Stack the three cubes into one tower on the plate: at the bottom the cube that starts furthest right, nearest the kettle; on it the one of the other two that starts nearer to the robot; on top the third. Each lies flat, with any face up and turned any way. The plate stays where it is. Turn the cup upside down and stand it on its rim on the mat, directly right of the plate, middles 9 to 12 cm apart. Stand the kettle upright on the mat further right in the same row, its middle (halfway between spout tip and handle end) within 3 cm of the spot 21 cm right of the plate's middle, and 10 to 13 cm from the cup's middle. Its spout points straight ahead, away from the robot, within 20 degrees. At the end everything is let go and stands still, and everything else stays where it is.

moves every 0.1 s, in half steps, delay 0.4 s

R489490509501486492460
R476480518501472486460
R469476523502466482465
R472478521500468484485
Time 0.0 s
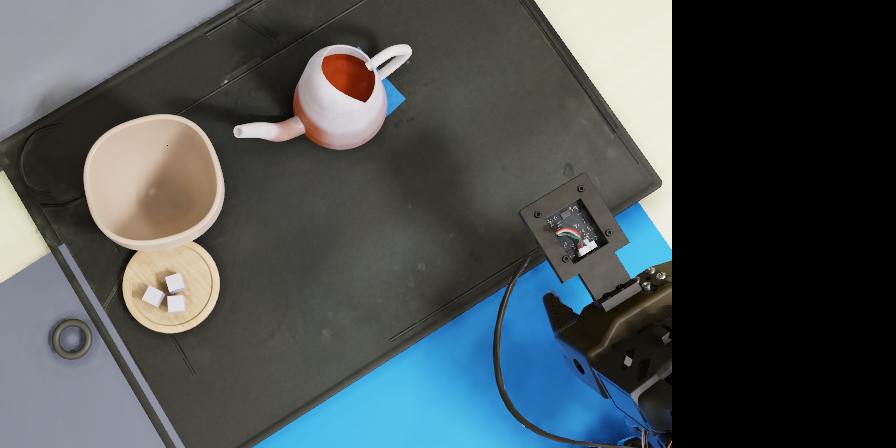C578 R537668280471586542414495449114

R472480521500468484495
R472480521500468484500
R469480523500468484500
R469480525501468486500
R469482523500468484500
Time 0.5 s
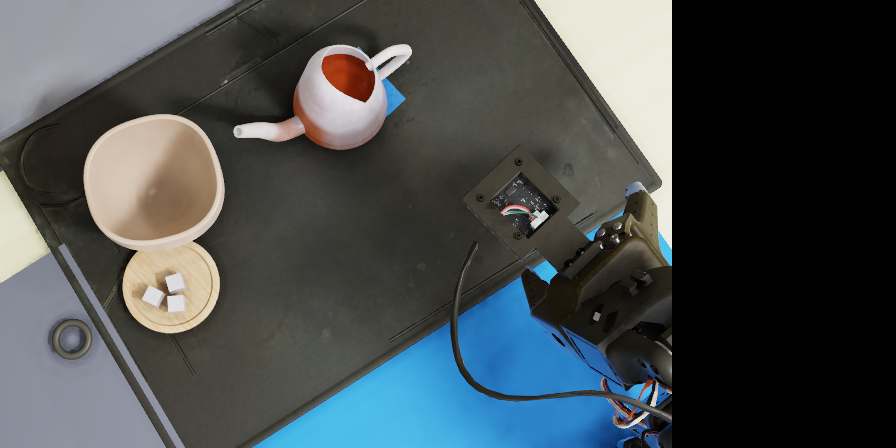C578 R532663284474590535429506430070

R467484523498468484500
R470490521494468481500
R469492523494468481500
R465494524494468481500
R463496524494468483500
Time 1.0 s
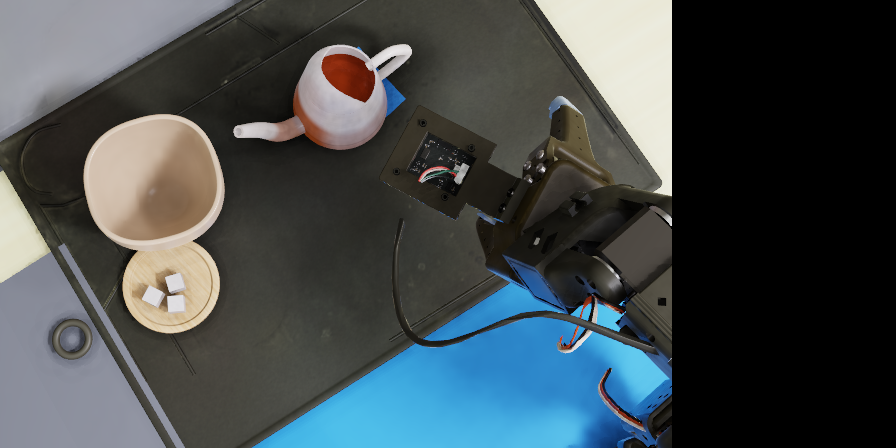C578 R524656291474591532451516414070

R463498526494466483500
R463498528494468483500
R476500514495482489500
R481502510497484492500
R478504514495478489500
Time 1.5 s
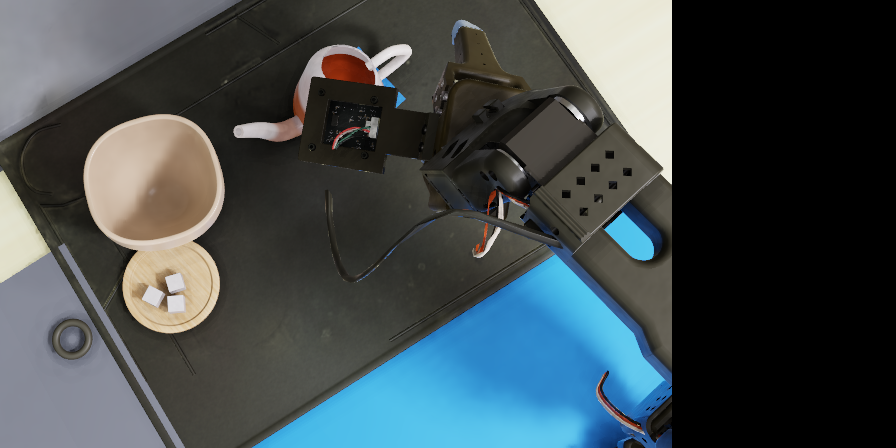C578 R514652299480595523485521403070

R476502514497480492500
R485504506497488494500
R487504505500492498500
R489504505502492500500
R490504503502490500500
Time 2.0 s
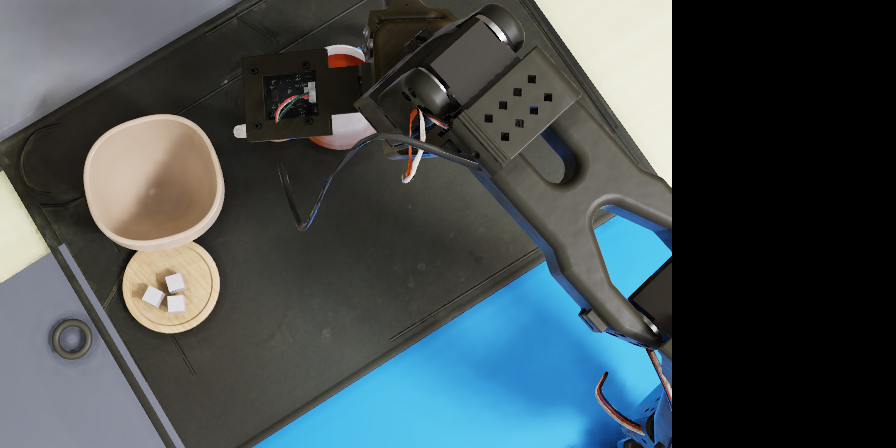C578 R507651306484597519507521402070

R490504503502492500500
R489504505504492500500
R489504505504492500500
R490504503502494500500
R494506499
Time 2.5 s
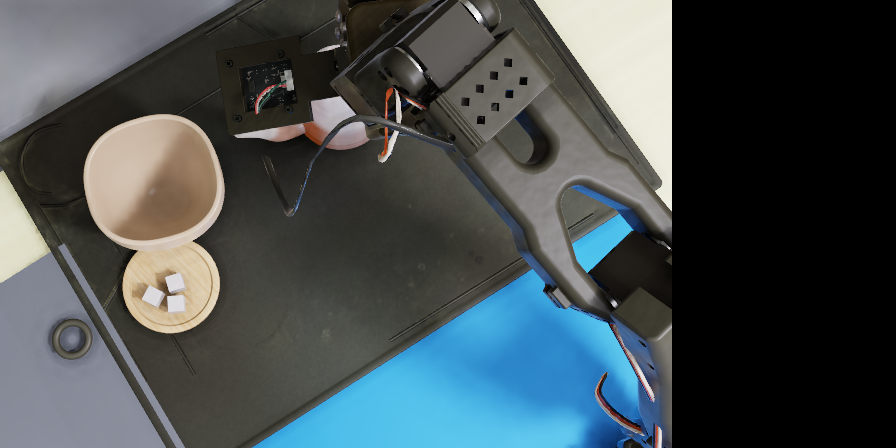C578 R504650308481596522515525404070

R498506496
R499506494
R501506494
R500506496
R502504498
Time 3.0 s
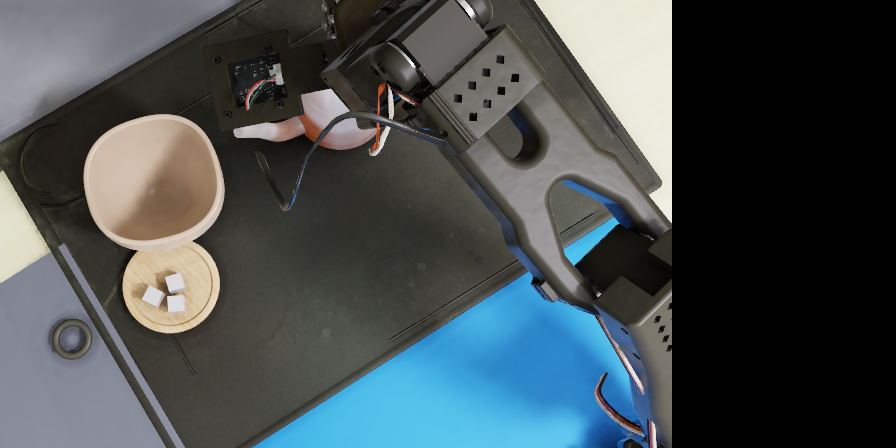C578 R502650310478594525519529406070

hold
hold
hold
R500520496494498495500
R501540492489498489500
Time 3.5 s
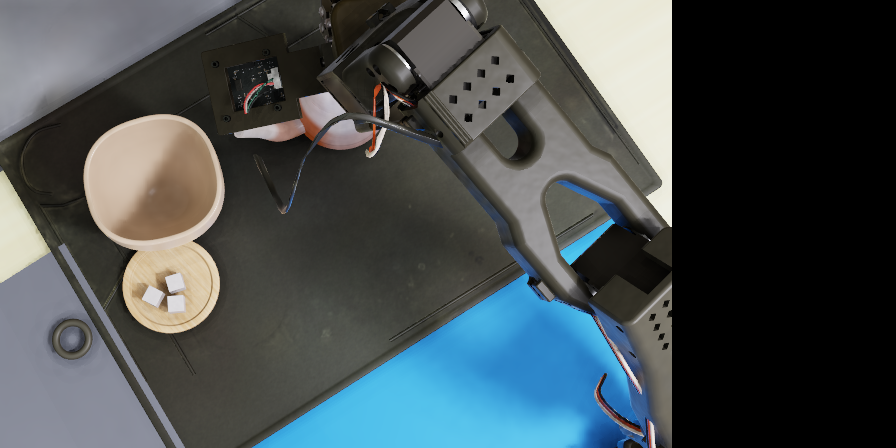C578 R502651310479595524519528406070

R501546492489498489500
R500542498493500493500
R500534500494500495500
R495520506
R493516507502500502500
R493516507
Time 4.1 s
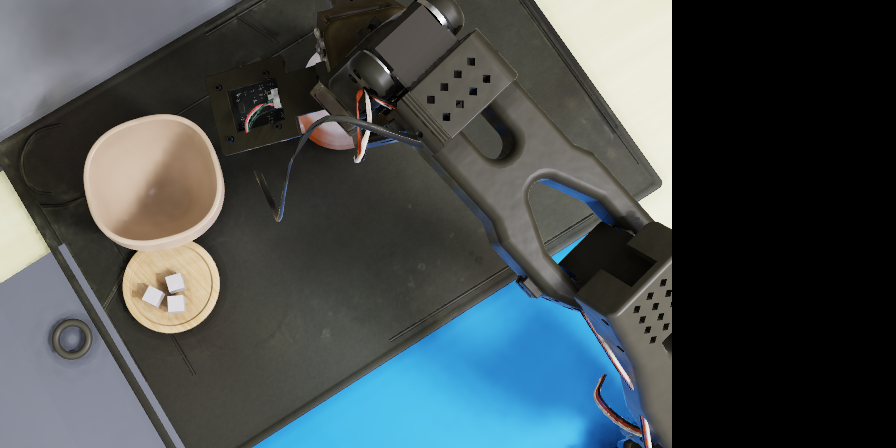C578 R502657308486598516522519404070

R493518507502500502500
R493514507
R495516506
R493512507504500502500
R495510508
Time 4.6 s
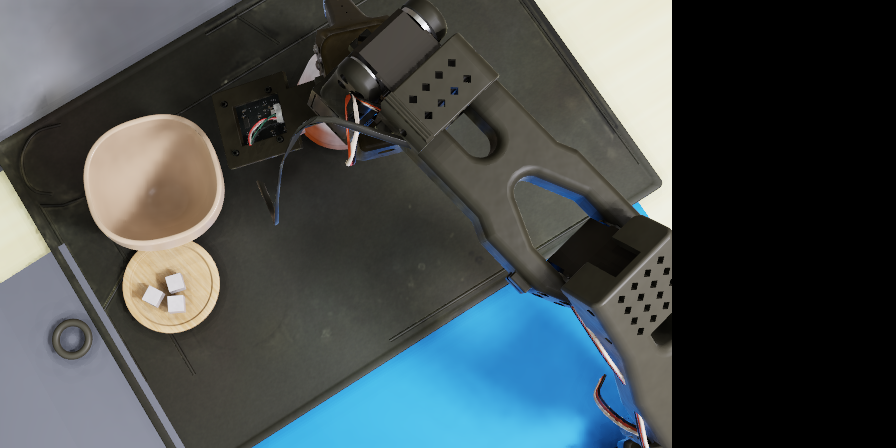C578 R503664307492599510523512403070

R493502507504500504493
R496502504502500502493
R498500504502500502487
R495500506504500502487
R495500506504500502487
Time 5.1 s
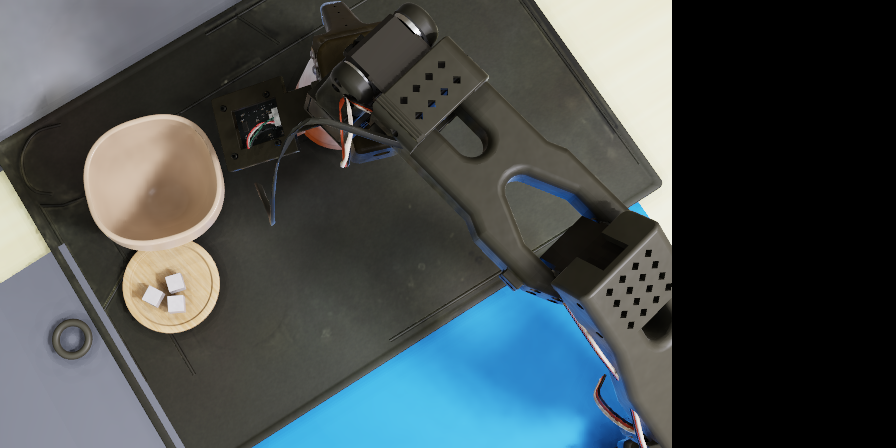C578 R503667307492599510523511403069

R498500502502500502487
R500502502500500500487
R500500502500500500487
R500504500500500500493
R500504500500500500493
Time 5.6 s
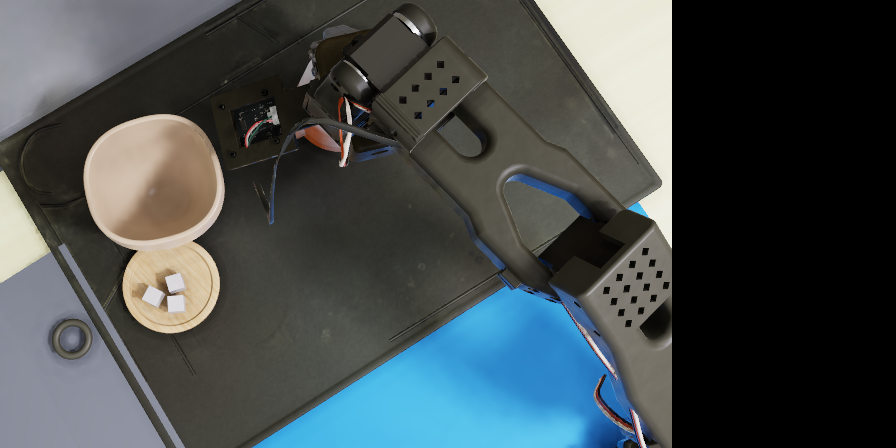C578 R503667307491599510523512403050

R500500500500500500493
hold
hold
hold
R512476499500512500490
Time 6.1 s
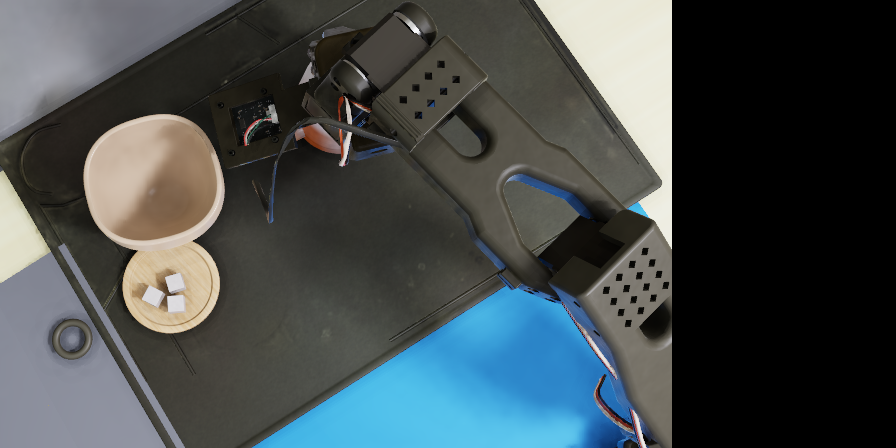C578 R502666308491599511523513403049

R522452500498524502490
R526462497496534500490
R526470499496538502490
R524478497498538502490
R526484497498540502490
R522484500500538504490
R520486502502540504490
R518486504502540504490
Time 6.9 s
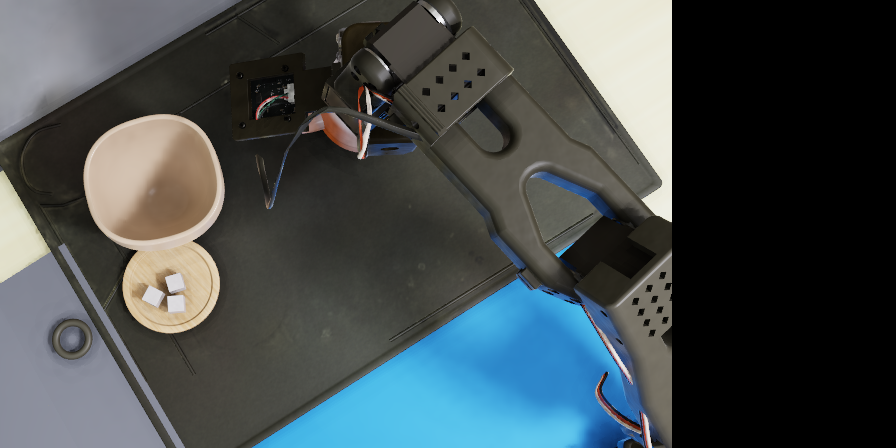C578 R507663306494599508501508400049

R518488504502538504490
R516490504502540504490
R516490504502540504490
R516492504502538504490
R514492505504538504490
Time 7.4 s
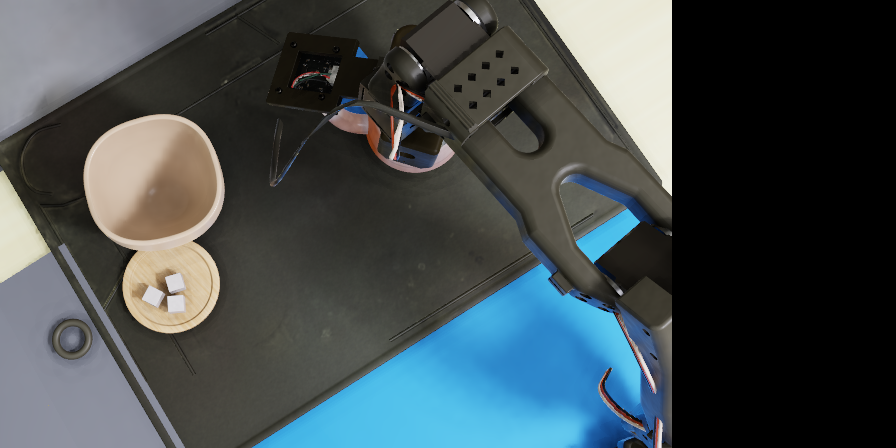C578 R513662304498600503470503405049

R512492503504538504490
R514492505504540504490
R514494505504540502490
R514494505502540502490
R512494505504540502490
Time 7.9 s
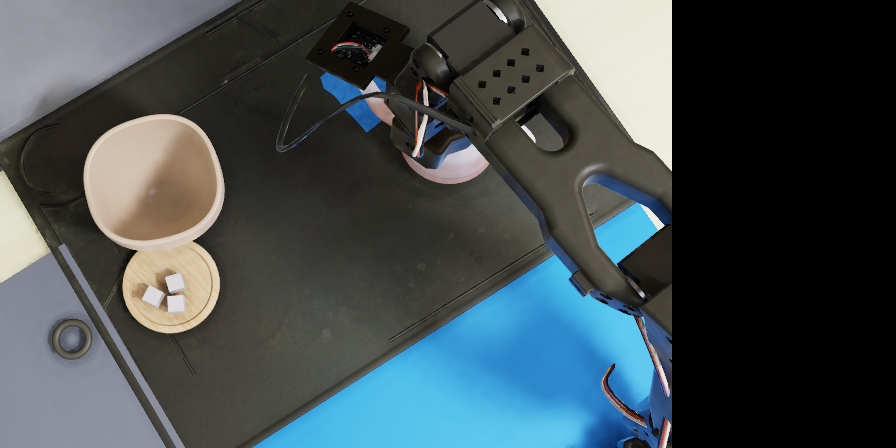C578 R518663302501600500437501422049

R512494503504538502490
R512496503504540502490
R512496505504540502490
R509502507504534502490
R505506507504526502490
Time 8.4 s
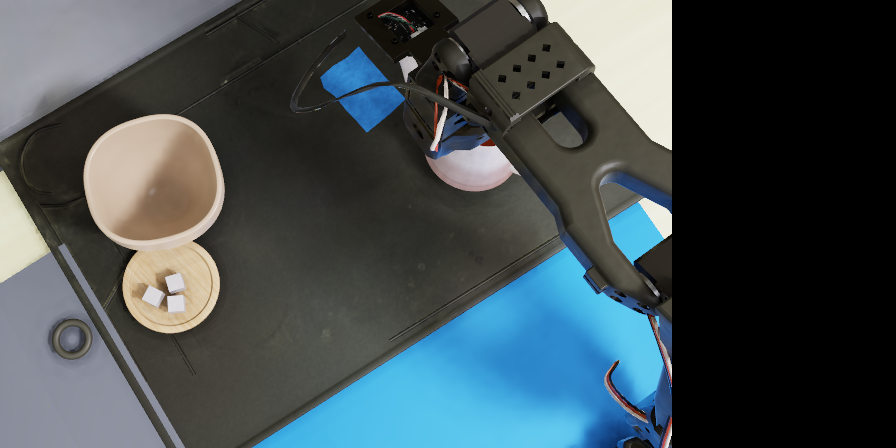C578 R522663302502600498414501449049

R501506506502520500490
R501504506502518500490
R501506506504512502490
R501510508504506502490
R499508506
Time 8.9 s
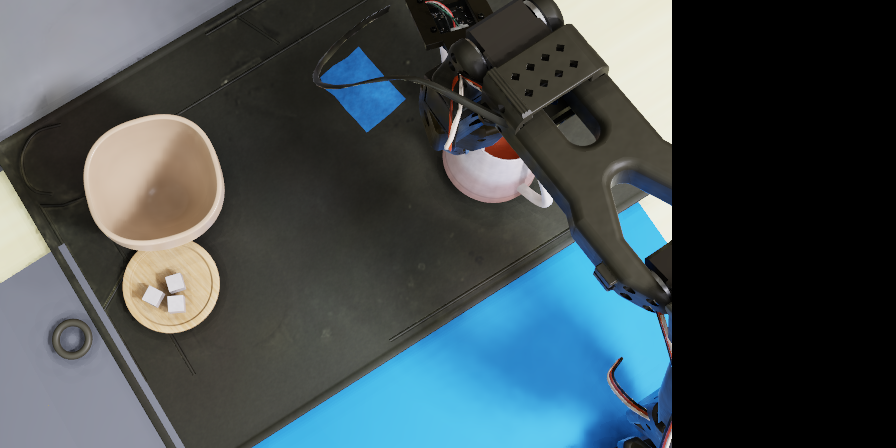C578 R524665301503600496403502475049

R500506504502502502521
R502504504502502502521
R502502502500502500516
R500500504
R502498504
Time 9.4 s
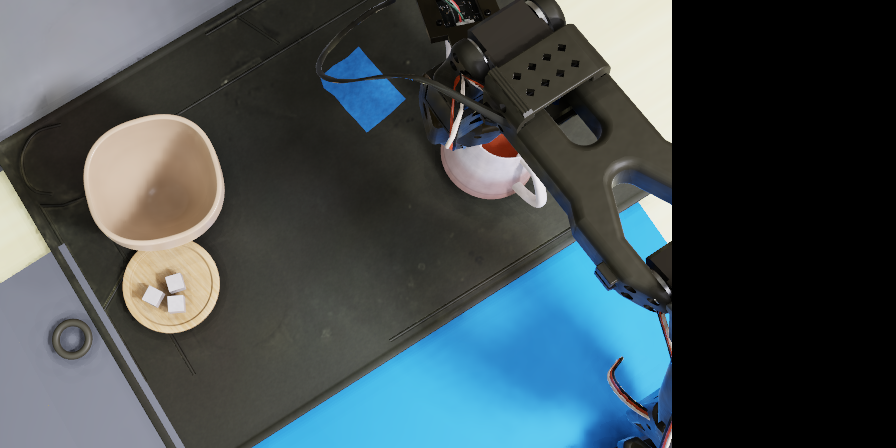C578 R524665302502600498402502480049

R502498504
hold
hold
hold
R486458499511492507500
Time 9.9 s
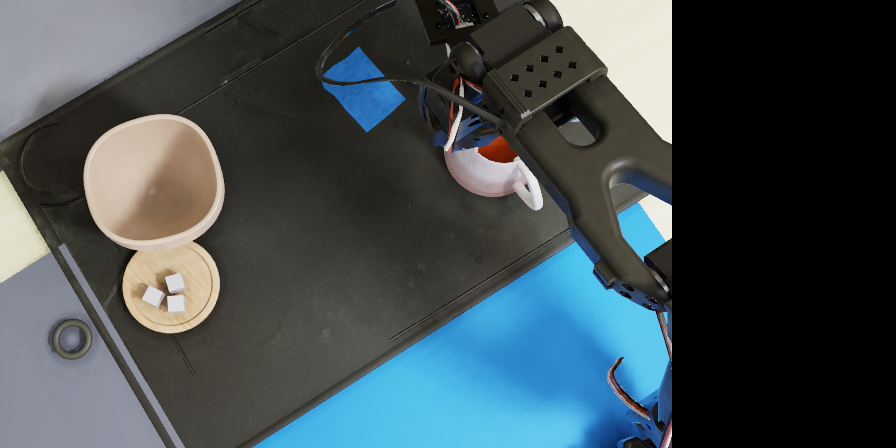C578 R524667302502600498402502480068

R474414495521482514500
R469428489524478517533
R468462479521474514533
R468486477521474514522
R464488482526474519505
R466492480524474519500
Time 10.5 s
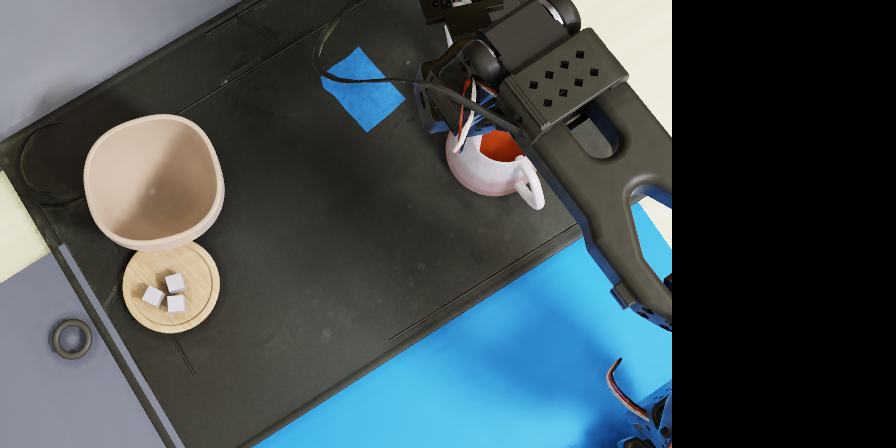C578 R521658303494599510403497477073

R466494480524476519500
R464496480524476521500
R466496478522476520500
R466498478522476520500
R466498478524476521500
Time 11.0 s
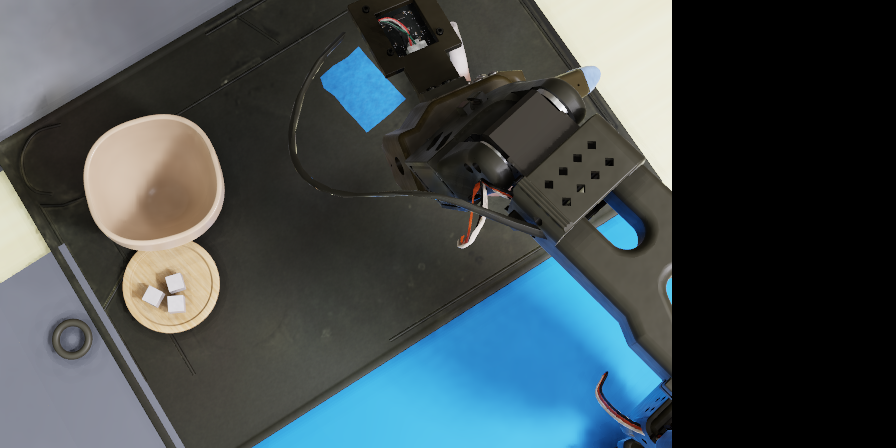C578 R513654298477594527411490456101

R466502478524476521500
R466502480524478523500
R468506479522478520500
R468510477522478520500
R468512477520480522500
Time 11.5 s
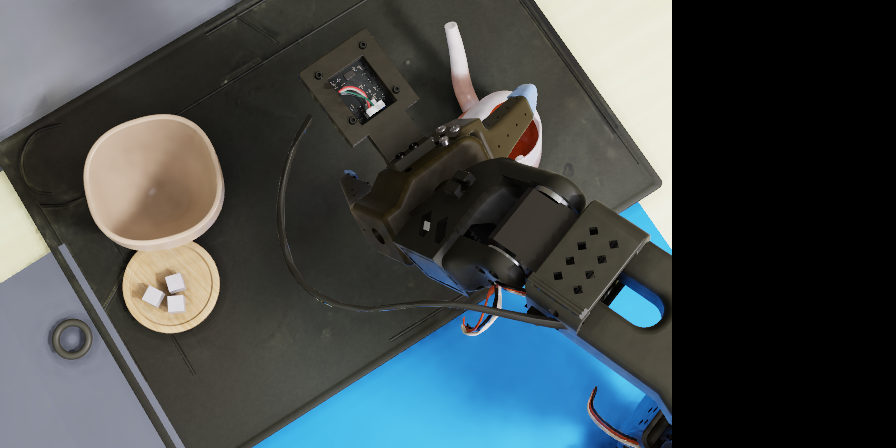C578 R505654295453579539423485437101

R468514479522480522500
R470518479522482522500
R472522477520482522500
R470522479520484522500
R470522481520484524500
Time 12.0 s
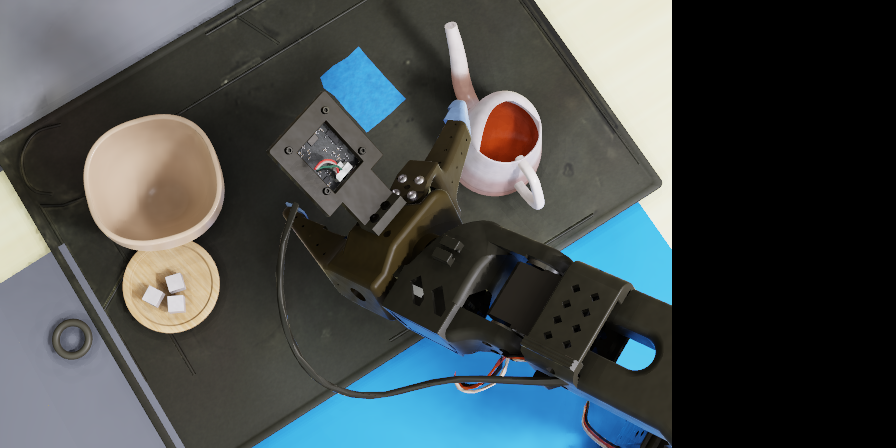C578 R496654291430556544439485422101

R474524481520486522500
R478522482516488518500
R480514484512490515500
R487508489507494509500
R489504491507494507500
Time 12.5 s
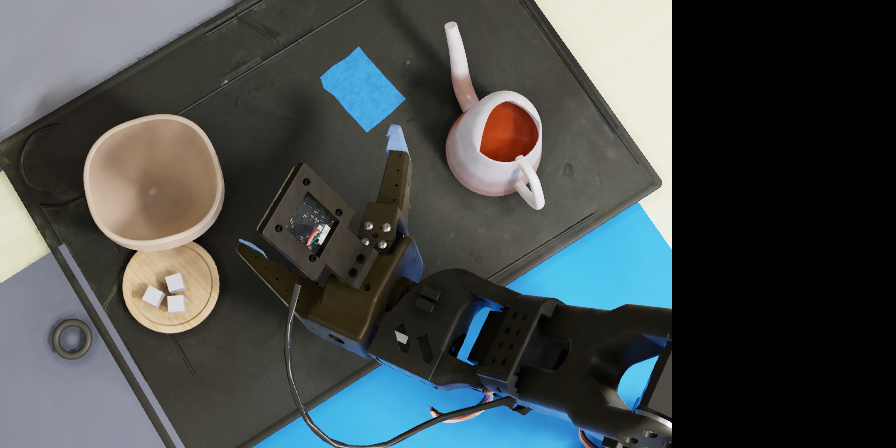C578 R488659287414529543453488413101

R487506493509494509500
R485508490509494511500
R487508489507494511500
R485506488507494511500
R487504491507494509500
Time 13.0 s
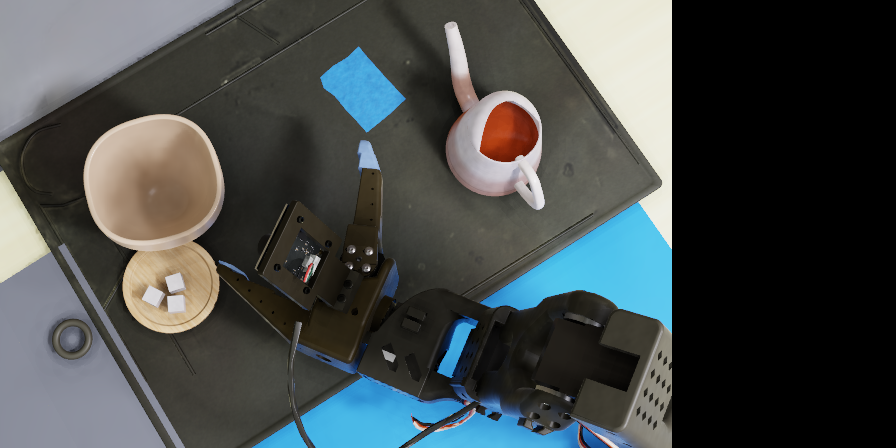C578 R485662285410515540459491409101

R493500493506496505500
R496498496
R497496494
R497498494
R497498494
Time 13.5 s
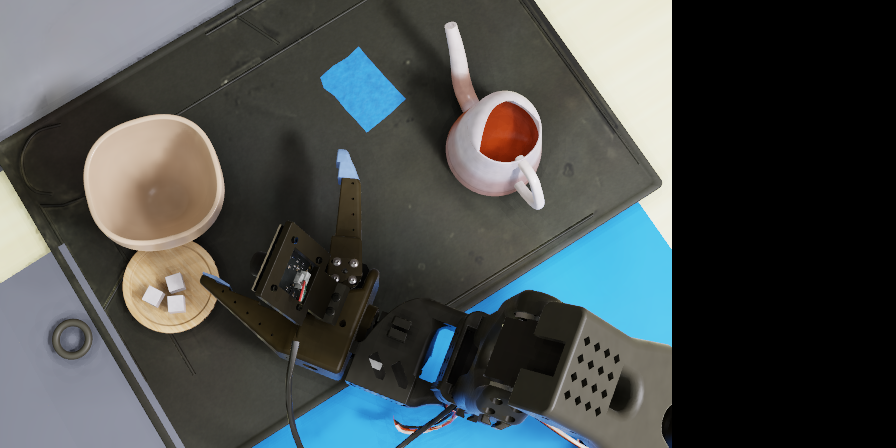C578 R482664284408505538462493408101

hold
hold
hold
hold
R481502512501502508500
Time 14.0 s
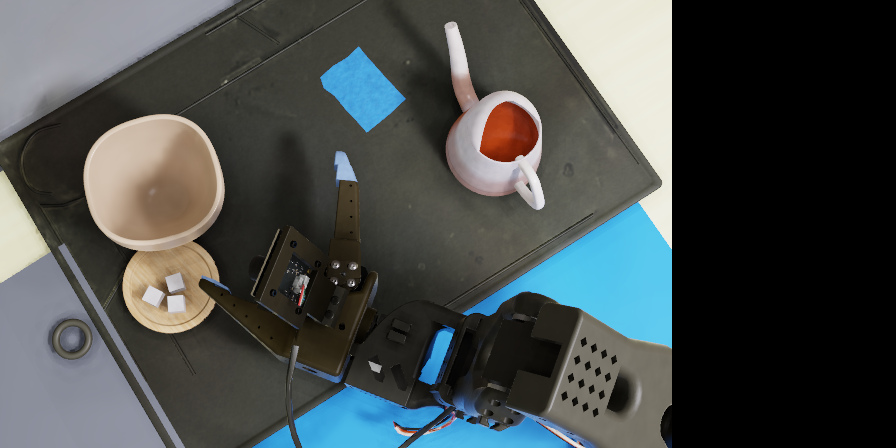C578 R482664284407505537463494407101

R466506521503502512500
R468510521503502510500
R480512516500502504500
R483516512496502500500
R483516512
R485516510497502494500
R489514511498502496500
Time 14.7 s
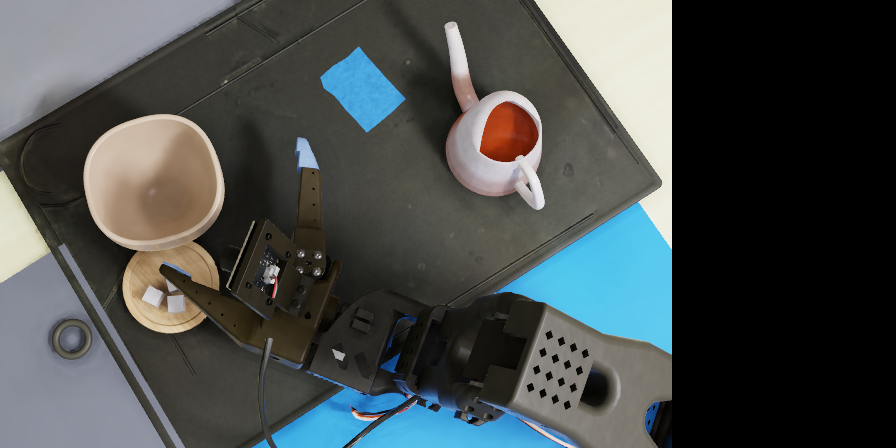C578 R476662286407491537464494407101

R489516511496502496500
R489516511497502494500
R489514511497502494500
R493516509497502494500
R497516506497502492491
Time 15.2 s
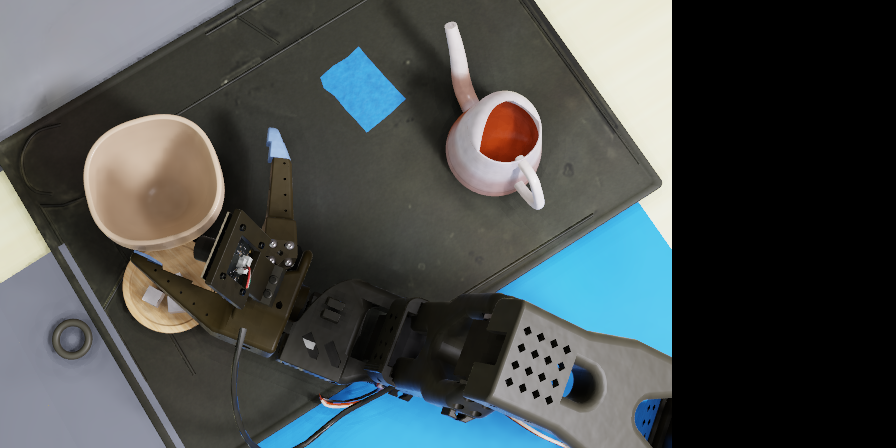C578 R472662287408486536464494407101

R499514506495502491491
R502514504495502491481
R502514504495502491481
R501514506495502491481
R502508504498502496481
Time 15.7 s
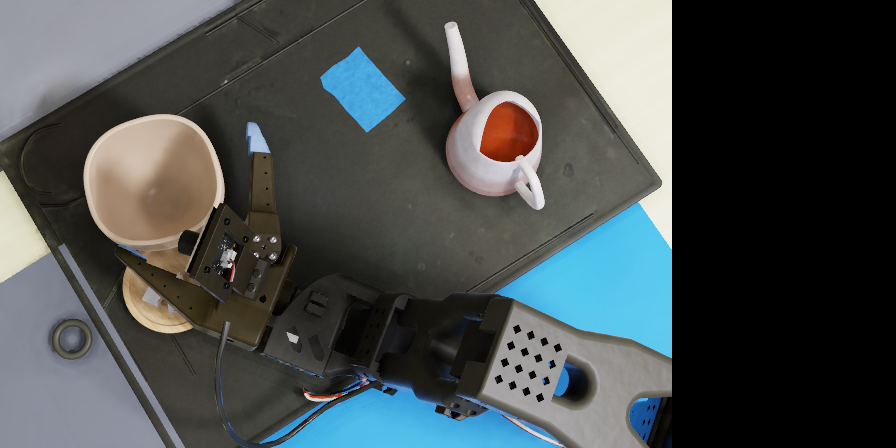C578 R470662288408485536464494407096

R502508502498500496481
R502506502498500496491
R502506502498500498491
R500504500498500500491
hold
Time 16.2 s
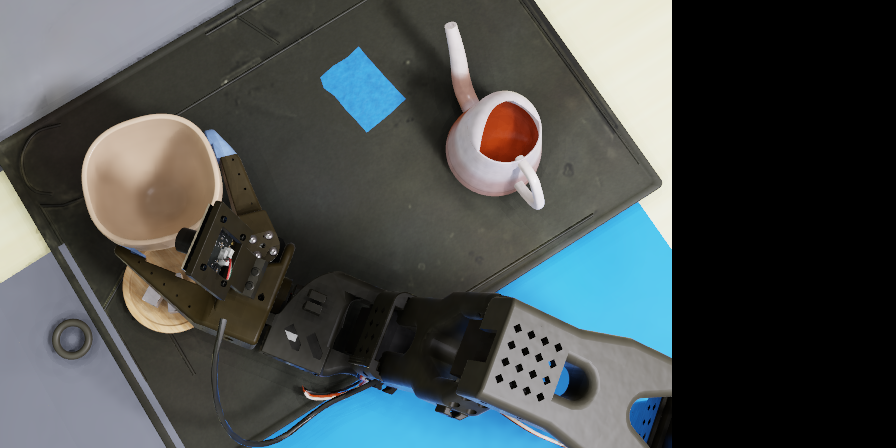C578 R469663289408487537464494407079

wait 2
R489468505
R479436510
R501440510503504486490
R523444510510506479490
R531454509512506477490
R533462510512506477490
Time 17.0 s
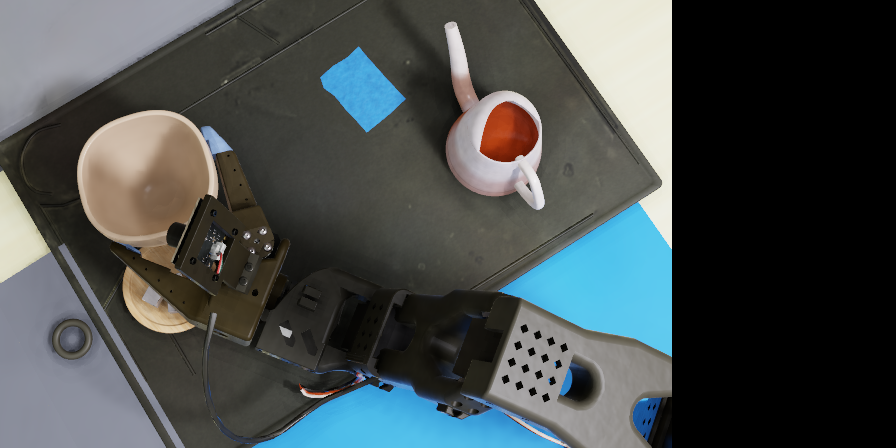C578 R469663289407494537463494407079

R533468510512504477490
R533470510512504477490
R533470512512504477490
R533472512510502477490
R535472512511502475490
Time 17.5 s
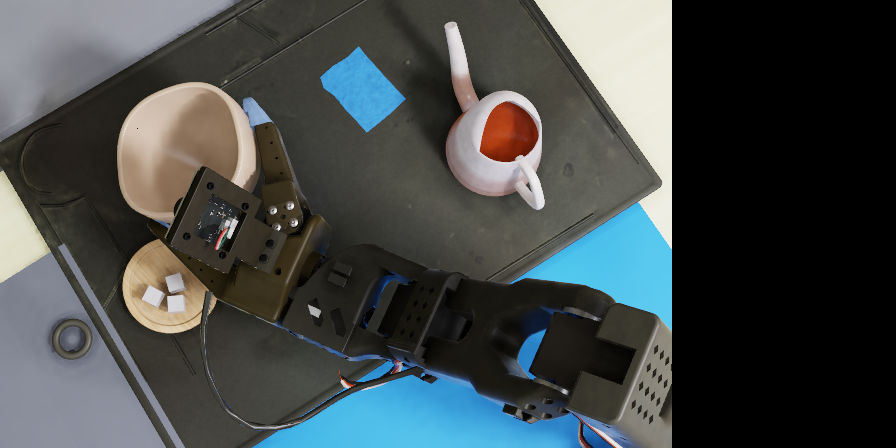C578 R476658292412519543458508409079

R533472512511500475490
R533470512510500477490
R533470512508500477490
R533472514506500477490
R533468515508500477490
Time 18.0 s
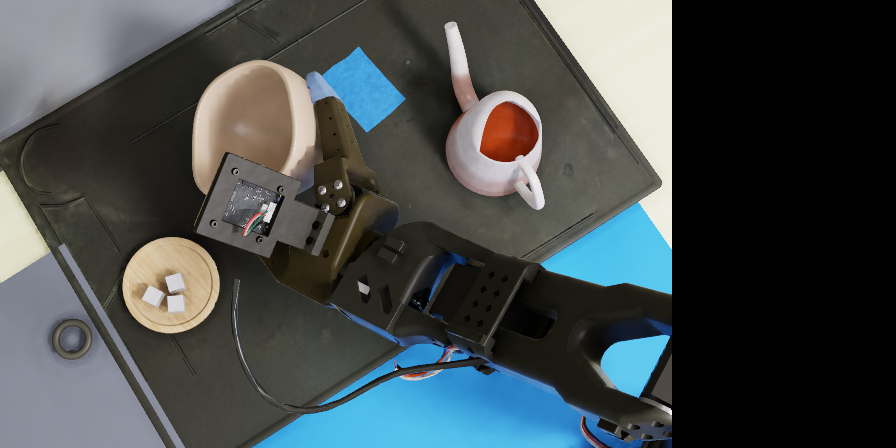C578 R486657294421541546460523411079

R513468513537474474490
R493468509562448468490
R487472505568442465490
R489474505566442465490
R491476505568442463490
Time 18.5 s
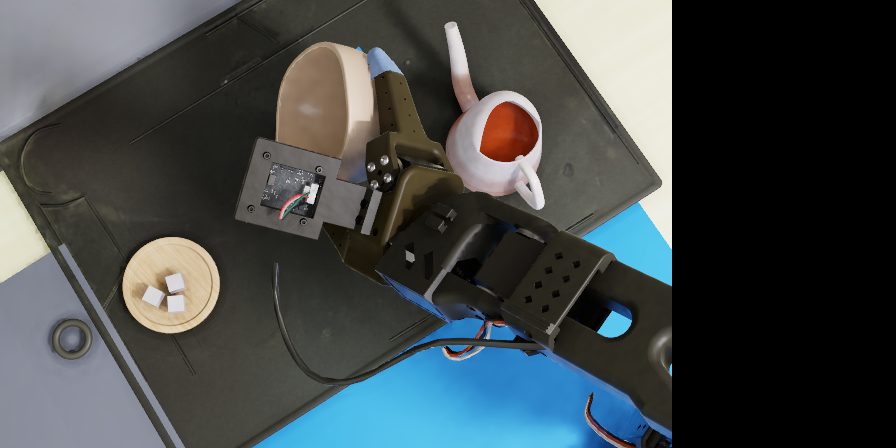C578 R498657297440565546476540412079

R491476505566442465490
R492478503566442463490
R491476505566442465490
R491476505564444465490
R489476505564442465490
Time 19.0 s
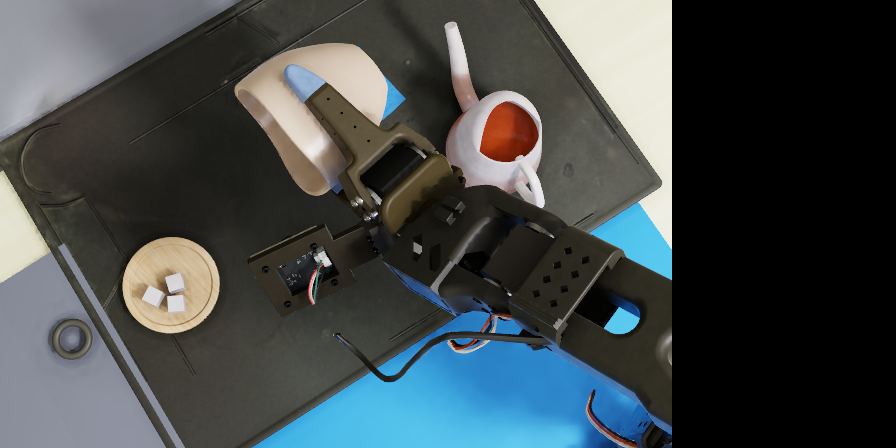C578 R498656297441566547544575451079

R489474505566442463490
R489472507566442465490
R489474507564442463490
R489474507564440463490
R501498510545464475490
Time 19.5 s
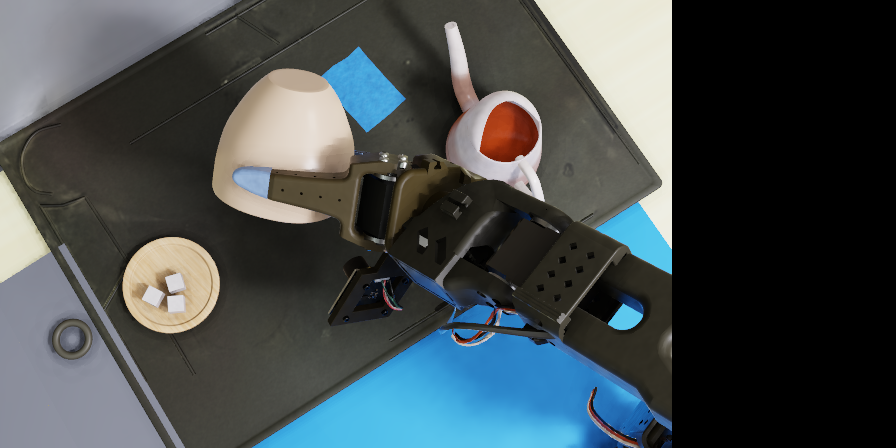C578 R498656296442566548581552527079

R511518511525486489490
R509518509515494495490
R499504512516494504490
R497504512518494504490
R499504510516494504490
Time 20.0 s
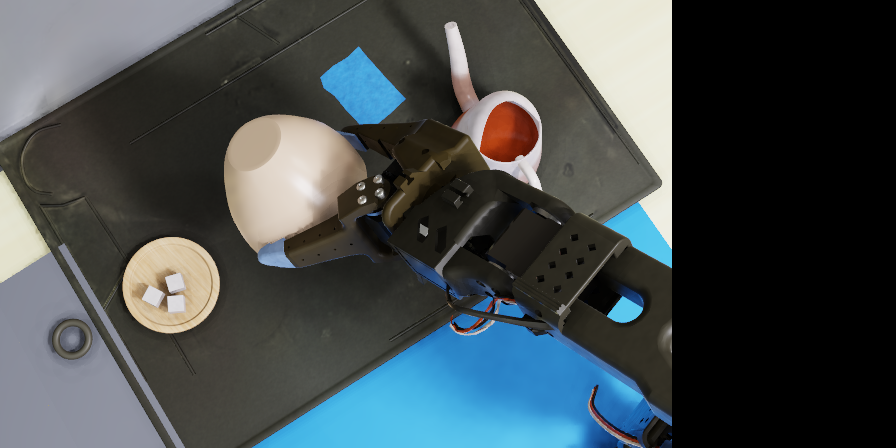C578 R500659297444567549566500575079

R495498512515496506490
R491488511513498507490
R489486509513496509490
R489490509513496507490
R489496509511496507490
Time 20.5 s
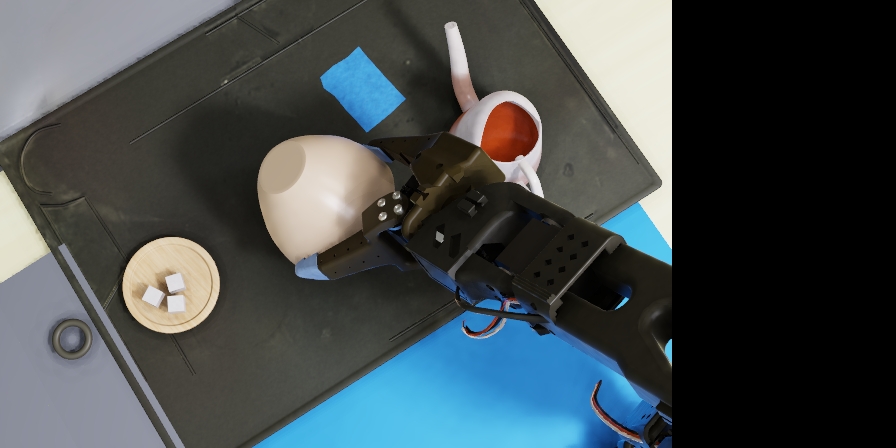C578 R503666297448569550563491578078

R489496509511496507490
R491500507512496505490
R493498505510498505490
R494494503506498505490
R494492503506498505490
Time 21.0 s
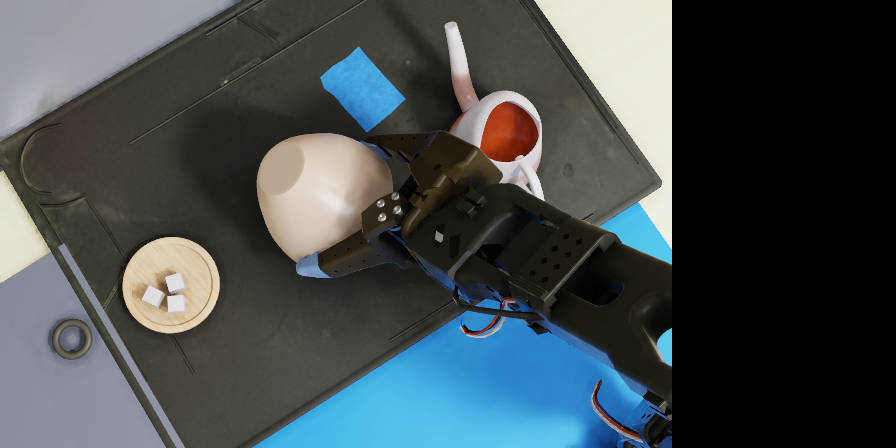C578 R502667298446567552561488578078

R494492503506498505490
R494494503506498505490
R494494503506498505490
R494494503506498505490
R496494502
R498494502
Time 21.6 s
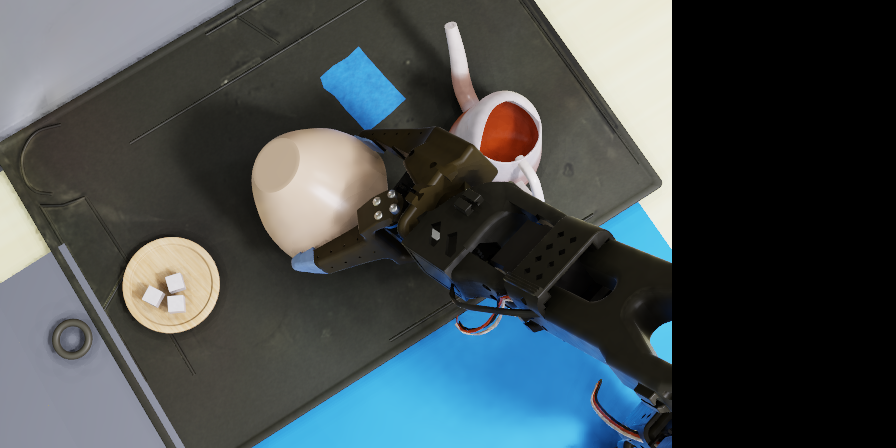C578 R502667299445564553560487579078

R498496502
R498496502
hold
R501502494494498495509
R501506486489496489500
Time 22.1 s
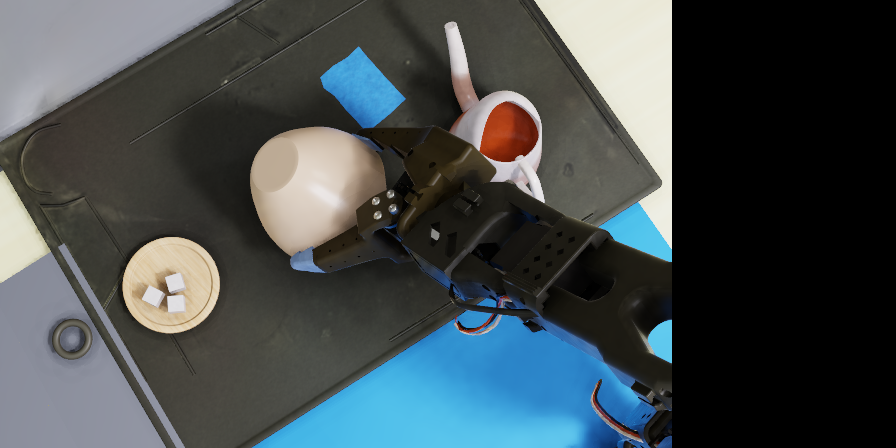C578 R501667299444563554560486579078

R506514485485498486500
R510520485486498484500
R510520485486498484500
R509514489487500489500
R507512491489500489500
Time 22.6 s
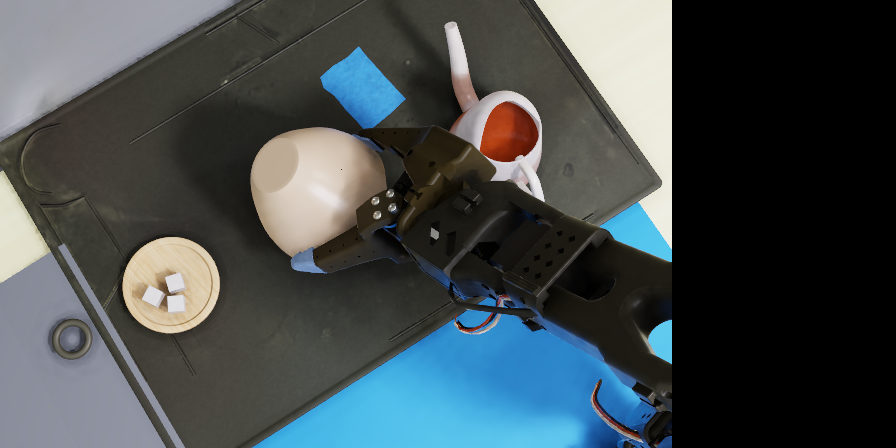C578 R501667299445564553560486579079

R509520487484500484500
R511520487484500482500
R511518487488500485500
R509514489491500489500
R507512491491500491500
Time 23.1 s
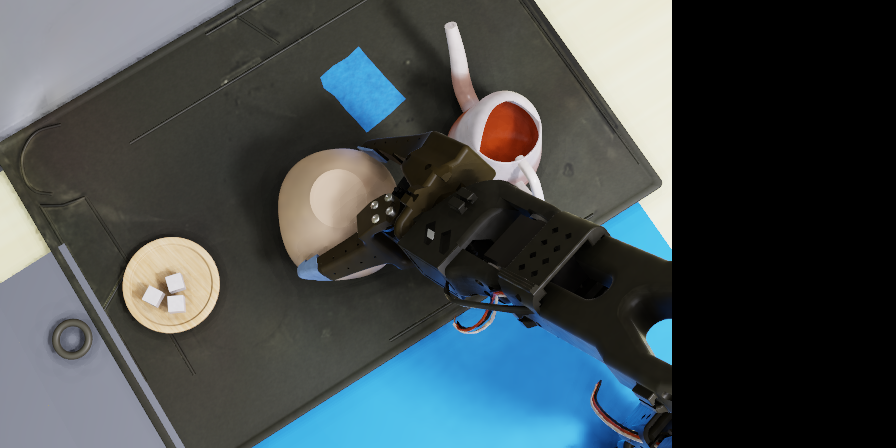C578 R502669298450572548558487580077

R509512491491500491500
R509514489493500491500
R509514489493500493500
R505510492495500493500
R505508492494500495500
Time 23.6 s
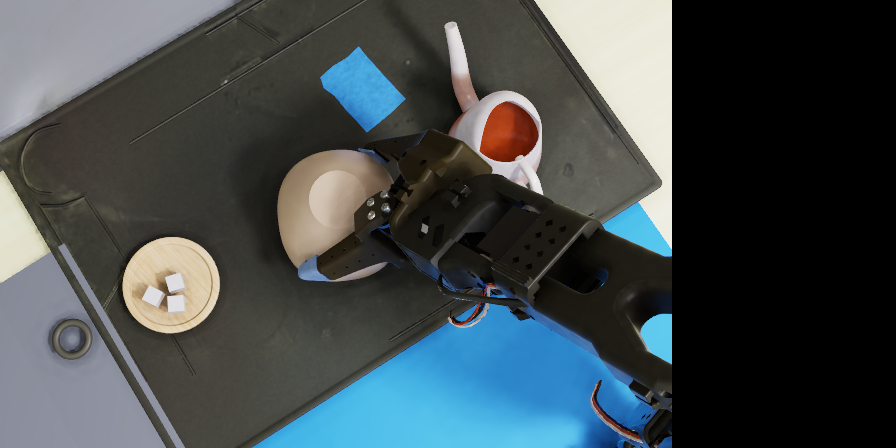C578 R503670297452575546558488581077

R505508494
R505506494
R502504496
R502504496
R502504496
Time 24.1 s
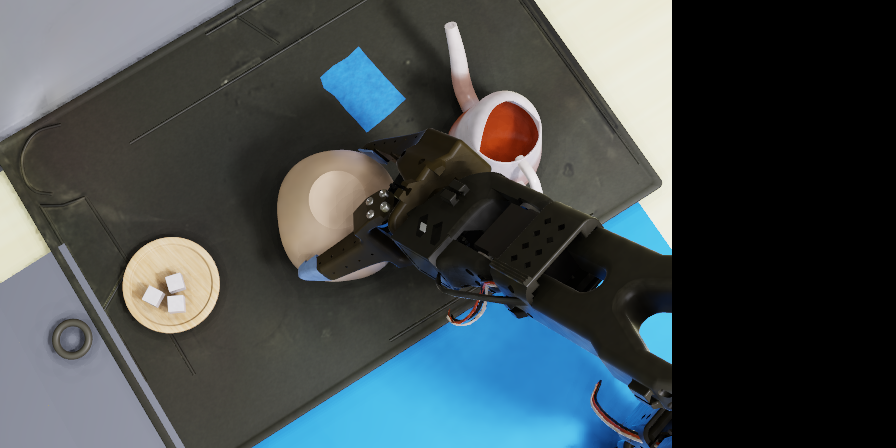C578 R503670297453576545558488581077

R502504498
R502504498
R502502498
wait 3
R502502498500500498517
R500502498500500498517
R496494504504500502512
R491484513507500509500
R496444518501512510500
R502404520495524512500
R487392511493522513500
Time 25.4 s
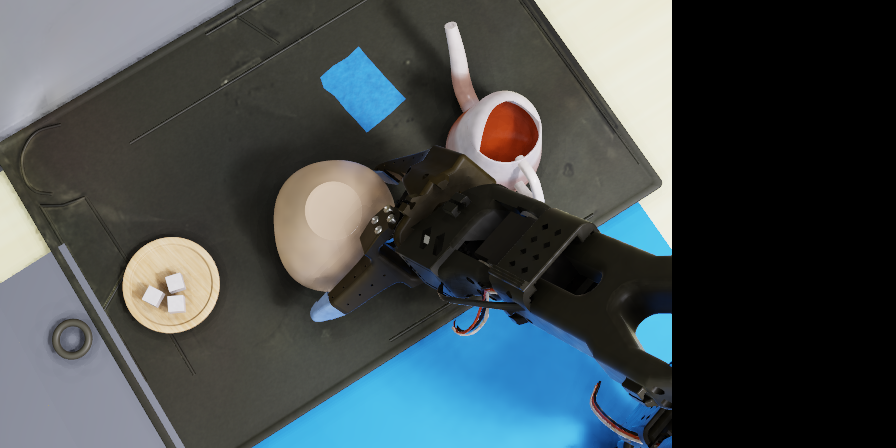C578 R505673295457581540556489582092

R474404497489518513500
R454442481485510512460
R441478468481506510460
R445496464481504506460
R445500466483504506460
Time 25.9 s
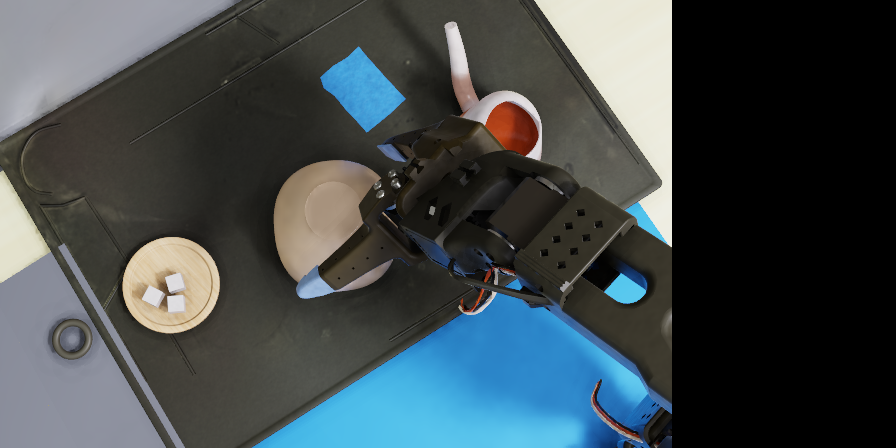C578 R504658295460583539566498575094

R441504464481506504469
R445504466484506502483
R447516468483510506495
R449526470483514508500
R454528475487512507500
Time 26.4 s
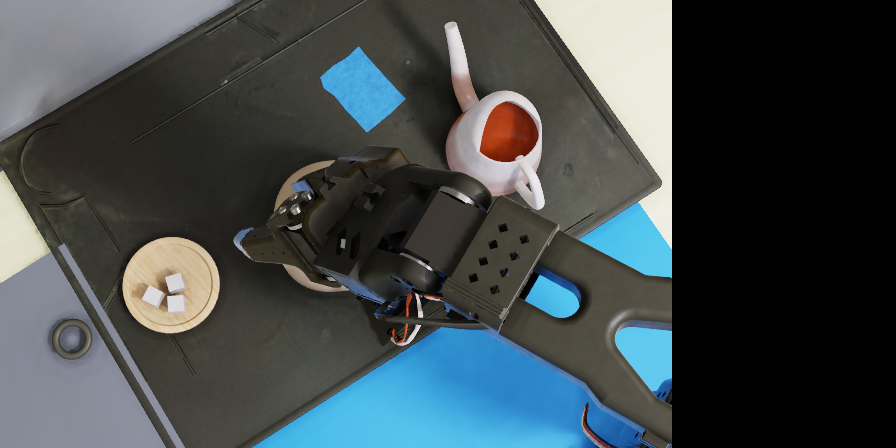C578 R492653288455585529571514569038

R463524484491508505500
R473524491494508503500
R476520495496506504500
R480514498497504506500
R482510498499504506500
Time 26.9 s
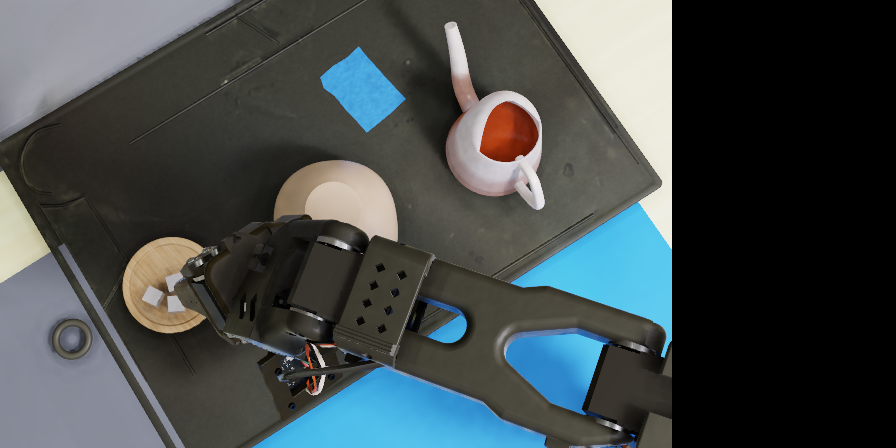C578 R480660279458589517578526558021

R482506498499504506500
R482504500499504508500
R484498502501502508500
R488500501502500504500
R488502499502498502500
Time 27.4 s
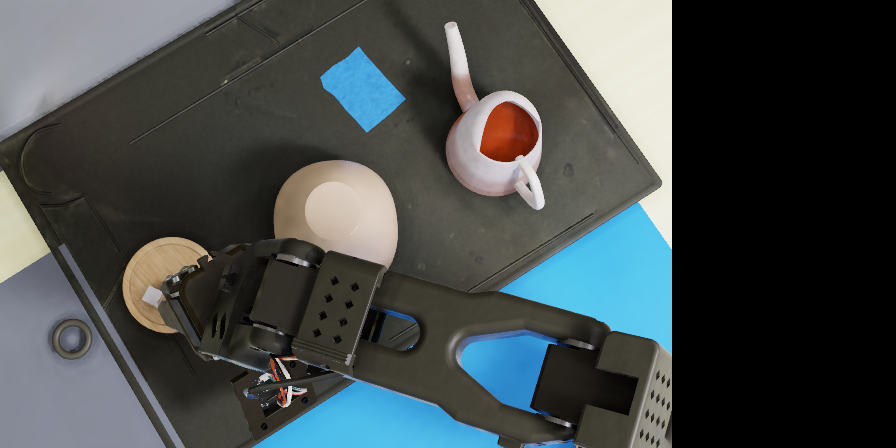C578 R477666277462592514581526553021

R494506499500498500500
R494500501
R494498501
R494494501
R494494501
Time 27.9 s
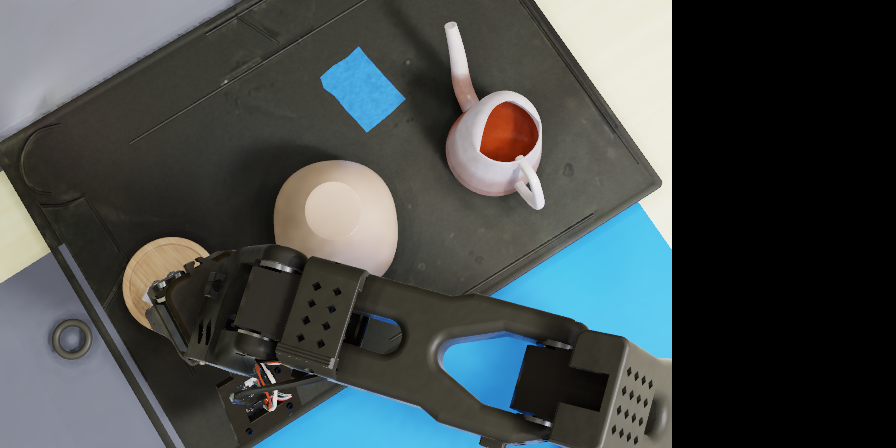C578 R475668276462591513581527552021

R494496501
R496496502
R496496502
R496496502
R496498502
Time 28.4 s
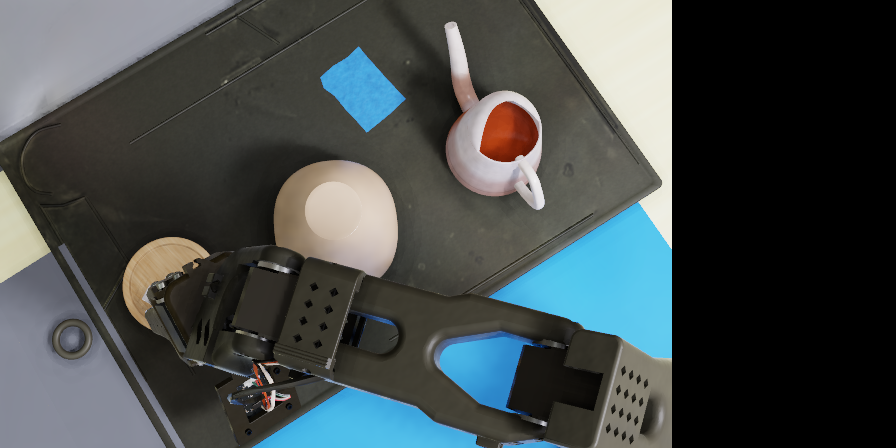C578 R475669276462592513581526552021

hold
hold
hold
hold
hold
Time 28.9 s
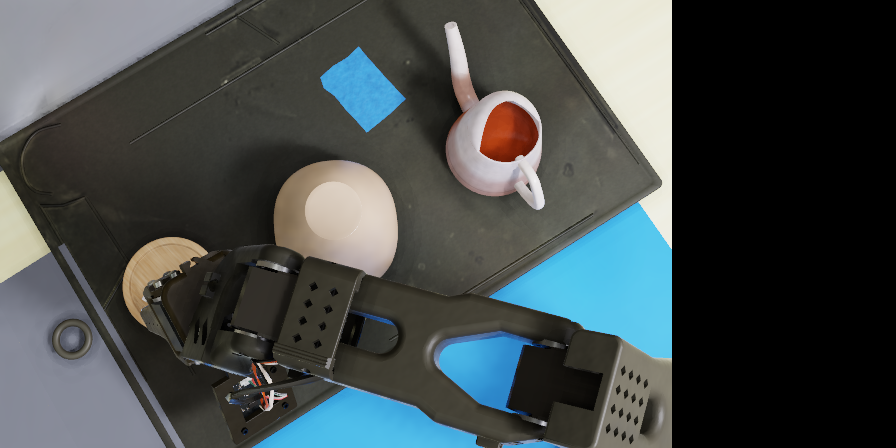C578 R475668276461591513581527552021

hold
R502506496498500498500
R503512494499500494500
R501516494497500494500
R500516496499500494500
R502516498499500494500
R504512504499502494500
R505508511499504494500
R505504509498504496500
R506504505
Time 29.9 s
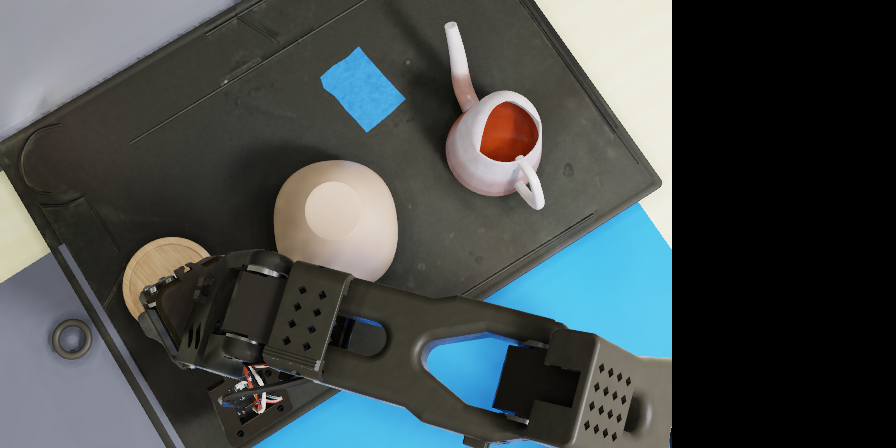C578 R474671276462592513581526552021

R506502501
R506502501
R508502503
R506502503
R504502500
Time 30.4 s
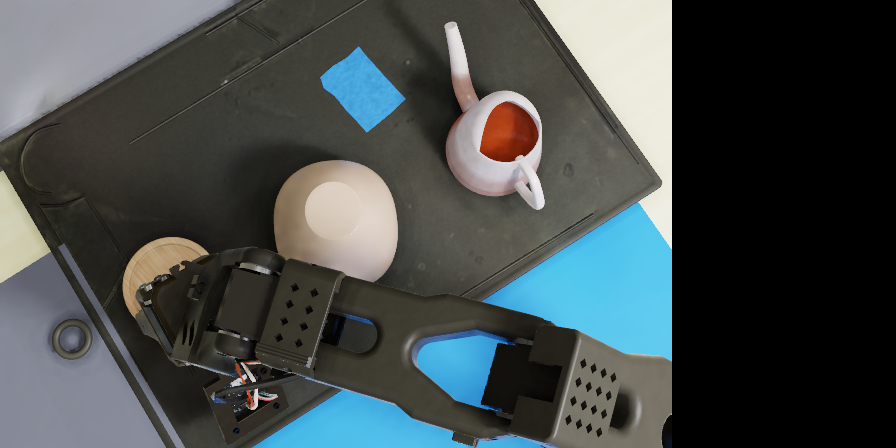C578 R473672276463592512582525552021

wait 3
R502498502500500500495
R502500500500500500495
R500500500500500498493
R500502500500500498493
R498498502500500502494
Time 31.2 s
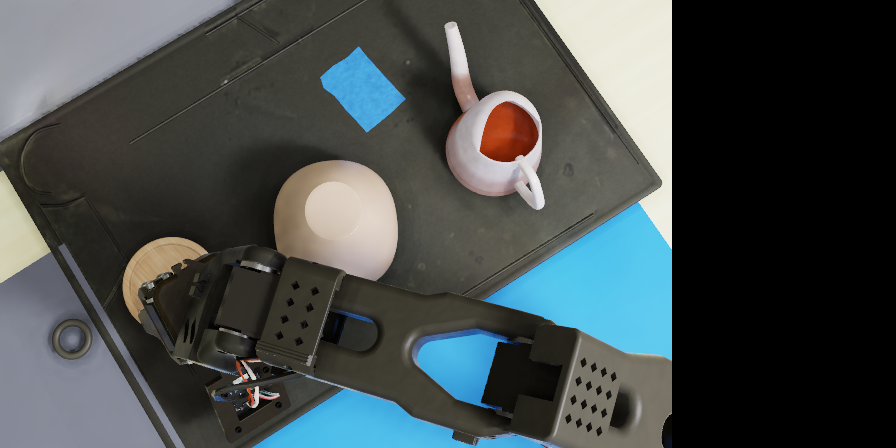C578 R474673277464593512582525551020

R500500500500500500495
R498500500500500502495
R498500502500500502495
R498498500500500502507
hold
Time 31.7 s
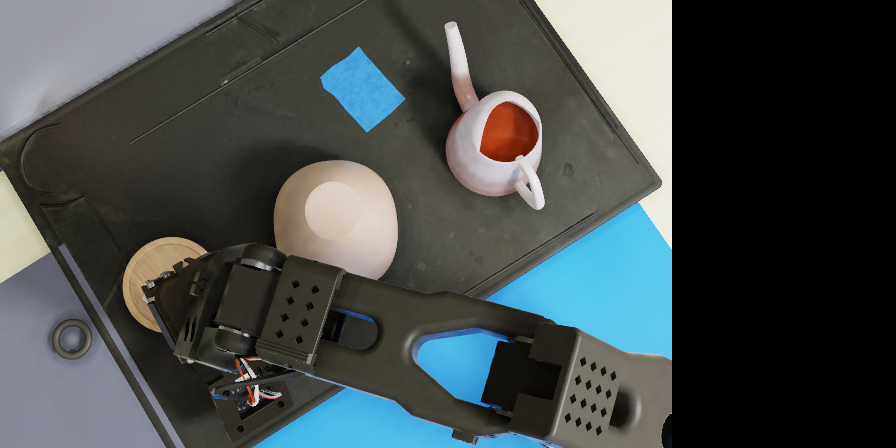C578 R474673277466593512583524551012

hold
hold
hold
hold
R501492492500496498500
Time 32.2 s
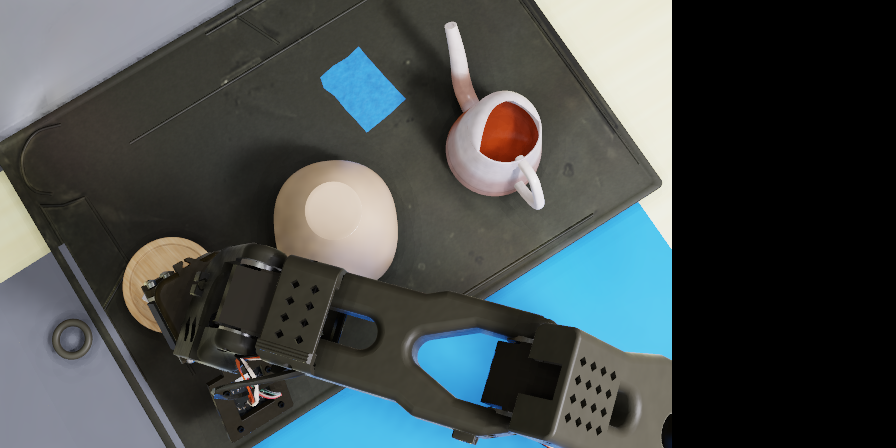C578 R474673277466593512583524551012

R499480486
R499476490500496500500
R499474494502496502500
R500484504502500504500
R501492512502504504500
R501498514502504502500
R496496516501504506500
R497496514503504506500
R497502508502502502500
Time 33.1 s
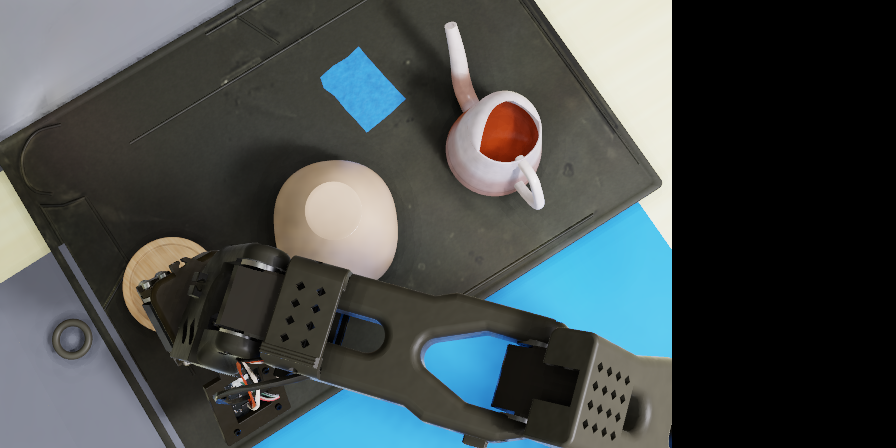C578 R474669276464592512582525551012

R495506506500500500500
R494502503
hold
R498498504
R498498504
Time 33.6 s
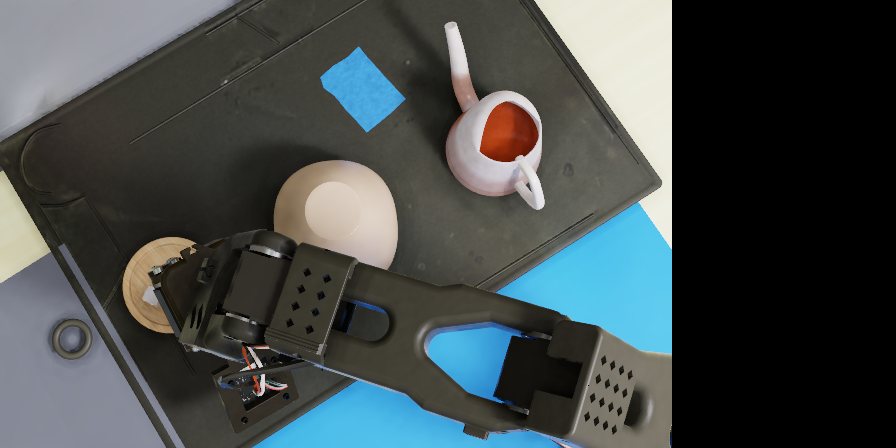C578 R475670278465593513584525549012

hold
hold
hold
hold
R498504502
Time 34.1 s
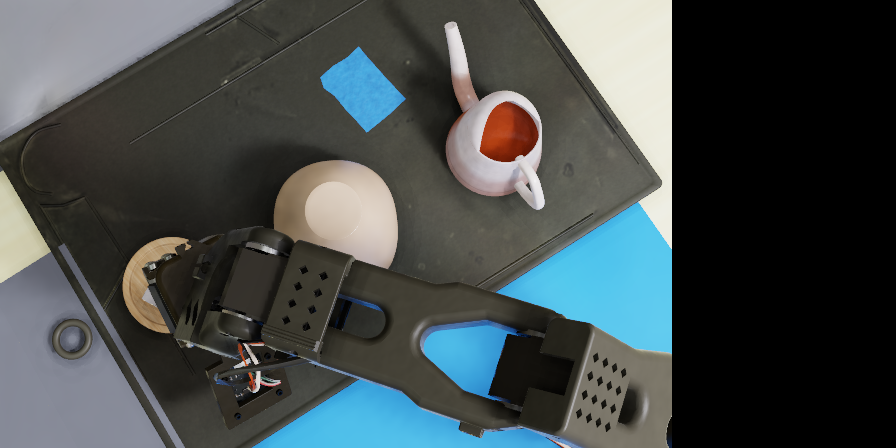C578 R474669279464592513584525549012

R500510500498500498500
R500508500
hold
hold
R504502498
R504502498
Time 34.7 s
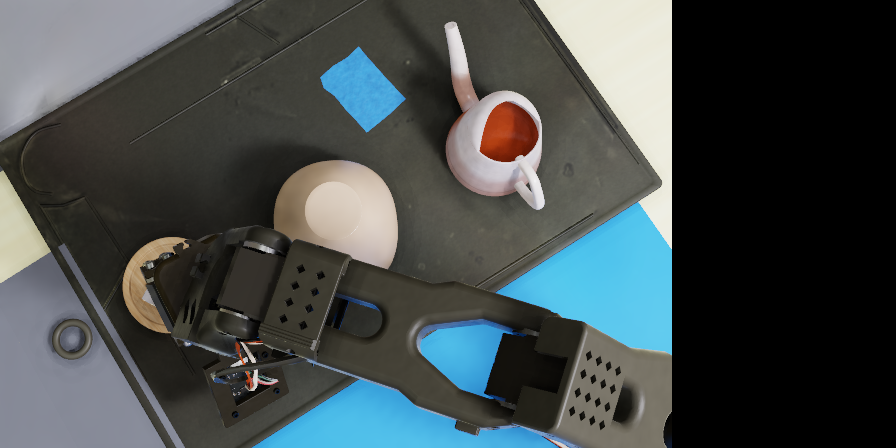C578 R474670279464592514584526549012

hold
R500500500500500500514
R500500500500500500512
R500500500500500500508
hold
hold
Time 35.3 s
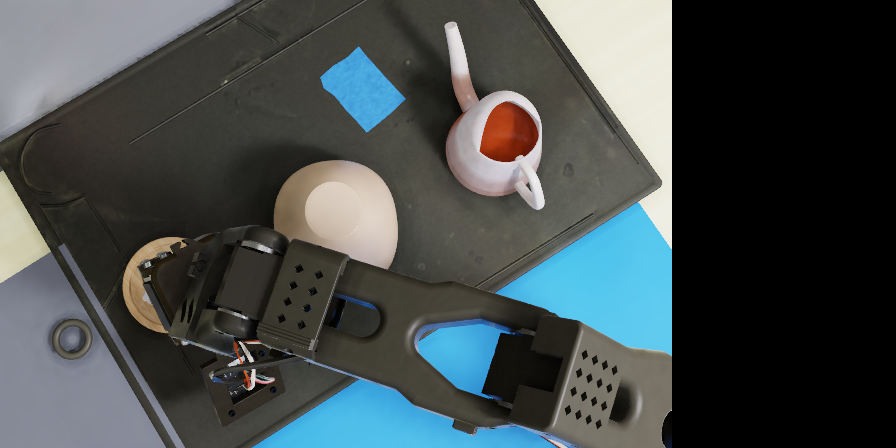C578 R473670279463592514583526549013

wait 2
R504494502
R506490505500502498500
R504480502
R502468500500500502500
R500476500491530509500
R500490498477562510500
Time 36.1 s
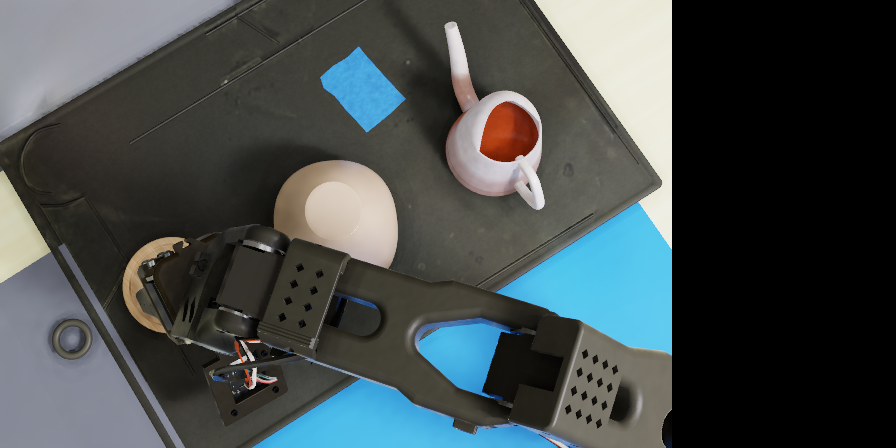C578 R474671280464592514584525548022

R502502498473568509500
R500498498475566509500
R498498498475568511500
R496496498475566511500
R489496493486540515496
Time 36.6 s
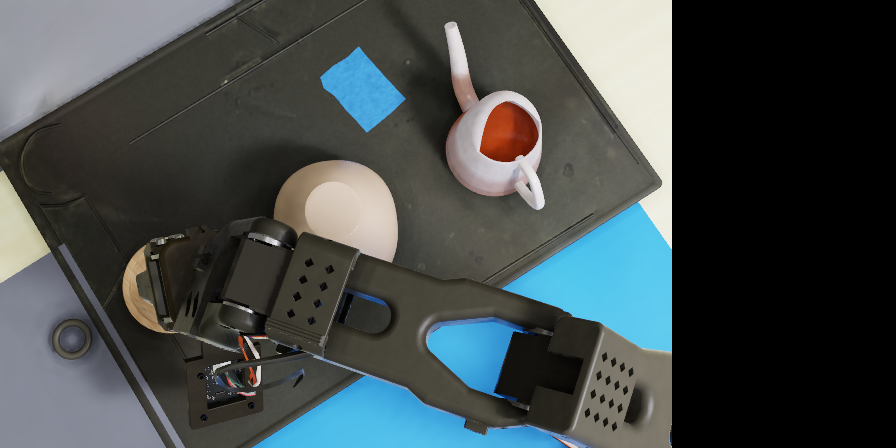C578 R475667280464592514592532525022

R481496490498514520500
R477496492500508522500
R479494492500508522500
R481494492500504518500
R487500493501500508500
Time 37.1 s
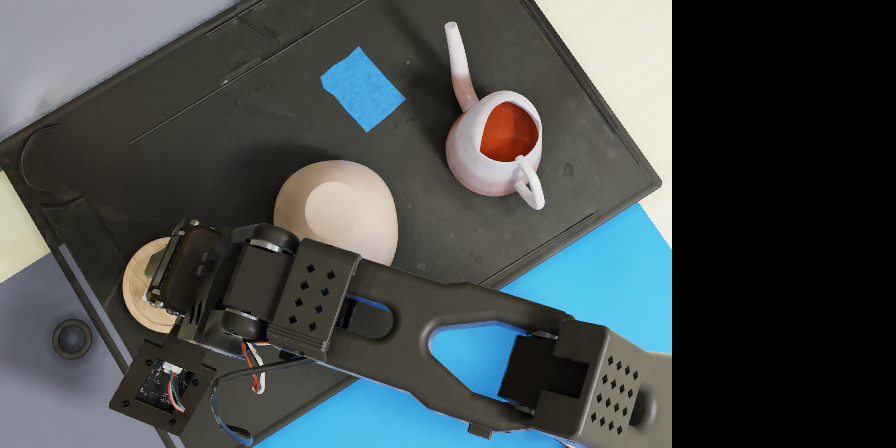C578 R475667280464592513585538463021

R491506493500498502500
R491508493500498500500
R493506493
R494500495
R496498498
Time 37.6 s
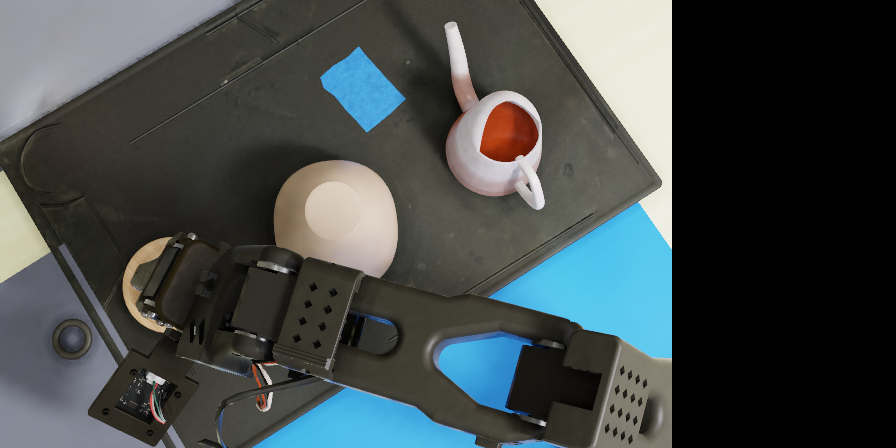C578 R473667279456589515579546459020

R496498498
R496498496
R496498496
hold
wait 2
R496508500500500500500
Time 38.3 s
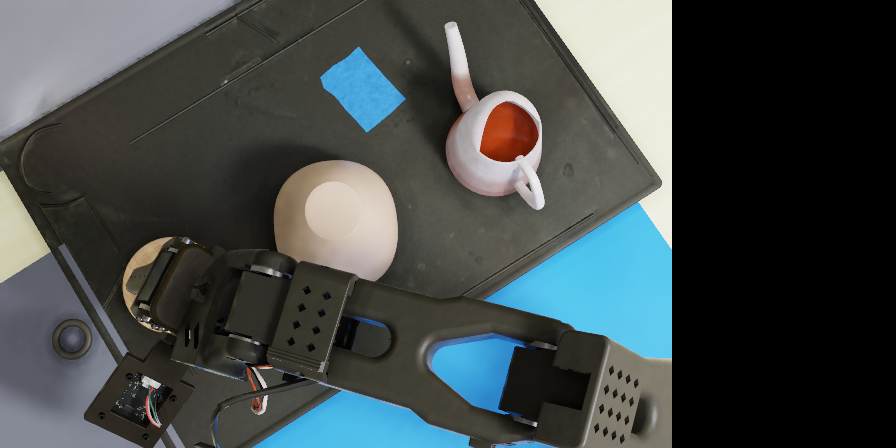C578 R472668279456588515579546459020

R496514500498500498500
R498512500
R498510500498500496500
R500514500
R502518500499500494500
R506516503499502494500
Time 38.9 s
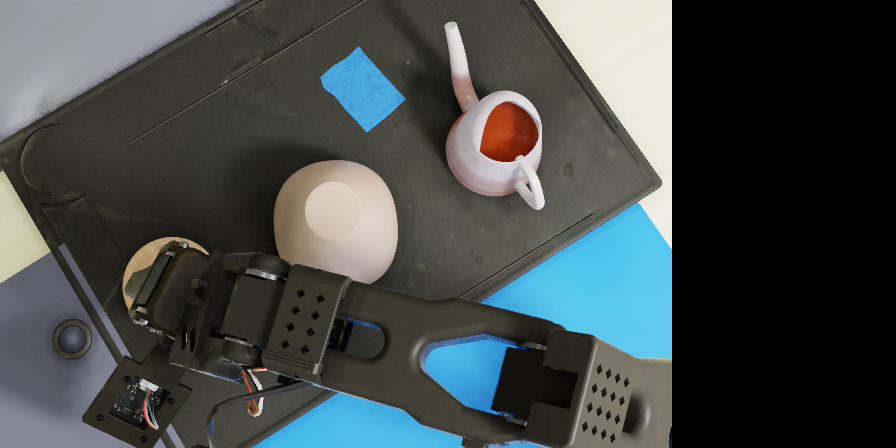C578 R471670278456589514579545459020

R507510511499504494500
R507508511499504494500
R508506505
R510506503499502494500
R510504501499502494500
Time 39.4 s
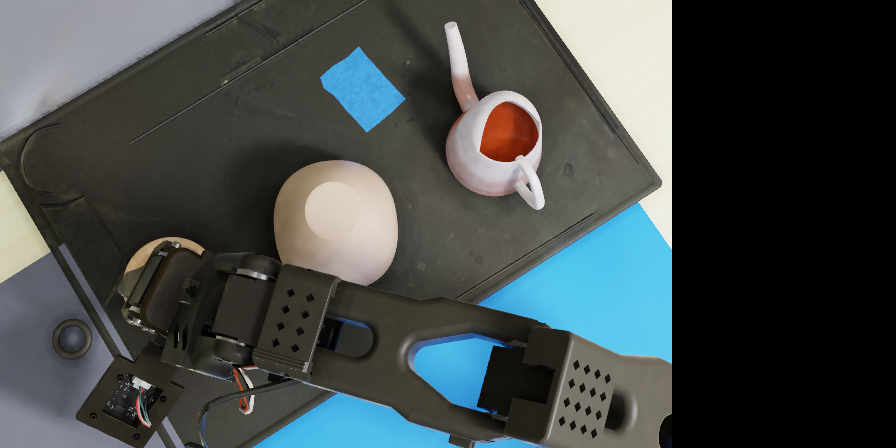C578 R470672279456589514579546459020

R510506501499502494500
R508504503
R508504501
R504502500
R504504500
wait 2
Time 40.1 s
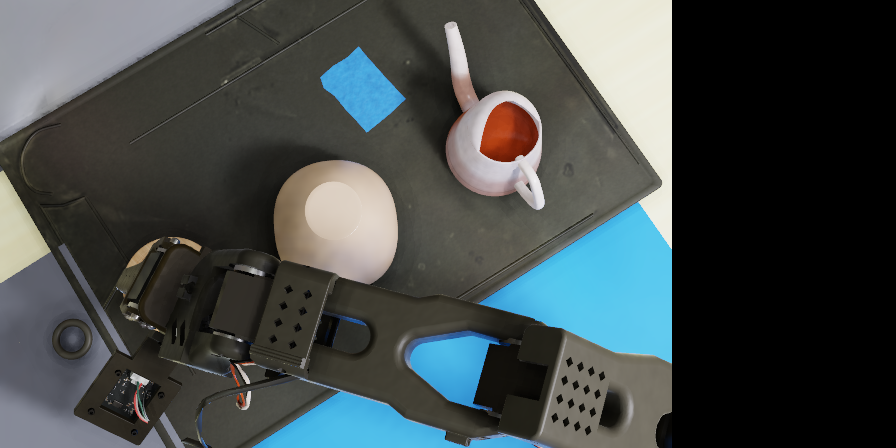C578 R470672279456589514579545458020

R500500502500500500495
R500500500500500500495
R500500500500500500493
R500498500500500500494
R500500500500500500495
R500500500500500500495
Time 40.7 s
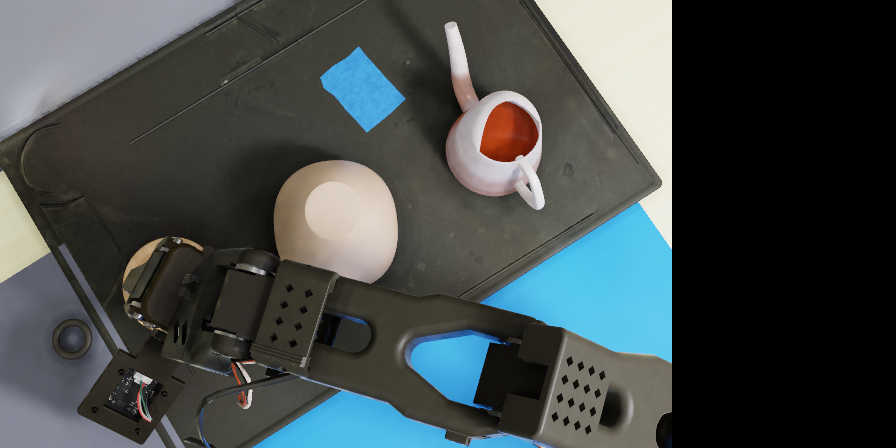C578 R470672279458589514579544458017

R500500500500500500495
R500500500500500500495
R500500500500500500507
hold
hold
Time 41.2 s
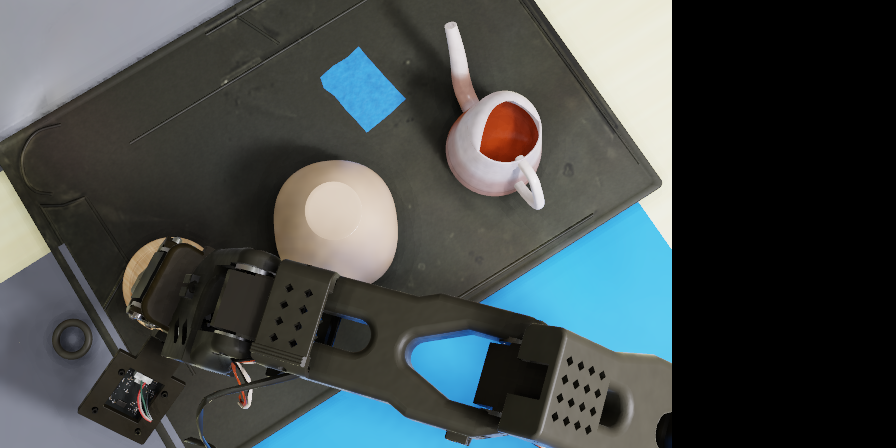C578 R470672279458590514579544458011

hold
R497484494502498502500
R493468489502496504500
R495462491502496504500
R497462494502498504500
R502476502502500504500
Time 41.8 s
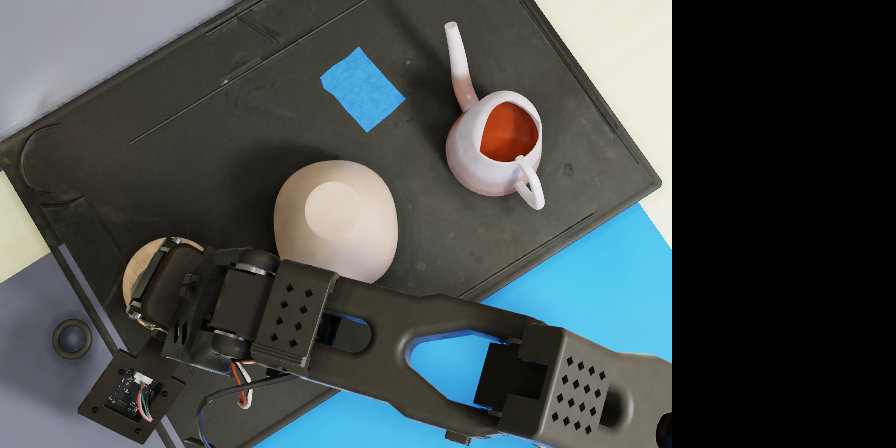C578 R470672279458590514579544458011

R507492511502504504500
R509500511
R507496511502504504500
R501492508503502508500
R499492510503502510500
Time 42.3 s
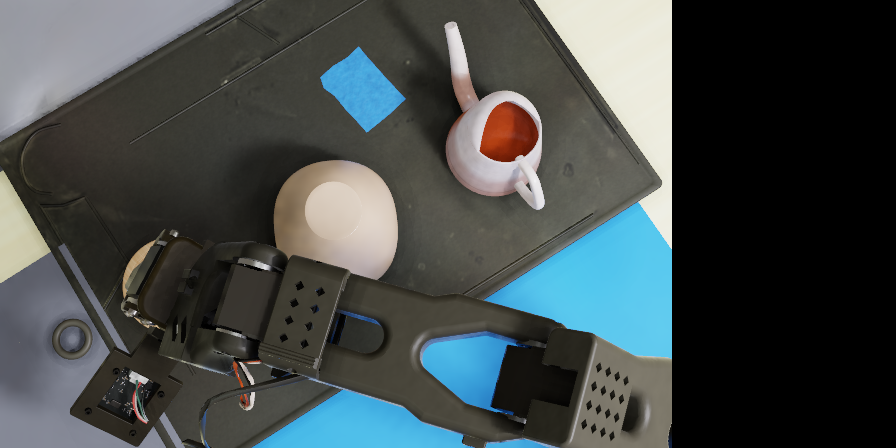C578 R471666279457589514579545458011

R497498508503502506500
R495504506502500502500
R493502505
R492498503
R492498501
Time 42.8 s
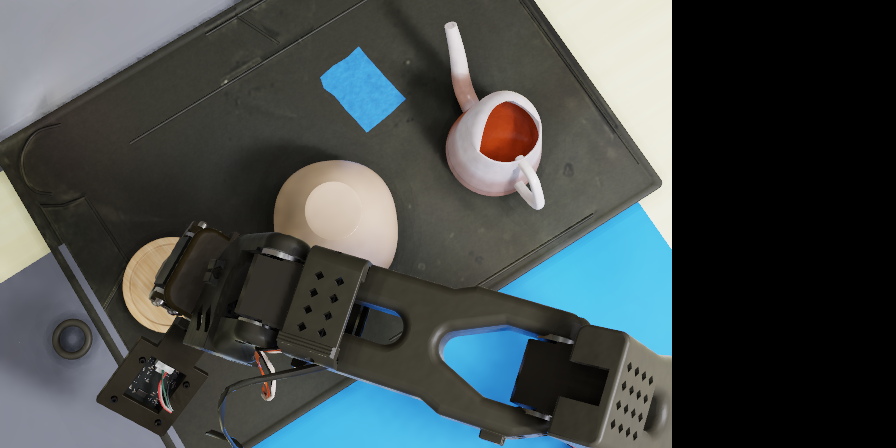C578 R475667280460591515579542455011

R494498501
R494496501
R494498501
R494498501
R496500502
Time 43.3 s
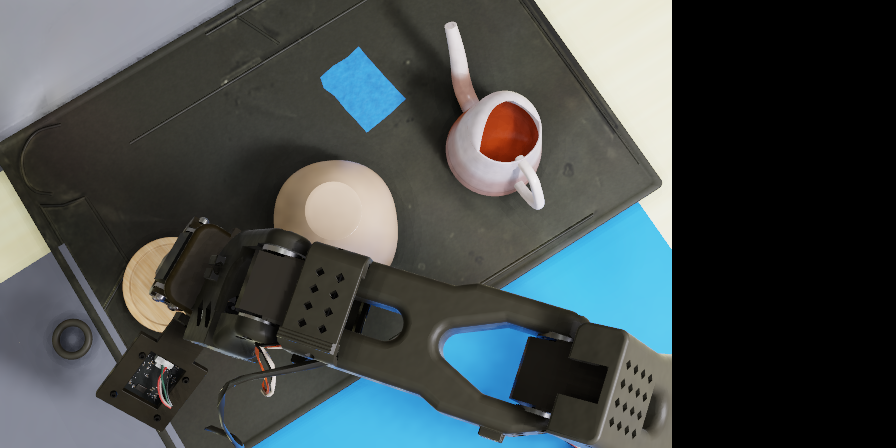C578 R475667281460591515579542455011

R496498502
R496498500
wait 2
R498504500500500500500
R500510502498502496500
R500506502
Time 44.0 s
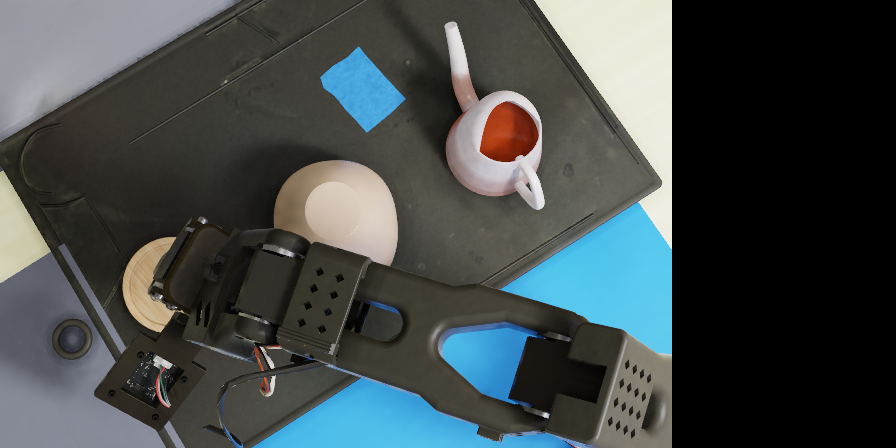C578 R475667281459590515578543455011

R502504500
R504502498
R506502499
R506502499
R506502499
hold
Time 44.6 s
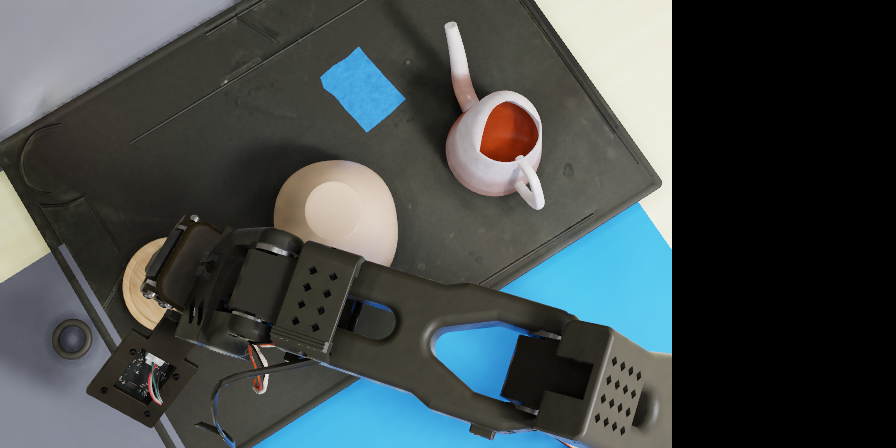C578 R473667282458589516578544455011

hold
hold
hold
R502502500500500500514
R502502500500500500513
R502502500500500498509
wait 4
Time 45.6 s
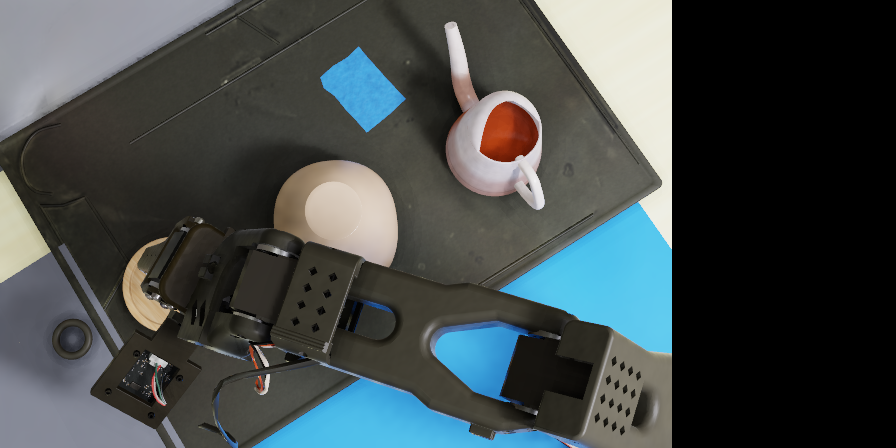C578 R474668281459590515578543455022

R502494498
R504490498
R502478498
R504470498500500500500
R506452505505502513500
R507436509509504525500
R518430518511508529529
R522424524513510533529
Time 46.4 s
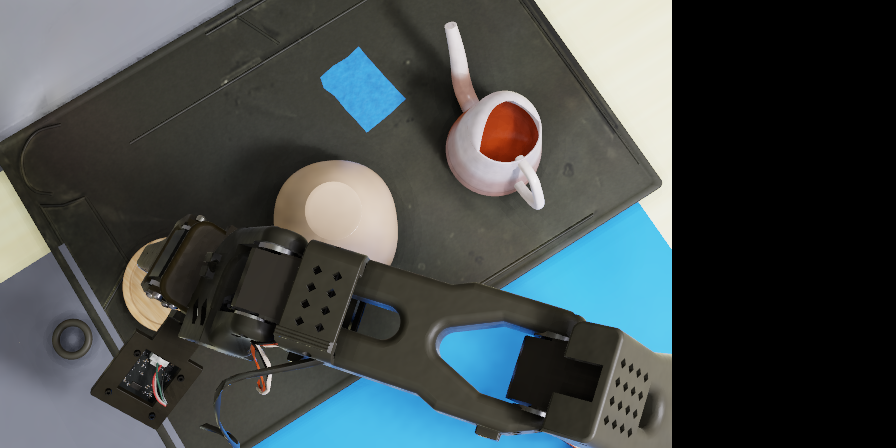C578 R475666281460590515578542455022

R510452517510508521519
R497482506505502511505
R492492503503500506500
R494496503
R494496501503500506500
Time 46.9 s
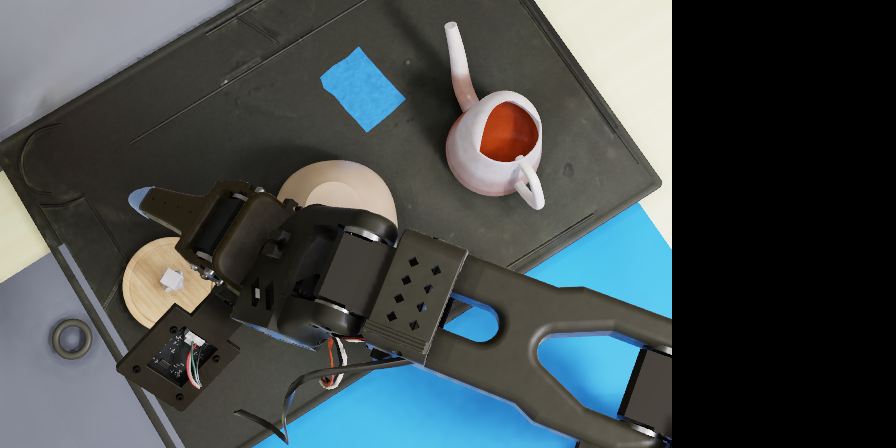C578 R480650284447582523568557454049

R494496501
R496496502
hold
R498496502
R500498502
hold
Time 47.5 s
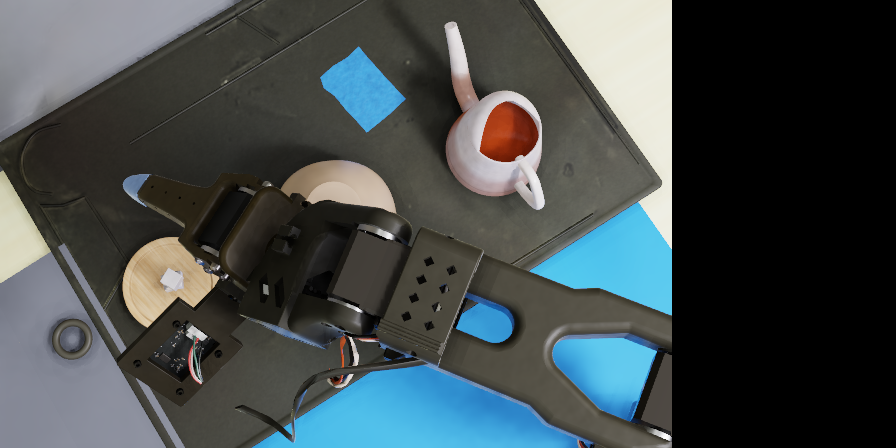C578 R480649285445580524566560454051

hold
hold
hold
hold
hold
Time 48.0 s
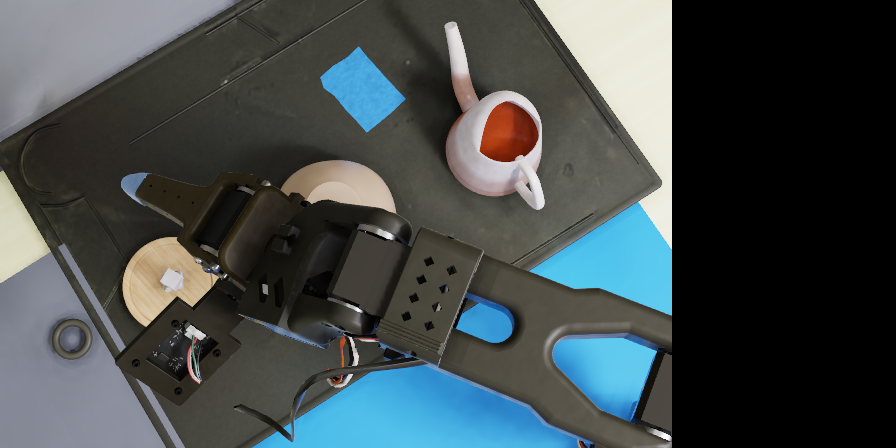C578 R479649285444579525565560454051

hold
hold
hold
hold
hold
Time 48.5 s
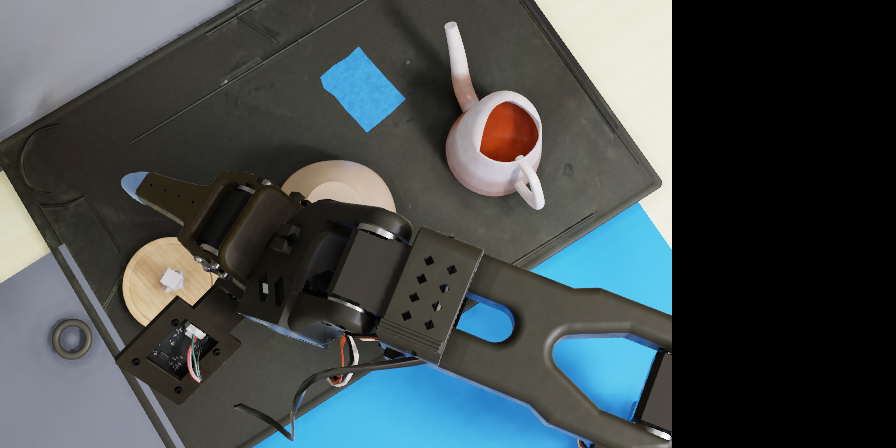C578 R479649285444579525565561454051

hold
hold
hold
hold
hold
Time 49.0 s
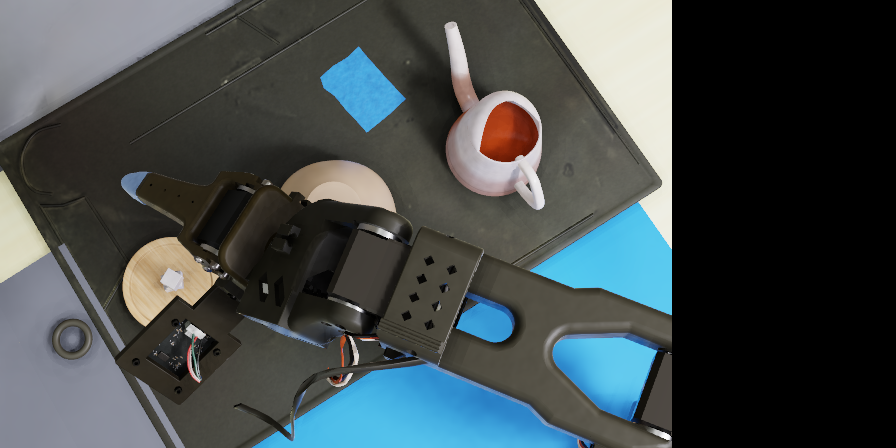C578 R479649285444579525565561454051

done
